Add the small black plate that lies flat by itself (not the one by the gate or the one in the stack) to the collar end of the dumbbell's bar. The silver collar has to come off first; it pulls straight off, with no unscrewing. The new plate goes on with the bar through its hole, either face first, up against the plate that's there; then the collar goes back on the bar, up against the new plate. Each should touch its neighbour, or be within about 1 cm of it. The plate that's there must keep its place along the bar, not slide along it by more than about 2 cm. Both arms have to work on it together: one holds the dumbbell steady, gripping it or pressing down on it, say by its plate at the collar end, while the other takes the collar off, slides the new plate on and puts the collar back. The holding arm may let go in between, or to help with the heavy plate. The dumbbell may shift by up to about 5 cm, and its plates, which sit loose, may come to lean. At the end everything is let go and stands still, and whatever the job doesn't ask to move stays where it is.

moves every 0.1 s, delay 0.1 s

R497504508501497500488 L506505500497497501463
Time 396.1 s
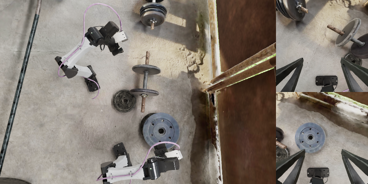C580 R538777213541590517538500407090 L467776376541590516540498408090

R494507516502493500488 L512509499494495501463
R488514529503487499493 L522517499489489502478
R483516540505482498500 L531522498485484502500
R478519554508476496500 L542528498482477502500
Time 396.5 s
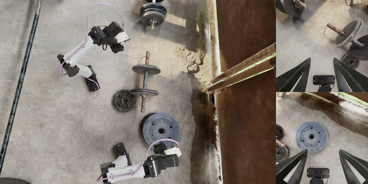C580 R536781218539590520544501410078 L470781376537592511545493411053

R477521562510472495500 L549531498481472502500
R474524570512469494500 L556532498481467502500
R474524574514468492500 L559532498482463501500
R473523576516467491500 L558531498484461500500
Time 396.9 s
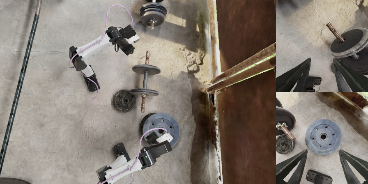C580 R527791236531588535567506426078 L484793375528596501566482427053

R473521577518468490500 L556531498485460500500
R474518577519469489500 L550528498488462499500
R473517577520470488500 L546525499489464499500
R476513572520473488500 L537521499491468499500
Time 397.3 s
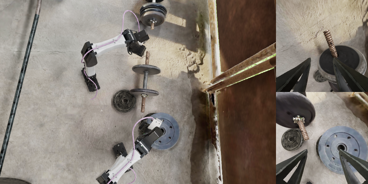C580 R517803257521582554588509453078 L500806373524597497587477457053

R478513567520475489500 L531517500493472499500
R483508557518480490500 L522513500495478500500
R486504550517483490500 L516510500496482500500
R490499541515487491500 L511505500497487500500
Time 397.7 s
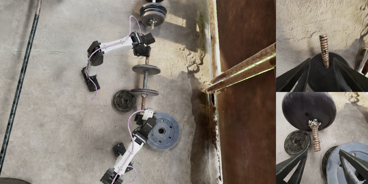C580 R509812274512573568597507475078 L508812373524597496595476481053

R492498534514489492500 L507503501498491500500
R494498527511492494500 L505501501499495500500
R494498522509493495500 L504501501
R494498517507494496500 L504501500
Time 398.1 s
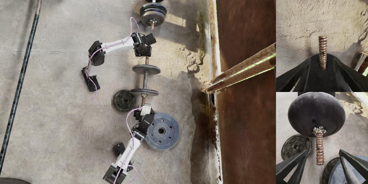C580 R507814283510565575599503484078 L510813373525597496596475490053

R494498513506495497500 L504501500
R495498509504496498500 L503501500
R495499506503496499500
R495499504502496499500
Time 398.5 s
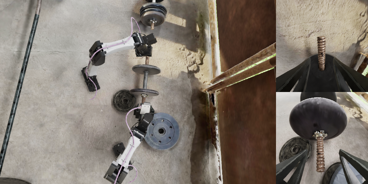C580 R507813286511562578599501486078 L511813373525597496596475491053

R494500503502496499500
R494501503502496500500
R494501503501497500500
R496500502
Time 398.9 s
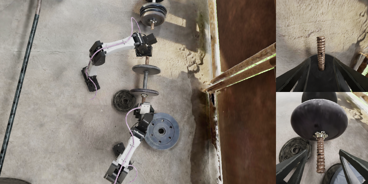C580 R507813286510561579599500487078 L511813373525597496596475491053

R498499501 L498501500
hold
hold
hold
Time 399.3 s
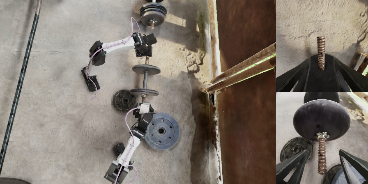C580 R506813287508560579599500489078 L511813373525597497596475491053

R501504508 L500505500
R501508516 L501509500
R501512525 L503515500
R504510530 L504521501
R508502531503503498500 L504523500
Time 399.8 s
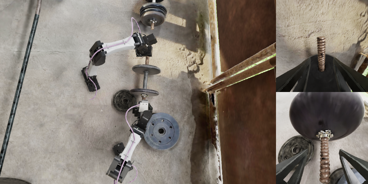C580 R504819290505563577600502492078 L511814373524597497597475491053

R510496529505504498500 L505521501
R510494524505504498500 L505517501
R510495521504504498500 L506515501
R509497519503504498500 L505515500
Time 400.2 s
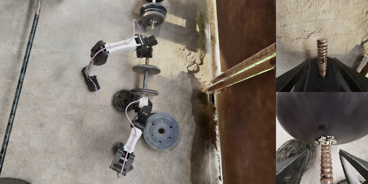C580 R504823297505562578600502493078 L512820373524597496597476491053

R508498518502504499500 L505516500
R508498517502504499500 L504515500
R508498517502504499500 L503514500
R508496513502504499500 L502510500
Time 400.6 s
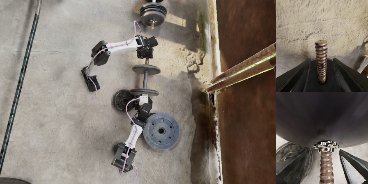C580 R505825301505562578600501493078 L513823373524597496597476491053

R508495509502504499500 L501507500
R507493507502504499500 L501506500
R507494506502504499500 L500506500
R506494505502503499500 L500506500
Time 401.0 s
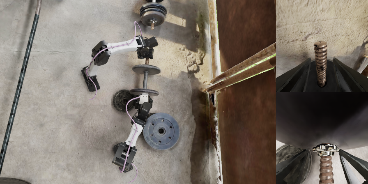C580 R505825303506561579600501492078 L514824373524597497596475491053

R506495505501503499500 L499505500
R505495504 L500503500
R504496503
R502499501
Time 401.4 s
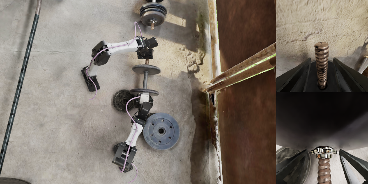C580 R507824304508560579600500490078 L514825373524597497597476491053

hold
hold
hold
hold
R499501499500500501460 L499500499500500500460
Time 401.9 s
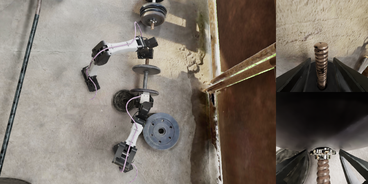C580 R507823304509560579599500489078 L514825373525597497596475491053

R499501499500500501460 L499500499500500500460
R499501499500500501460 L499500500500500500465
R499501499500500500460 L499499500500500500476
R499501499500500500460 L500499500500500500476
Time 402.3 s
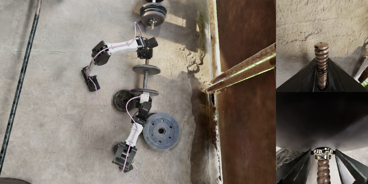C580 R507823304509560579599500489058 L514826373524597497596475491025

R499501499500500500460 L499499500500500500476
L500499501
L500498503501499500490
L503495515503498498490
L505492526506497497490
L508488536509496495490
L511485546512495494490
R499500494 L512483551513494493490
R499500488 L513482556514493492490
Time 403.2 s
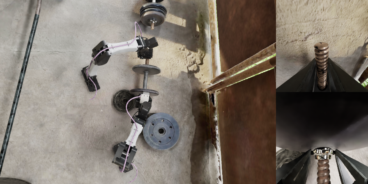C580 R507823304509560580599500489058 L514825373524597496597476490025

R499500480 L512482555514493492490
R498500472 L512482554514493492490
R496500463497498500490 L511483553514493492490
R495500456496498500490 L511483553514492492490
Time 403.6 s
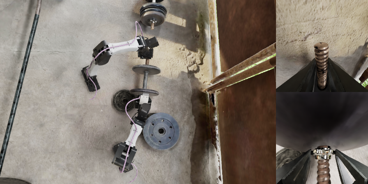C580 R506823302510557581599500488058 L514825373523597495597477489025

R494500458496498501490 L510484551514492492490
R494498464498497500490 L510484548513493492490
R494498465499497500490 L510485545513493492490
R494498465499496500490 L510486542513494493490
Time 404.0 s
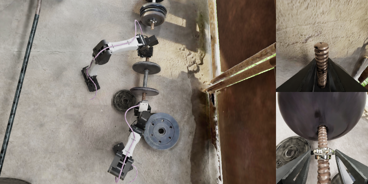C580 R505823289511560580599500487058 L514825376524597496596476490025

R494499464499496501490 L511486536512494494490
R492501464498496501490 L512486528511496494490
R492503463498496502490 L512485526511497494490
R494501464498496501490 L512485525511497494490
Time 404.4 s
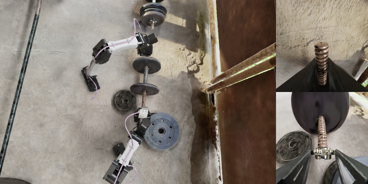C580 R505822279511559580599500487058 L514826379524597498597476492025

R509496472499496501490 L511485524510497494490
R525485483501496500490 L511486524510497494490
R541478498503495498490 L511486523510497494490
R550472510505493497490 L511486522510497495490
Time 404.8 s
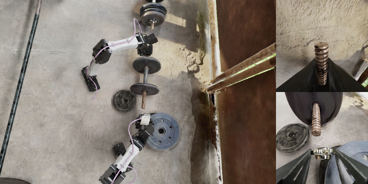C580 R509825268511564576599503483058 L514826379524597498597476492025

R555473526507492496490 L511487522509497495490
R557477535507492496490 L510487521509497495490
R557481544508493497490 L510487520509498495490
R558482548508493496490 L510487519509498495490
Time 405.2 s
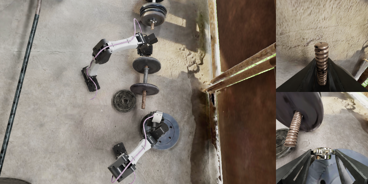C580 R528823275510564576599503484058 L514826379524597498597476492025

R555485550509494496490 L510488519508498495490
R551488552509495496490 L510488518508498495490
R542496553509496496490 L509488517508498495490
R535501553509496496490 L509489516507498496490
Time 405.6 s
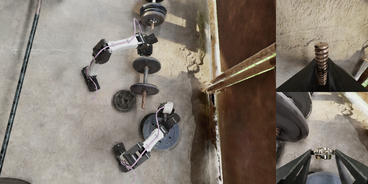C580 R546825289509562578599503486058 L514826379524597498597476492025

R525502551509497497490 L508490513507499496490
R520501548509497496490 L508491510506499497490
R517499539508498496490 L507492507505499497490
R518498531508499495490 L506492505504500497490
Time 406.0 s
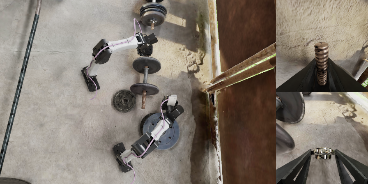C580 R552833303506560580599504489058 L514826379524597498597476492025

R516500522507500495490 L505493504503500498490
R513503517506500495490 L504494501
R511502514505500496490 L504495500502500499490
R510499512505499495490 L503495499
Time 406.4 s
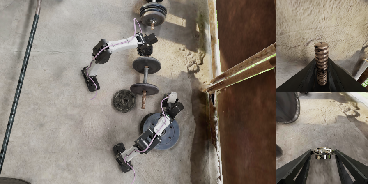C580 R553840307507559580599505488058 L514826379524597498597476492025

R510494511504499495490 L503495499
R509497509502499496490 L503495499
R508500507500499497490 L503495499
R506503505498499498490 L503495499
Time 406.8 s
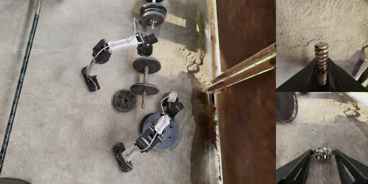C580 R555841309508558581599503488058 L514826379524597498597476492025

R505503503 L503495499
R503503502 L503495499
R502503501 L503495499
R502503501 L503495499
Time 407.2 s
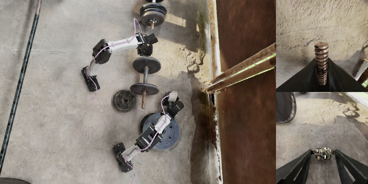C580 R555841310508559581599503488058 L514826379524597498597476492025

R502503501 L503495499
R502503501 L503495499
R502503501 L503495499
R501503500 L503495499
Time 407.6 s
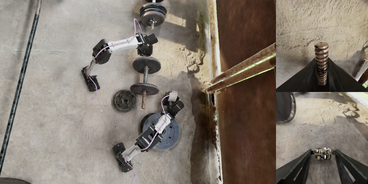C580 R556841310508559580599502488058 L514826379524597499597476492025

R501503499 L503495499
R500503499 L503495499
R500503499 L503495499
R500503498 L503495499
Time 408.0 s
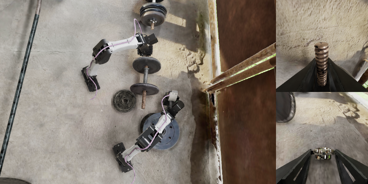C580 R556841310508559580599501489058 L514826379524597499597476492025

R500503498 L503495499
R500503498 L503496499
R499503499 L503496499
R499503499 L503496499
R500503499 L503496499
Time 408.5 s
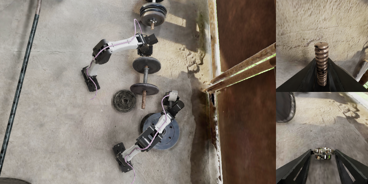C580 R556841310508559580599501489058 L514826379524597499597476492025

R499503499 L503496499
R499503499 L503496499
R499502499 L503496499
R499502499 L503496499
R500502499 L503496499
R499502499 L503496499
R499502499 L502496500
R500502499 L502496500
R499502499 L502497500
R500501499500500500521 L502495500499501499540
R500499500500500500521 L501494500499501499540
R500492496500500500519 L496485500498501499540
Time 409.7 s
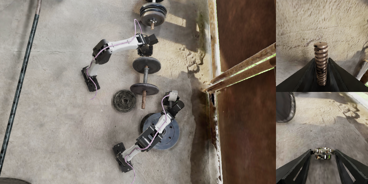C580 R556842310508560580599501489068 L515824379525597500597475491046

R500477493 L485483502497500503529
R500463489502505499500 L470476504496493503524
R498453485501509500500 L460472504495486503512
R496440479501516500500 L442470500494478503500
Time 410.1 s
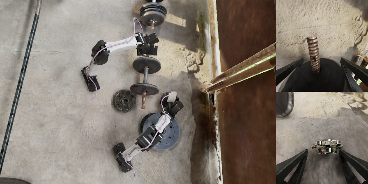C580 R553846307505564577599506488077 L516815377530595500595470491089

R496431476501522500500 L429474497494472505500
R485430470501527501500 L420482487493468507500
R477434467500530502500 L419487479494466508500
R460438468501530501500 L420499468495471510500
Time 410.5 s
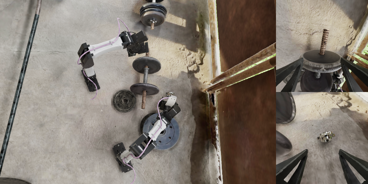C580 R549834297518568571594508468077 L499800373536593503592464514089

R451440470503529500500 L422508459496477512500
R445445469505527498500 L431525447498491516500
R444448469508526496500 L438537442499501519500
R442457468508522492500 L446548440501512522500
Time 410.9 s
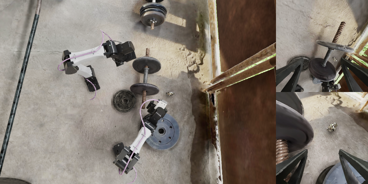C580 R529821288531570564585509449077 L480796355535594505590465527089

R441464468508519490500 L451552441503519523500
R445476468504512485500 L456553445505524521500
R450485468501508482500 L459552447506527519500
R455494469497502478500 L465551453506526515500
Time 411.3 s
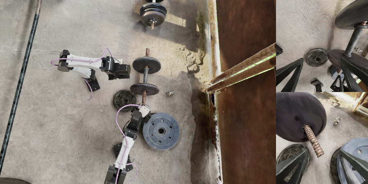C580 R505815280542566563582502443077 L468808331521598497598479500089

R458499471494498476500 L473549456505526512500
R462499476492494474500 L482550462505522511500
R466499480492491472500 L488551466505518510500
R470497486491490471500 L492549475505513509500
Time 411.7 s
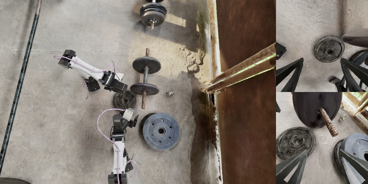C580 R486820273548564561587477456077 L461820312512599494594486468089

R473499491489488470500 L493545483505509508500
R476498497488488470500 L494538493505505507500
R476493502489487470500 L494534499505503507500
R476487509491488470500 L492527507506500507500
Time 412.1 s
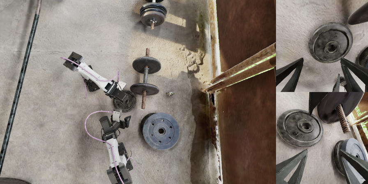C580 R474826269553561558582447480077 L461829302510599493589488456089

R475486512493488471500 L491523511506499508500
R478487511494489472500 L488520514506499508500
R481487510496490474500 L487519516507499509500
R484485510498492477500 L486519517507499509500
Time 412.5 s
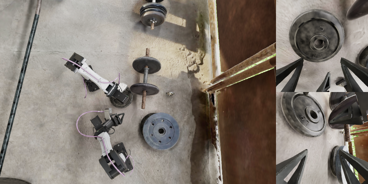C580 R464829272560555559566425503077 L463830300511599492588486455089

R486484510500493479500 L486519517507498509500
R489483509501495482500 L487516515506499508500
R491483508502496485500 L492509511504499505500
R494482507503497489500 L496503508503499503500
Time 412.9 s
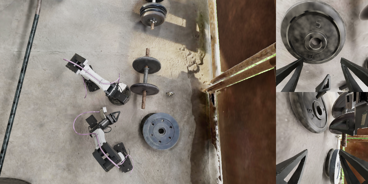C580 R459831274564548560550415514077 L460835302506600496589493455089

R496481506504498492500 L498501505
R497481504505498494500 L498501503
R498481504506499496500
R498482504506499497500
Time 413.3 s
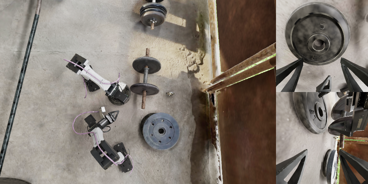C580 R458831274566544561544412517077 L459835303503600498590496456089

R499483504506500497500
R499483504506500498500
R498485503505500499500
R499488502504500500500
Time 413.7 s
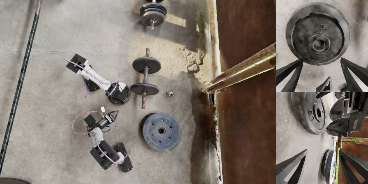C580 R458829275567542562542410515077 L459835303503600498590496456089

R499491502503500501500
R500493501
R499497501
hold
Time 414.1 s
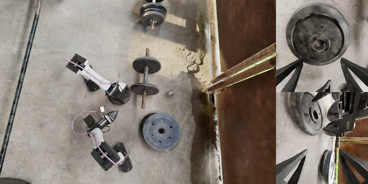C580 R458827275567539563542410512077 L459835304503600498590496456089

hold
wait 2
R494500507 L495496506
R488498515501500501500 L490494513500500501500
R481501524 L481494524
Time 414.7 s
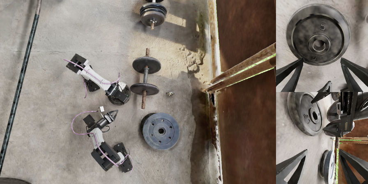C580 R457825277566539564542410511077 L459835304503600498590497456089

R478507528 L475494530500500502500
R482513524497500498500 L475500528500501501500
R486515520496500497500 L478505522
R493513511496500497500 L484508514499502499500
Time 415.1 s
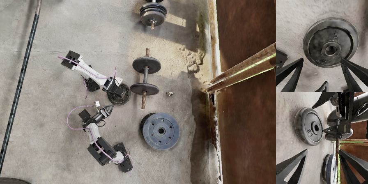C580 R449825286565539565544411509077 L453834313502600499590497457089

R497512507496500497500 L490507509498502498500
R501510502496500497500 L497503503497501497500
R502509501496500497500 L502500499497501497500
R503509500497500498500 L503499497498500497500
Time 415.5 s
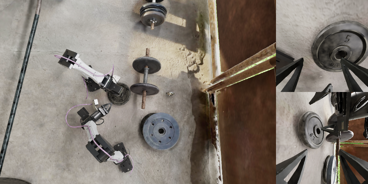C580 R447826288566539565544411510077 L449837317501600500590499456089

R503509500497500498500 L503499497498500498500
R503509500497501498500 L502499497498500498500
R503509500497501498500 L502499497498500498500
R502508500 L502499497
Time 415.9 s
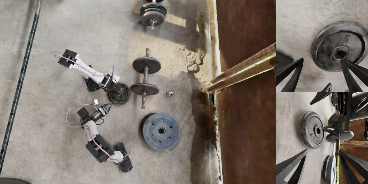C580 R447827288566539564542410511077 L449837317502600499590498456089

R501505499 L501499498
hold
hold
hold
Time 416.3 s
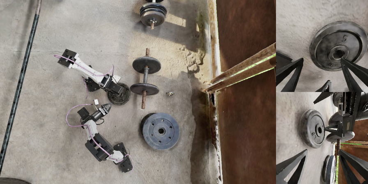C580 R447828288567539563541410513077 L450836316504600498589496456089

hold
L500506498
L501513497
L501516498
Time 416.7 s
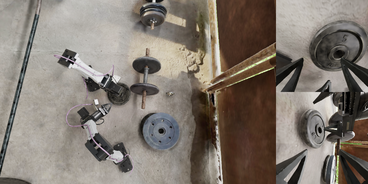C580 R447828288567539563541410513077 L450837316504600498589495456089

L502516498
L502514498
L503513497
L502514498
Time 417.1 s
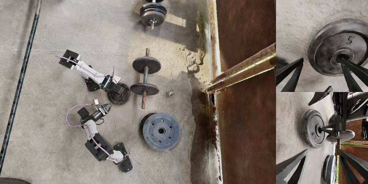C580 R447828288567539563541410513077 L449842316504600498589496456089

L502514498
L501510498
L501506498
L501503499
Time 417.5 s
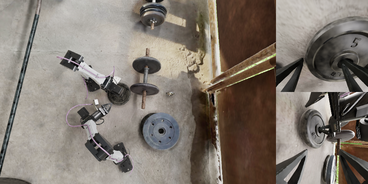C580 R447828288567539563541410513077 L450845316504600498589495456089

L500503499
L499503500
L499502500
L499502500
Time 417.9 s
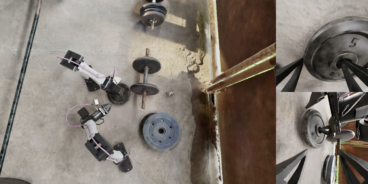C580 R447828288567539563541410513077 L450845316505600497589495456089

hold
hold
hold
hold
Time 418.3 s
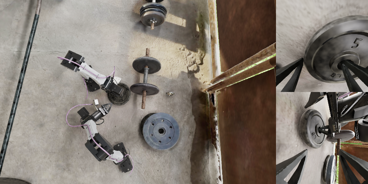C580 R447828288567539563541410513077 L450846316504600498590496456089

R500500500500500500490 L500500500500500500460
R500500500500500500490 L500499500500500500460
R500500500500500500494 L500500502501499500460
L500499501501499500460
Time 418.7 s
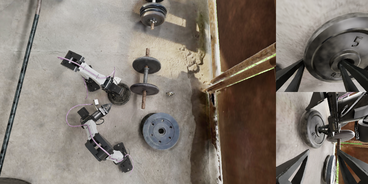C580 R447828288567539563541410513068 L450846315503600497589496455078

L501499501501499500460
L501500502
L501499501501498500490
L500497500501497501490
L500491494501492505490
L501485489501487510490
L501480485501483514490
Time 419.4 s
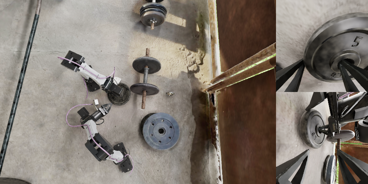C580 R447828288567539563541410513068 L450845315501600498590498457078

L502478484500482515490
L504477484499482515490
L506475484498482516490
R500498498 L508474485497482517490
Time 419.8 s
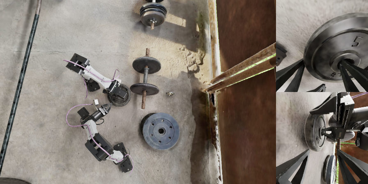C580 R447828288567539563541410513068 L450840311486599500594513469078

R499496495 L509473486495482518490
R499496496 L509476488495484515490
R500496497 L509479490496486513490
R499496498 L507484493497490508490
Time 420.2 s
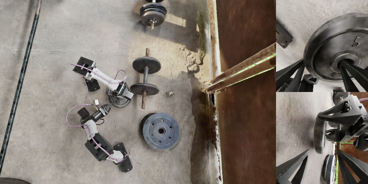C580 R448829287567540562541410513068 L451835307469595495594530481078

R498496499 L505487496497493504490
R498496499 L504490497497494502490
R498496499 L504491498498495501490
R498496499 L504491498498495501490
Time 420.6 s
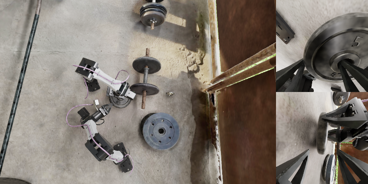C580 R448829287568540562541410513068 L452834306465594494593533484078

R498496499 L504491498498495501490
R498496500 L504491498498496501490
R499496500 L503492499499497500490
R500496500 L502493500
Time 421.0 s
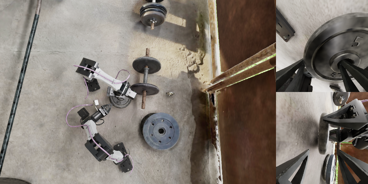C580 R448828287567540562541410513068 L453833306464593491593535486078

R500496500 L502493500
R500498500 L502494501
L501494501
L500494500
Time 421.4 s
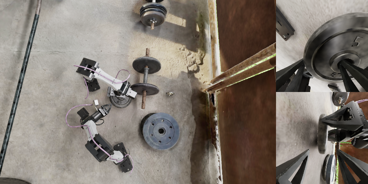C580 R447827287567540563542410512068 L453833306464593491593535489078

L499494498
L498493496497503500490
L497493495497503500490
L497494495497503500490
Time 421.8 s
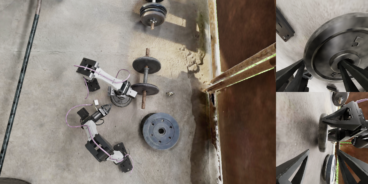C580 R447827287567540563542410512068 L454833307465593492593534491078

L496495496497502500490
L496495497
L497496497
L498496497
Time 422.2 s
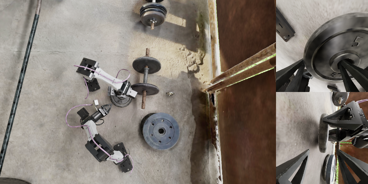C580 R447827287567540563542410512068 L454833307464593492593535489078

L499497497
L500497498
L500498499
hold
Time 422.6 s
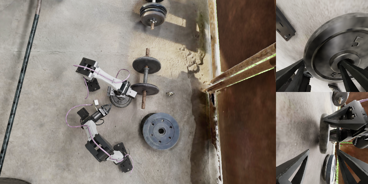C580 R447827287567540563542410512068 L453832306465593491593534488078

hold
hold
hold
R501498507504500501500
R501496514507500502500
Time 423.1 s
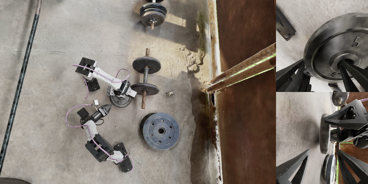C580 R447827287567540563542410512068 L453831306465593491593534488078

R504499516506500502500
R507501515503500501500
R511502513
R512504513
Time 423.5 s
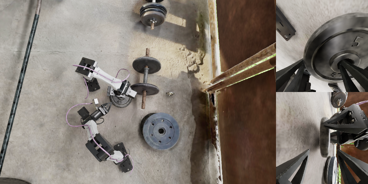C580 R447828290565539565544411509068 L453831306465593491593534488078

R511505513
R511506514501499500500
R511507514
R512508514
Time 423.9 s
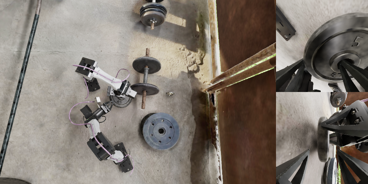C580 R451828293566537565543410508068 L453831306465593491593534488078

R513509511499499500500
R514510508497500499500
R510509505497500499500
R506508505
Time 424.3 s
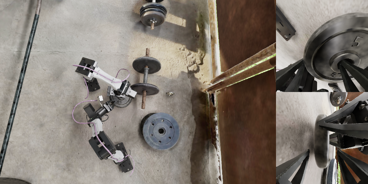C580 R455829295567537564542410508068 L453831306465593491593534488078

R503508503
R502508503
R502509502
R502509502
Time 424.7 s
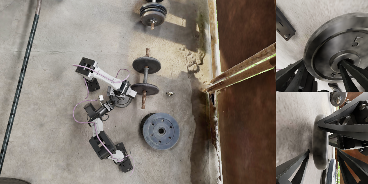C580 R455829296567537565542409508068 L453831306465593490593534488078

R502507501
R502505501
R501502500
hold
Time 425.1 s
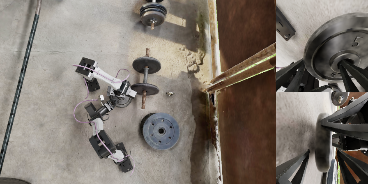C580 R456831296567538564542410510068 L453832306465593490593534488078

hold
R500500500500500500460
R500500500500500500460
R500500500500500500460
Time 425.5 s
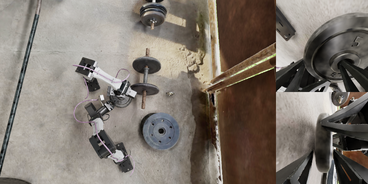C580 R456831296567538564542410510040 L453832306465593490593534488078

R500501500500500500469
R500501500500500500470
R500501500500500500470
hold
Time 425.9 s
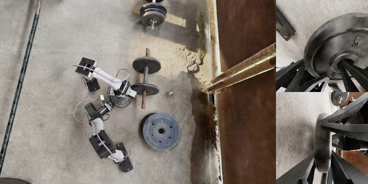C580 R456831296567538564542410510031 L453832306465593490593534488078

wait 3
R500501499 L499495502501500501514
L497491504502500502512
R500498500 L502478506502500502512
R502488502504502501490 L506479512506501503500
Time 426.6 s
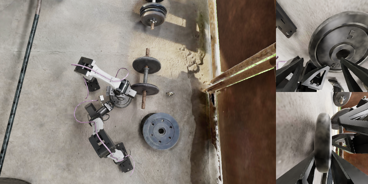C580 R455833296566538564540409513031 L454826304467593486594531487089

R503484503505503502490 L508484522509500504500
R504481503506503503490 L510485529509499502500
R508470505506504509490 L513486543508494495500
R512460508507504515490 L518486555508490488500
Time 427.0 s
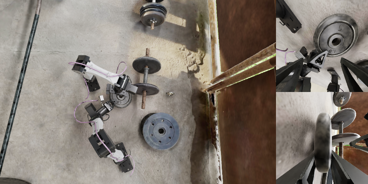C580 R455833296566538564540409513031 L458812306472594481596527489089

R516449511508504522490 L529487568510485482500
R519442514509505526490 L541490575512483480500
R520437517512505528490 L548495580514483481500
R521433520513505528490 L551499583515483482500
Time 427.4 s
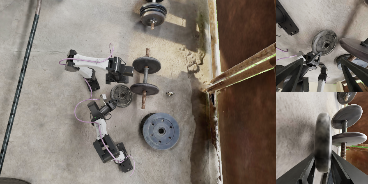C580 R459828296558553562556419517031 L464799323497597475600505508089

R521436520512504529490 L553501583516485483500
R520439520511503529490 L556501584516487482500
R517444516509503527490 L560504585517491484500
R513448512508503525490 L563511588518494486500
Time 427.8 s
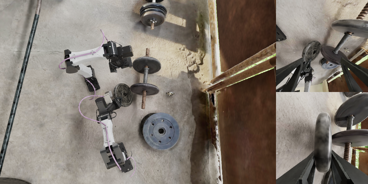C580 R465822298542570558576438519031 L474790344522596483595483527089

R506452504506503521490 L570528586519501492500
R500455497504503520490 L573543584519508496500
R495456488501502519490 L574556572519515501500
R494457480498502519490 L571565563518520503500
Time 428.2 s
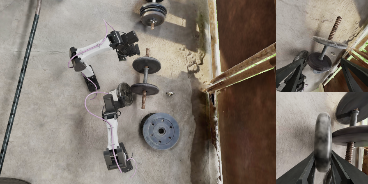C580 R470819299531578554587454518031 L490790364534594491592469525089

R491455472496504521490 L564568550517520504500
R490453466495504522490 L556568542516519505500
R491451462494507523490 L545566535514515505500
R492448459494509524490 L538564530513513505500
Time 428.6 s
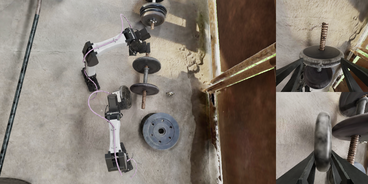C580 R471816293520587544594470516031 L505801372531594490595469503089

R493449463496510520490 L530562526512508505500
R494449468499509517490 L525561523511504505500
R494450482505506510490 L522560521510501504500
R495449495510504506490 L520562520509500504500
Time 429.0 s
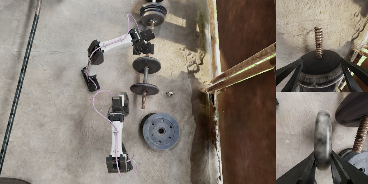C580 R471815282510595529599487508031 L511808374531595490595469493089

R495450503513501504490 L513564519508499507500
R495450506515500503490 L508565517507498509500
R495449508515499503490 L506559516507498509500
R495449508515499503490 L505553516507498508500
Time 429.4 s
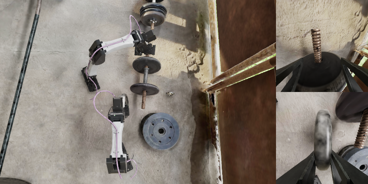C580 R471814281509596526599489505031 L513812374531595490594468492089

R495449508515499503490 L506550517507498507500
R495449508515499503490 L505549517507498508500
R495450509516499502490 L505549517507498508500
R497452515518500501490 L505549517507498508500
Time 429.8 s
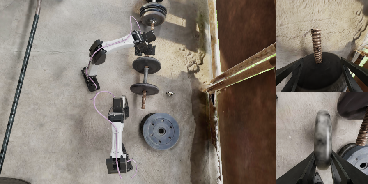C580 R471814277507597522599492506030 L513813374530595490595469492089

R499453523521500500490 L505545516507498507500
R501454532524500498490 L506533514507499504500
R502459538525501498490 L507518512506499501500
R503469537522501498490 L507506509505499498500
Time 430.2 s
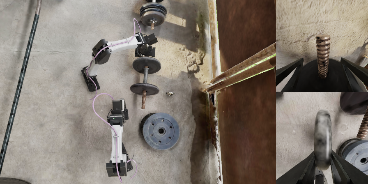C580 R469808273504598522600494507030 L513825376523597493597477492089

R503483532516501498490 L505501506503499498500
R502495525511501498490 L502501502
R502500520508500499490 L500500500
R501500519507500499490 L499501499
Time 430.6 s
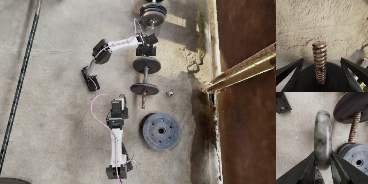C580 R470802277505595532600492505030 L514825379525597497596475491089

R500500518507500500490 L498501498
R500500500500500500490 L500500500500500500500
hold
R500502496
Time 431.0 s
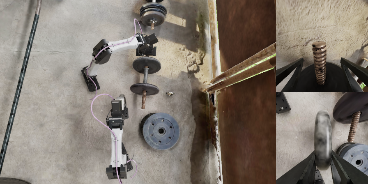C580 R470802277506595532600492505030 L515825379525597498596475491089

R500504492
R499505490
R499507487
R499508486
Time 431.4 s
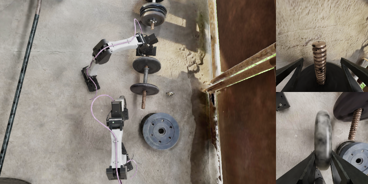C580 R470803274506595530600492505030 L515825379525597498596475491089

R499509487
R499510488
R499510489
R499511490
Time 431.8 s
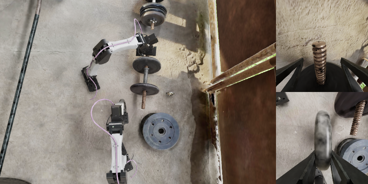C580 R470804269506595530599492506030 L515825379525597498596475491089

R499511492
R499511492
R499511493
R499509498503500500490
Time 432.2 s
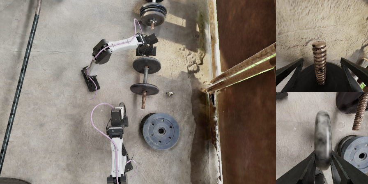C580 R469806263506595530600492506030 L515825379525597498596475491089

R499508503
R500507506
R500507507
R500507507
R500507507
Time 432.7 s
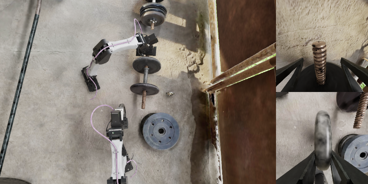C580 R469806262506595530599492506030 L515825379525597498596475491089

R500506506
R500503505
R500501505
R500499504
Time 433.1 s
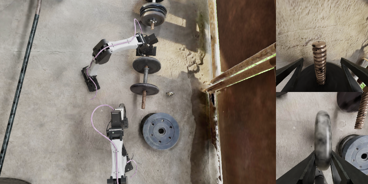C580 R469808262506595531600492506030 L515825379525597498596475491089

R500499504
R500499504
R500499503
R500500503
R500499503
R500499503
R500500503
R500499503
R500499503
R500499503
R500497500500506503490
R501494498498511506490
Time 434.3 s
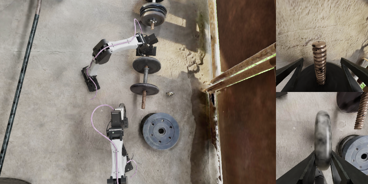C580 R469808263506595531600492505030 L515825379525597498596475491089

R504487497497517510490
R506480496496521513490
R508471497497526516490
R509465500498529518490
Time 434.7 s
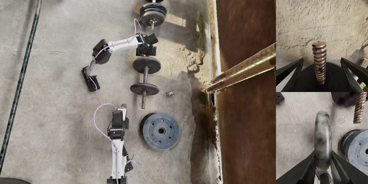C580 R471806262505596529599498490030 L514825379525597498596475491089

R508463502499530519490
R507464502499530520490
R506466501499530520490
R506469499498529521490
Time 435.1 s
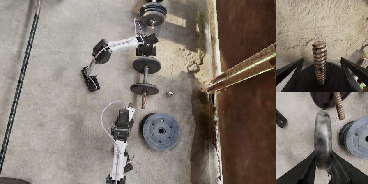C580 R478795263503595531591510459030 L514825379525597498596475491089

R508472497497530520490
R509474497497530520490
R512479497496530517490
R514483498495530516490
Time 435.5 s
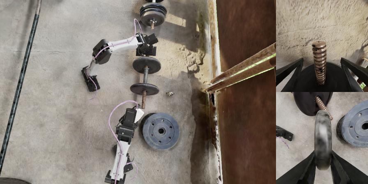C580 R485787264504595530571519432030 L514825379525597498596475491089

R514489499494527514490
R515494499494526512490
R513498497493522510490
R511500495492519510490
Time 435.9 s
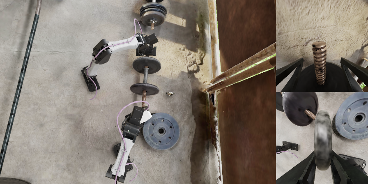C580 R493784265506596527547521414030 L514825379525597498596475491089

R506500494493514509490
R503500493493510509490
R497500492495505508490
R492499491495502508490
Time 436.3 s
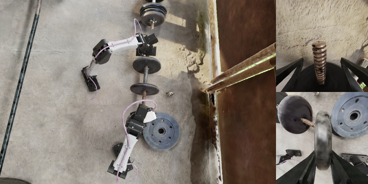C580 R498784266508597523533519407030 L514825379525597498596475491089

R489499490496500507490
R489499491496500507490
R489499490496500507490
R490499490496500507490
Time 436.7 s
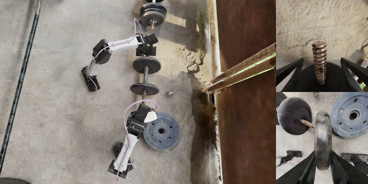C580 R499784266508597523531519407030 L514825379525597498596475491089

R489499491496499507490
R490500492496499506490
R492502493496499505490
R494504494497499504490
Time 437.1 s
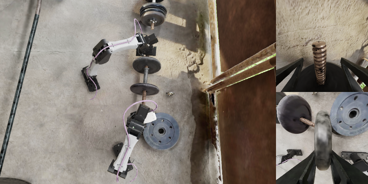C580 R497783265505598522530519407030 L514825379525597498596475491089

R497504496497500503490
R499503497
R500502498
hold
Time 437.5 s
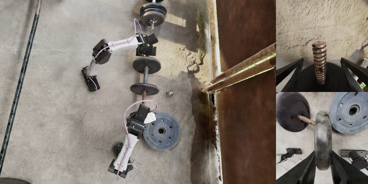C580 R497784264503598519530518406030 L514825379525597498596475491089

hold
hold
hold
R507507507503496499490 L500500500500500500460
R514513514506493498490 L500500500500500500460
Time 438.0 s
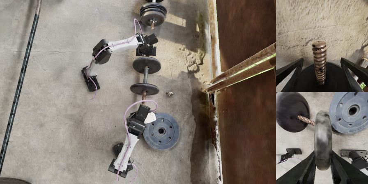C580 R497784264502598519530518406030 L514825379525597498596475491081

R519523515506492499490 L500500500500500500460
R521532515504493499490 L500500500500500500460
R518536513501495497490 L500500500500500500460
R514537510499497497490 L503499501500500499476
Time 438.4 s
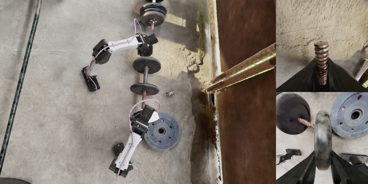C580 R502789265502598522533520408030 L514826379524597498597476492025

R509534509499498497490 L503499500500500498476
R506531509499498497490 L503499500500500498476
R505527509 L503499500
R505524509500499497490 L503499500
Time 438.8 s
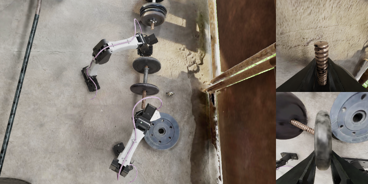C580 R505798267502598519533517407030 L514826379524597498597476492025

R504522509 L503499501
R503522508 L503499501
R500520506500499499490 L503499500
R498518504 L503499500
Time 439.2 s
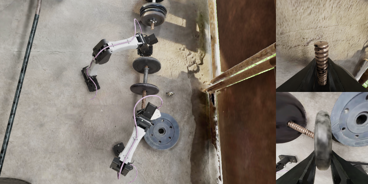C580 R506804269503598519533517407030 L514826379524597498597476492025

R497516502 L503499500
R496516502499499500490 L503499501
R495516502 L503499501
R495516502498500501490 L503499500
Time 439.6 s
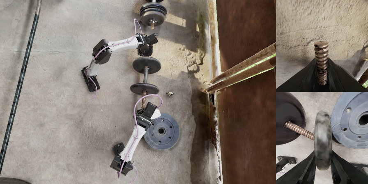C580 R506807270503598519533517407030 L514826379524597498597476492025

R495514502 L503499500
R496511501 L503499500
R496509500 L503499501
R496507499 L503499501
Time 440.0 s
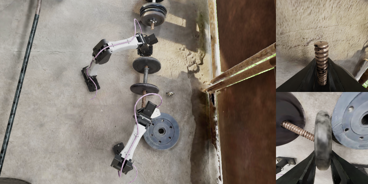C580 R506809270502598518533516407030 L514826379524597498597476492025

R496507498 L503499500
R495507497 L503499500
R495506497 L503499500
R496503497 L503499500
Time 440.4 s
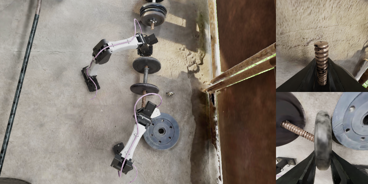C580 R506810271502598518533516407030 L514826379524597498597476492025

R499500497 L503499500
R501498498 L503499500
R501498498 L502499501
R501498498 L503499500
R502494505504500499490 L503499500
R503490511507500499490 L503499500
R503488514509500499490 L503499500
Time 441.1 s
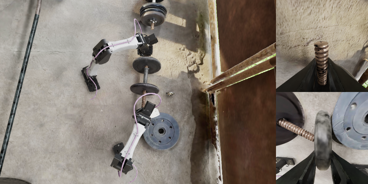C580 R505811271502599517534516407030 L514826379524597498597476492025

R503486517510500499490 L503499500
R502487515510500500490 L503499500
R501487513508500500490 L503499500
R501488511507499500490 L502499500
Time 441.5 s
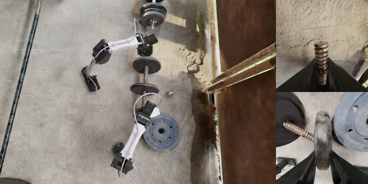C580 R506811272503598520533518407030 L514826379524597498597476492025

R501488509507499500490 L502499500
R501488509507499500490 L503499500
R501488509507500500490 L502498500
R500488509506499500490 L503498500
R501489509506499499490 L502498500
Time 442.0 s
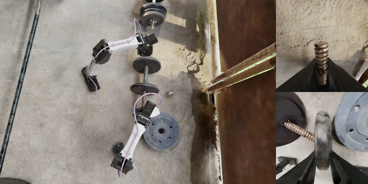C580 R505810273502598521533519408030 L514826379524597498597476492025

R502489508505500499490 L502498500
R502490507505500499490 L502499500
R502490506504500498490 L503498500
R502491505503500499490 L503498500
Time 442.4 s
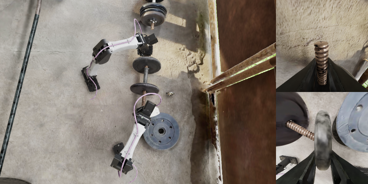C580 R505810274501597523534521408030 L514826379524597498597476492025

R502493504 L503498500
R502495503 L503498500
R501495504 L502498500
R501495504 L502498500
R500500498495506499490 L502498500
R500506492488511498490 L502499500
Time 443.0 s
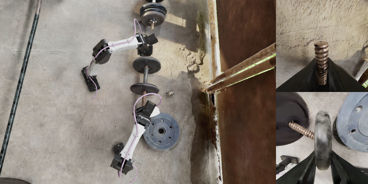C580 R505809274502597524533522408030 L514826379524597498597476492025

R500507492485515498490 L502498500
R501507493483516497490 L502499500
R502508492483518496490 L502498500
R504508492483520495490 L502498500
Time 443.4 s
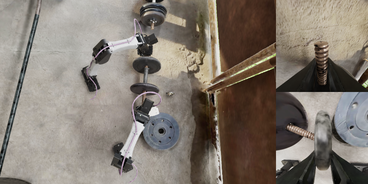C580 R504809275505598518523516404030 L514826379524597498597476492025

R505508493483520494490 L502498500
R505508493483520493490 L502498500
R507507497484519492490 L502499500
R508507500485519491490 L502499500
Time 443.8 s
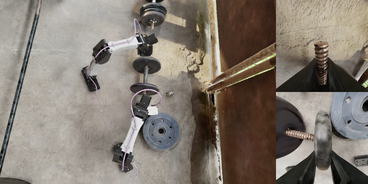C580 R503808277507599509507509401030 L514826379524597498597476492025

R510507504486514491490 L502498500
R511507508488510490490 L502498500
R512506510489507490490 L502498500
R500500500500500500490 L502498500
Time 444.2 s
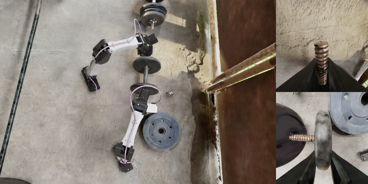C580 R503808282507600506495506400030 L514826379524597498597476492025

R500500500500500500490 L502498500
R499501492 L502498500
R499501487 L502498500
R499502482498499498490 L502498500
R499502477498499498490 L502498500
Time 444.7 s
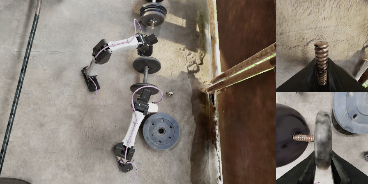C580 R503808283505599510493510401030 L514826379524597498597476492025

R498502472497499498490 L502498500
R497502468495499498490 L502498500
R497502464493499497490 L502498500
R496502460492499498490 L502498500
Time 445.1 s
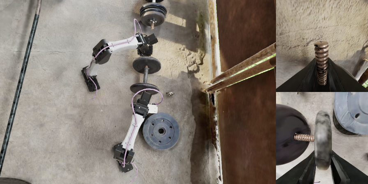C580 R503808282505599515493515401030 L514826379524597498597476492025

R496503456490499498490 L502498500
R494503453489499499490 L502499500
R494503450488499499490 L502499500
R494502448488499499490 L501499500
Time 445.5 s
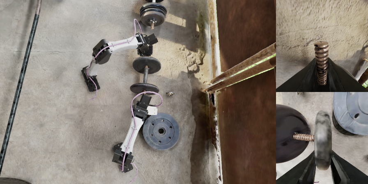C580 R503809280505598518493518402030 L514826379524597498597476492025

R495503449488499498490 L501498500
R494503454486499499490
R494503462487499499490
R495503466488499499490
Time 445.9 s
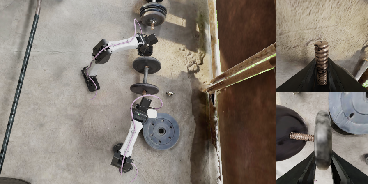C580 R502808276505598518494518402030 L514826379524597498597475491025

R496503468488500498490
R496503468488500498490
R496503468488500499490
R497503467488500499490
R497503467488500499490
R496503468488500499490
R496503468488500499490
R496503468488500499490
R496503468488500499490
R496503468488500499490
R496503468488500499490
R496503468488500499490
R496503468488499499490
R496503468488500499490
R496503468488500499490
R496503468488499499490
R501513465480501495490
R505522463471503492490
R506521462468504491490
R507520462465504491490
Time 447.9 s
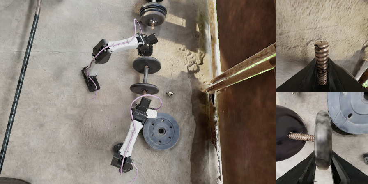C580 R502808275507599515493515401030 L514826379524597498597475491025

R508519466466504491490
R509518468466503491490
R508517470468501492490
R508517468469501493490
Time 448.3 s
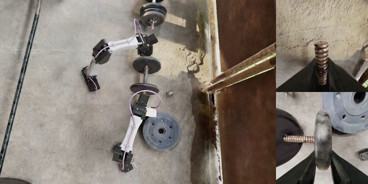C580 R502808276509599505491505401030 L514826379524597498597475491025

R508517465469500493490
R508517461468500493490
R508517460467500493490
R508517460467500493490
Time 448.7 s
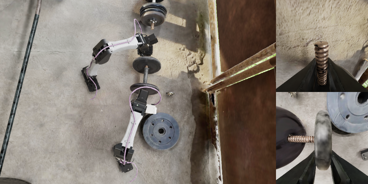C580 R502808280510599503491504401030 L514826379524597498597475491025

R508517462468499493490
R509517464469499493490
R508517466470499493490
R508517467470499493490
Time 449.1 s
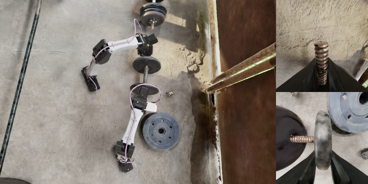C580 R502808282510600502491502400030 L514826379524597498597475491025

R508518469472500493490
R508518472474500493490
R508518473475500494490
R508518475475500494490
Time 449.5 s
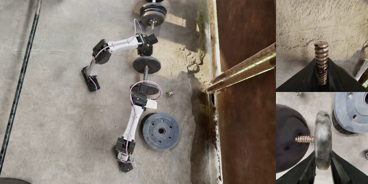C580 R503808288510600502491503400030 L514826379524597498597475491025

R507519476476500494490
R507519478477500494490
R507518477477500494490
R507518476477500494490
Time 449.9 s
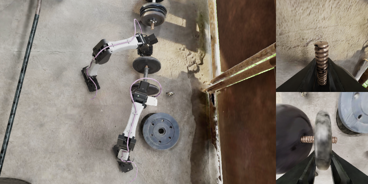C580 R503808293510599503491504401030 L514826379524597498597475491025

R505518479480500495490
R504518482482501496490
R503519486485501497490
R503518492487501498490
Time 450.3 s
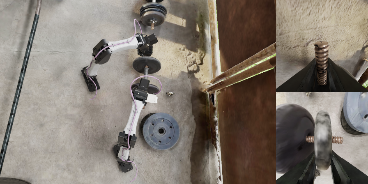C580 R504808297509599506491506401030 L514826379524597498597476491025

R502518493489500499490
R502518494490500499490
R501517493491501499490
R500516495493501500490
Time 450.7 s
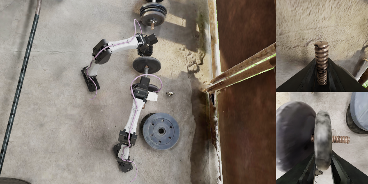C580 R504809301507599509490510401030 L514826379524597498597476491025

R501516494493500500490
R501516494492500499490
R501516494492500499490
R501516494492500499490
R501516494492500498490
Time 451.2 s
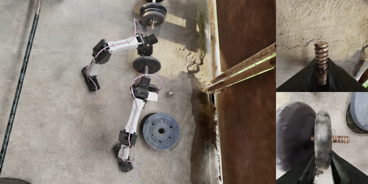C580 R504808301507599509490510401030 L514826379524597498597476491025

R501516494492500498490
R501516494492500498490
R500515494493500499490
R501512494494500499490
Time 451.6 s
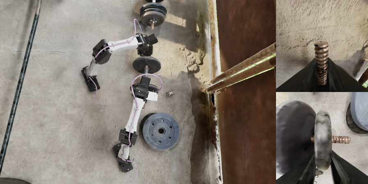C580 R504809301506599508490509401030 L514826379524597498597476491025

R500512493494500499490
R500511493494500499490
R500511493495500500490
R501510494495500500490
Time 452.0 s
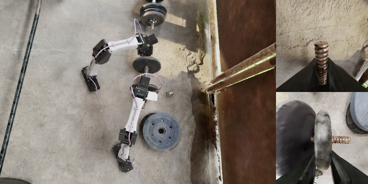C580 R504810301508599507490508401030 L514826379524597499597476491025

R501509494496500500490
R501507494496500500490
R501506495 L501502501
R501506495 L501502500
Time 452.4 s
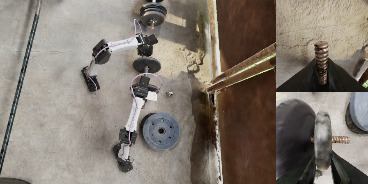C580 R504811301508600506490507401030 L514825379524597499597476491025

R500497497500500500540 L501502500
R500488499504500500540 L501502500
R499477495510500500540 L501502500
R494475483510500502511 L501502500
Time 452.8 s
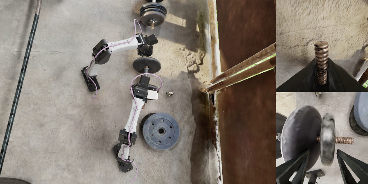C580 R505806304511598515491516402069 L514825379524597499597476491025

R493485479509494503506 L501502500
R493499476504488504500 L501502500
R491518476500481504500 L501502500
R492529477499476503500 L501502500
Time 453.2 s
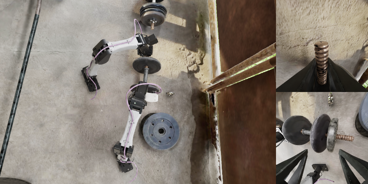C580 R505790303516591538498539408077 L514825379524597499597476491025

R491534476500473501500 L501502500
R491532478503470499500 L501501500
R491531479504469496500 L501502500
R491532481505469494500
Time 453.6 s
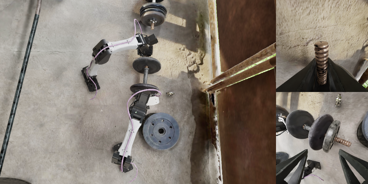C580 R505791298513585551520548414077 L514825379524597499597476491025

R490535483505469492500
R489537484506469491500
R490538484506471489500
R491537485506472488500
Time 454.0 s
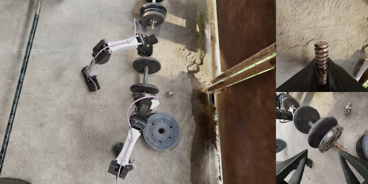C580 R505792294511576565547553430077 L514825379524597499597476491025

R491537486506473486500
R491538487505474485500
R491541487504475484500
R492542488504477484500
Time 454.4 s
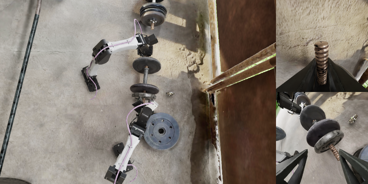C580 R506795291511564576570549448077 L514825379524597499597476491025

R493543489503478483500
R493544490502480483500
R492544492501481483500
R492544492501482483500
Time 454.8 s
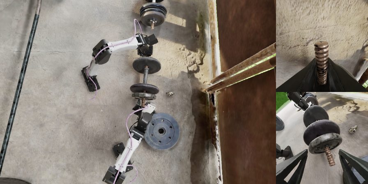C580 R507800289513554583587534465077 L514825379524597499597476491025

R492545492500484484500
R492545491499485484500
R491545492498486487500
R491546492497487489500
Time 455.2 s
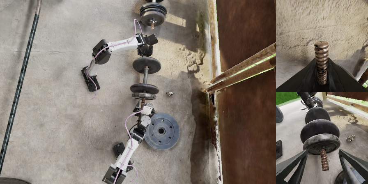C580 R508803289515544589596516476077 L514825379524597499597476491025

R490549492495489493500
R489550491493490495500
R488549491492491498500
R487547490491491500500
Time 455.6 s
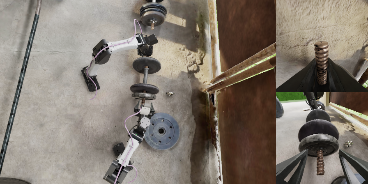C580 R508805290516537592598501482077 L514825379524597499597476491025

R487547489490492502500
R486548488489493504500
R486549487488494507500
R486550486488494508500
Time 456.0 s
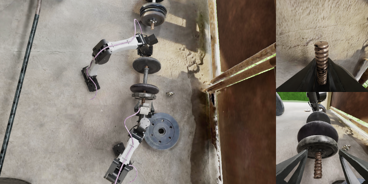C580 R509805291516533593599494485077 L514825379524597499597476491025

R486550486487495509500
R486551486487495509500
R486551486486495510500
R488544487488496509500
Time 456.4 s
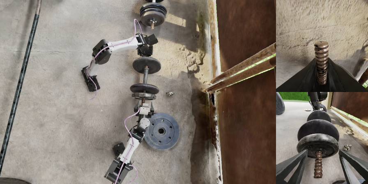C580 R508809291514535593599495486077 L514825379524597499597476491025

R491527491492497506500
R494512495496498503500
R497505497
R499503498
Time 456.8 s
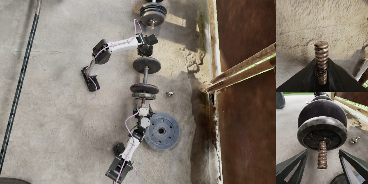C580 R505817288509543590599500490077 L514825379524597499597476491025

R500502499
hold
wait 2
R501500508
R502499516
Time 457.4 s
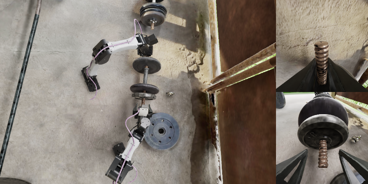C580 R505818288509544589600501490077 L514825379524597499597476491025

R503497523
R505489531502501499500
R505481528505501497500
R506478523507502497500
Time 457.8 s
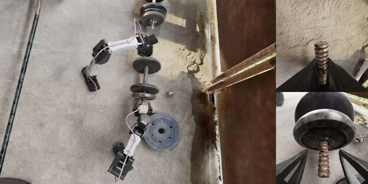C580 R505820292507547588600501491077 L514825379524597499597476491025

R505478517507502497500
R505476517508502497500
R505473518509501497500
R505472518509501497500
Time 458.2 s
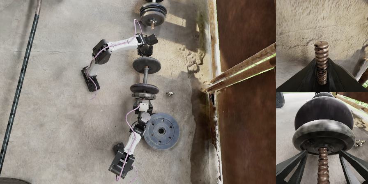C580 R506817295508544589600500491077 L514825379524597499597476491025

R504472518509501497500
R503472518509501497500
R503471519510500497500
R503468522510500496500
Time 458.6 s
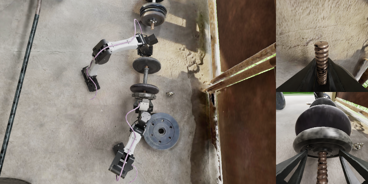C580 R506815297508542590600499491077 L514825379524597499597476491025

R503465525511500496500
R504463528512500496500
R504461530513500495500
R503458530513500495500
R503457531514500494500
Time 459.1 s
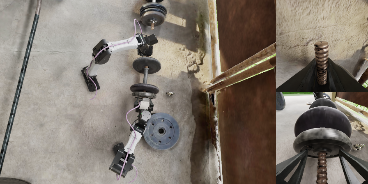C580 R507815299508542590600500491077 L514825379524597498597476491025

R503455531515500494500
R503453532515500494500
R502452532516499493500
R502453531516499494500
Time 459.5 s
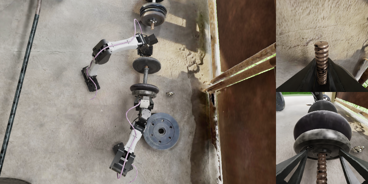C580 R507813301509542590600499491077 L514825379525597498596475491025

R502453529516499494500
R501457524514500494500
R501460520513500495500
R500470508510500496500
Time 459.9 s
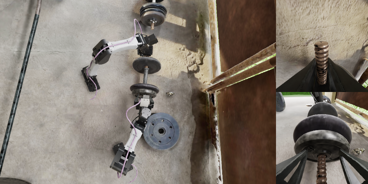C580 R507813303508541591600499491077 L514825379525597498596475491025

R499478498506501498500
R498488487502501499500
R497499476498502501500
R505503472496502506500
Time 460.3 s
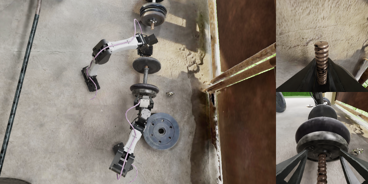C580 R506811301509540591600499491077 L514825379525597498596475491025

R514503474495501510500
R539499481496502512500
R555497488496502512500
R568500497496500508500
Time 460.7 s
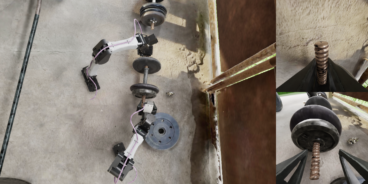C580 R515814292510547588599507485077 L514825379525597498596475491025

R570511501495498505500
R559523507493495502500
R552527514493494499500
R541525522494493495500
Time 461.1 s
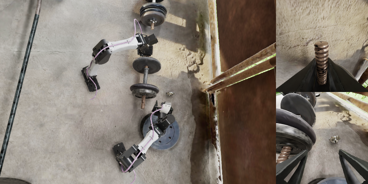C580 R540819291511552584597512480077 L514825379525597498596475491025

R534522527495492493500
R526519525495493493500
R522517523495494493500
R514512517496495494500
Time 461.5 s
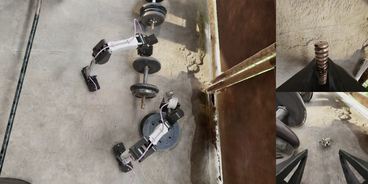C580 R552827298509557582599506485077 L514825379525597498596475491025

R509510514497496495500
R504506509498497497500
R502502508498498498500
R501500506
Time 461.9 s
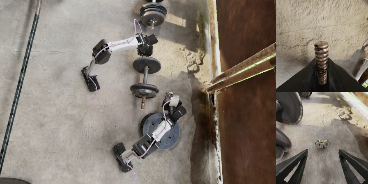C580 R555831301508559581599503489077 L514825379525597498596475491025

R500499506
R500499506
R500499506
R500499506
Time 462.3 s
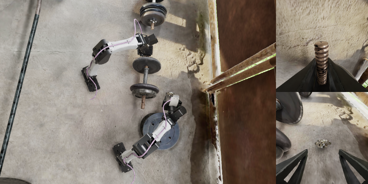C580 R555830301508559580599502489077 L514825379525597498596475491025

R500501503
R500502501
hold
hold
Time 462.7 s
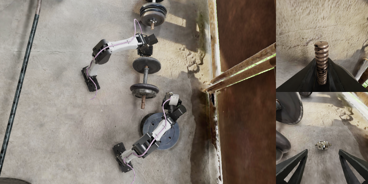C580 R555831302508560580599501490077 L514825379525597498596475491025

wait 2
R504503505501501498500
R507507511502501497500
R506513515502501497500
R505515517502501498500
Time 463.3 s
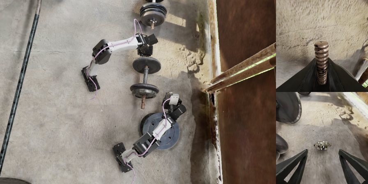C580 R556833304508560580599500489077 L514825379525597498596475491025

R503512515502501498500
R504507514503501499500
R505504512503501499500
R505503511503502499500
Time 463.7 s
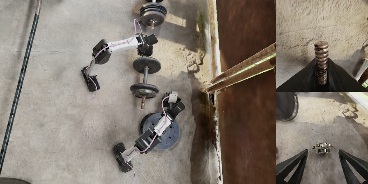C580 R556839307508561579600500490077 L514825379525597498596475491025

R502505509502501500500
R500507508501501501500
R500503506
R501500504
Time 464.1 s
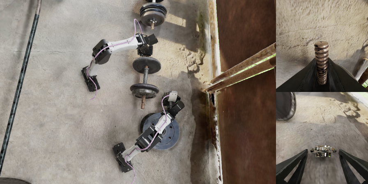C580 R556842310508561579600500490077 L514825379525597498596475491025

R502497502
R502496502
R502497502
R502496502
R502497502
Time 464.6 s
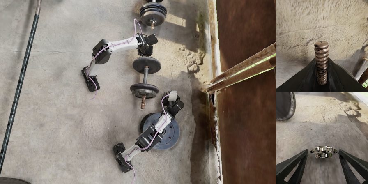C580 R556842310508560579600500490077 L514825379525597498596475491025

R501498501
hold
hold
hold
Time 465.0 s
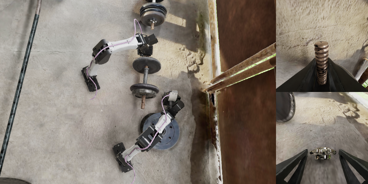C580 R556841310508559580599500489077 L514825379525597498596475491025

hold
hold
R499501499500500501460
R499501499500500501460
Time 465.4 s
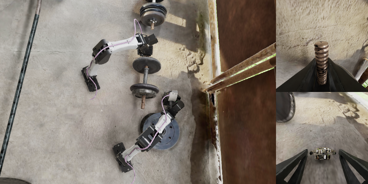C580 R556841311509559580599500489068 L514825379525597498596475491025

R499501499500500500460
R500501499500500500460
R499501499500500500460
R499501499500500500460
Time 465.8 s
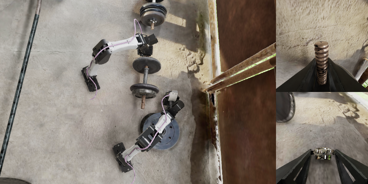C580 R556841311509559580599500489058 L514825379525597498596475491025

R498502498499500501490
R497504497498499502490
R495498496498499503490
R495492494498499503490
R494482488498499503490
R493472483498499503490
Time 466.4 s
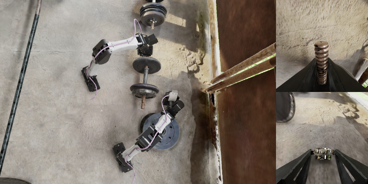C580 R556841310509559580599501489058 L514825379525597498596475491025

R490464472496499503490
R489455466496499501490
R490446454495499498490
R489442446495499496490
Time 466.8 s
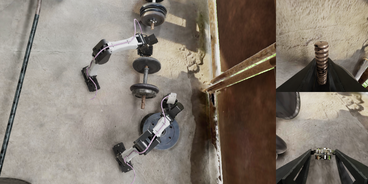C580 R551838302505566575599506488058 L514825379525597498596475491025

R479447441493499496490
R470455439491498497490
R454467444488498498490
R445476449487497499490
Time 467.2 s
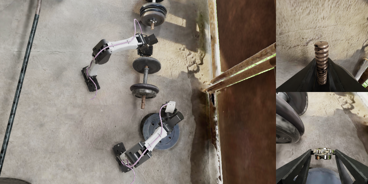C580 R545824284507571570599504486058 L514825379525597498596475491025

R440484458488497499490
R439488466488497499490
R445491475490498499490
R451492481491499499490
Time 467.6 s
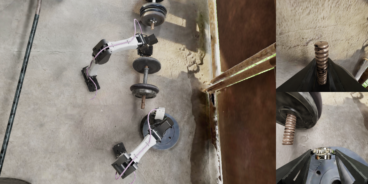C580 R527820272505580560599502488058 L514825379525597498596475491025

R459493491493501499490
R463493498495502499490
R469493504496502499490
R473493506497503498490
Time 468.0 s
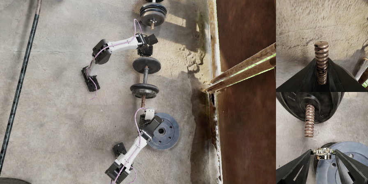C580 R512821270504584553600501491058 L514825379525597498596475491025

R480492507499503499490
R483490507
R492489503502503500490
R497489501502503499490
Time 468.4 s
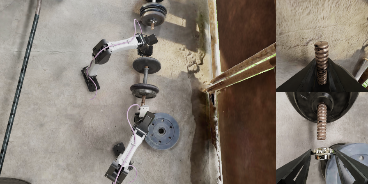C580 R504821273503586550600501492058 L514825379525597498596475491025

R501489500503502499490
R501489500503501498490
R501489500503500498490
R501489500503500498490
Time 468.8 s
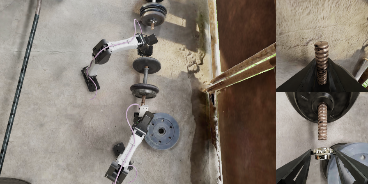C580 R504821273504586550599501490058 L514825379525597498596475491025

R501490500
R501494500
R501497500
hold
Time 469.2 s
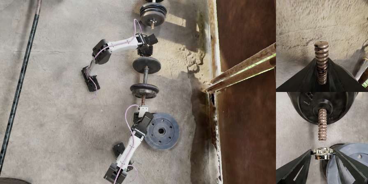C580 R504819273505585552599500490058 L514825379525597498596475491025

hold
R501498501
R501498502
R501498502
R501498502
R501498502
R501498502
R501498502
R501498501
R501499501
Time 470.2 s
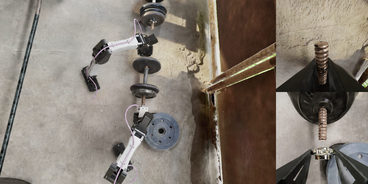C580 R503819272505585552599500490058 L514825379525597498596475491025

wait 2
R501500506
R501501512
R501502517
R499505519
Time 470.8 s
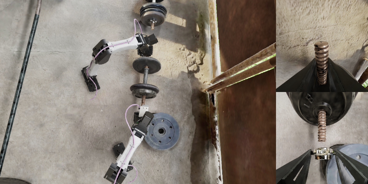C580 R504818274506585553599500490058 L514825379525597498596475491025

R499507518
R500507516
R501509512
R500511509
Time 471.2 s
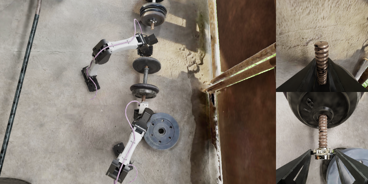C580 R504819278505585552600500490058 L514825379525597498596475491025

R500512507501501500490
R499514505502500500490
R499514506508500499490
R499514506513500499490
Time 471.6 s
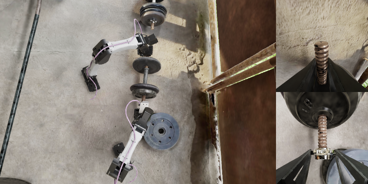C580 R504820279505585552599500490058 L514825379525597498596475491025

R500509508518500498490
R500502508521500498490
R498501508520499499490
R498501508519499500490
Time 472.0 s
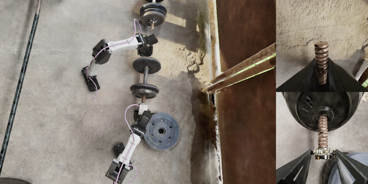C580 R504823280508577564599498489058 L514825379525597498596475491025

R498501511518499500490
R498500512518499500490
R499500515515499500490
R499500518513499501490
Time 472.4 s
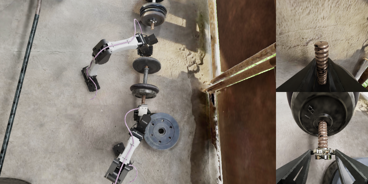C580 R504823282509565575599499489058 L514825379525597498596475491025

R500500525509499501490
R501500529507499501490
R502500532504500500490
R503500533
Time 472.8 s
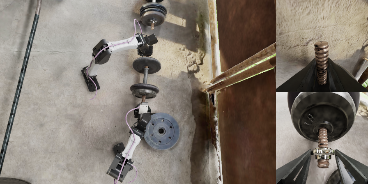C580 R505823289508560580600501490058 L514825379525597498596475491025

R502500529
R502501525
R501501519
R501501516500501500490
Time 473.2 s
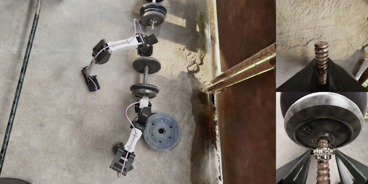C580 R506823297508560580599500490058 L514825379525597498596475491025

R500501510
R500501507
R500502504
R500502503
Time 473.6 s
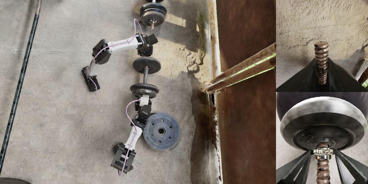C580 R506823299508560580599500490058 L514825379525597498596475491025

R500502503
R499502504
R499501503
R500501503
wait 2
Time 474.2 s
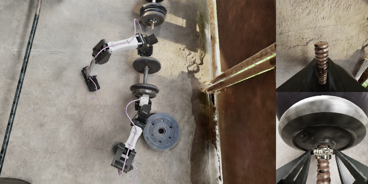C580 R506823300509560580599500489058 L514825379525597498596475491025

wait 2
R500500501
R500501503499500500490
R500500504
R500500505
R500500505
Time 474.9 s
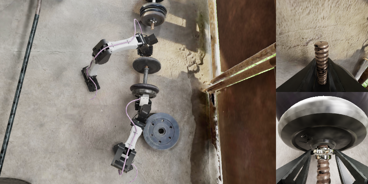C580 R506824300508560579599501489058 L514825379525597498596475491025

R500500505
R500500505
R500500505
R500500505
R500500505
R500500505
R500500505
R500500502500500500521 L501501500500500501528
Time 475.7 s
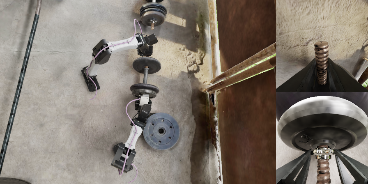C580 R506824300508561579599501489058 L514825379525597498596475491025

R500500500500500500521 L501501500500500501528
R500494495500500500519 L498492501501500501525
R498491486 L483486505503501506500
R497484481 L480475508503501506500
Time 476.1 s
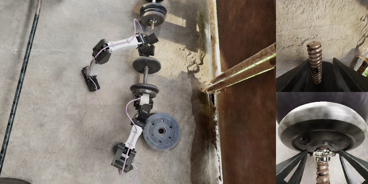C580 R507823301509559580599500489077 L517824378530595496595470492052

R496479476 L477464510503501506500
R494478471496499502500 L476458514504501506500
R494480468494499503500 L474456516505502506500
R494483467492499504500 L466468512504502510500
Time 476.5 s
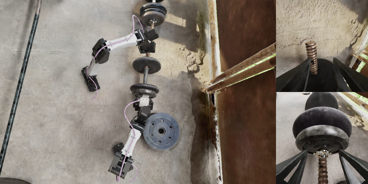C580 R506812298511555583599498488077 L520814381536593495593464494053

R493484470492499503500 L457483506503502515500
R492490473492498503500 L456495501502502517500
R492497475492498504500 L459500499503502517500
R493505479492498504500 L461502499503502516500
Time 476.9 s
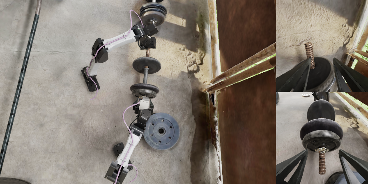C580 R506803294511555583599498487077 L519807384538592496592461493053

R494509483493498503500 L463502500503501515500
R494509486494498503500 L464501500503501515500
R495508488495498502500 L464501500504501515500
R495507488495498502500 L467501501504501514500
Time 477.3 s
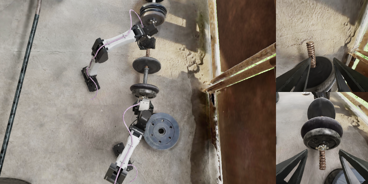C580 R506803292511557581599499488077 L518807384536593495593463492053

R496506488495498502500 L471501501503500512500
R496506490496498502500 L476502500502500510500
R497505493497499502500 L481503499501499509500
R497505496 L487504498500499507500
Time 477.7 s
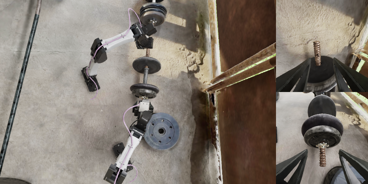C580 R505803290509559580599500489077 L514806384531595497594469490053

R498504498 L492504497499499505500
R499502499 L497503498
L500502498
L502502499
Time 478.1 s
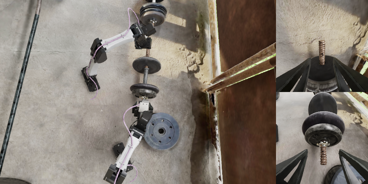C580 R504804289508561579599501489077 L510807384525597498596475491053

L503502499
L503502499
L503502499
L502502499
L502502499
L502502499
L502502500
L502502500
L502502500
L501502500
hold
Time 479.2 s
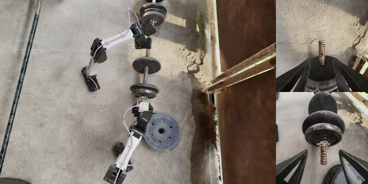C580 R504805289508561579599501489077 L510806384526597498596474491053

hold
L500502500
L500502500
hold
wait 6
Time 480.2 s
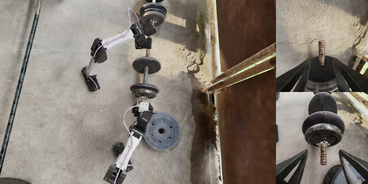C580 R504804289508560579599501489077 L510807384525597498596475491053

hold
hold
hold
hold
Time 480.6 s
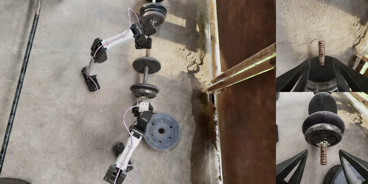C580 R504804289508560579599501489077 L510807384525597498596475491053

done
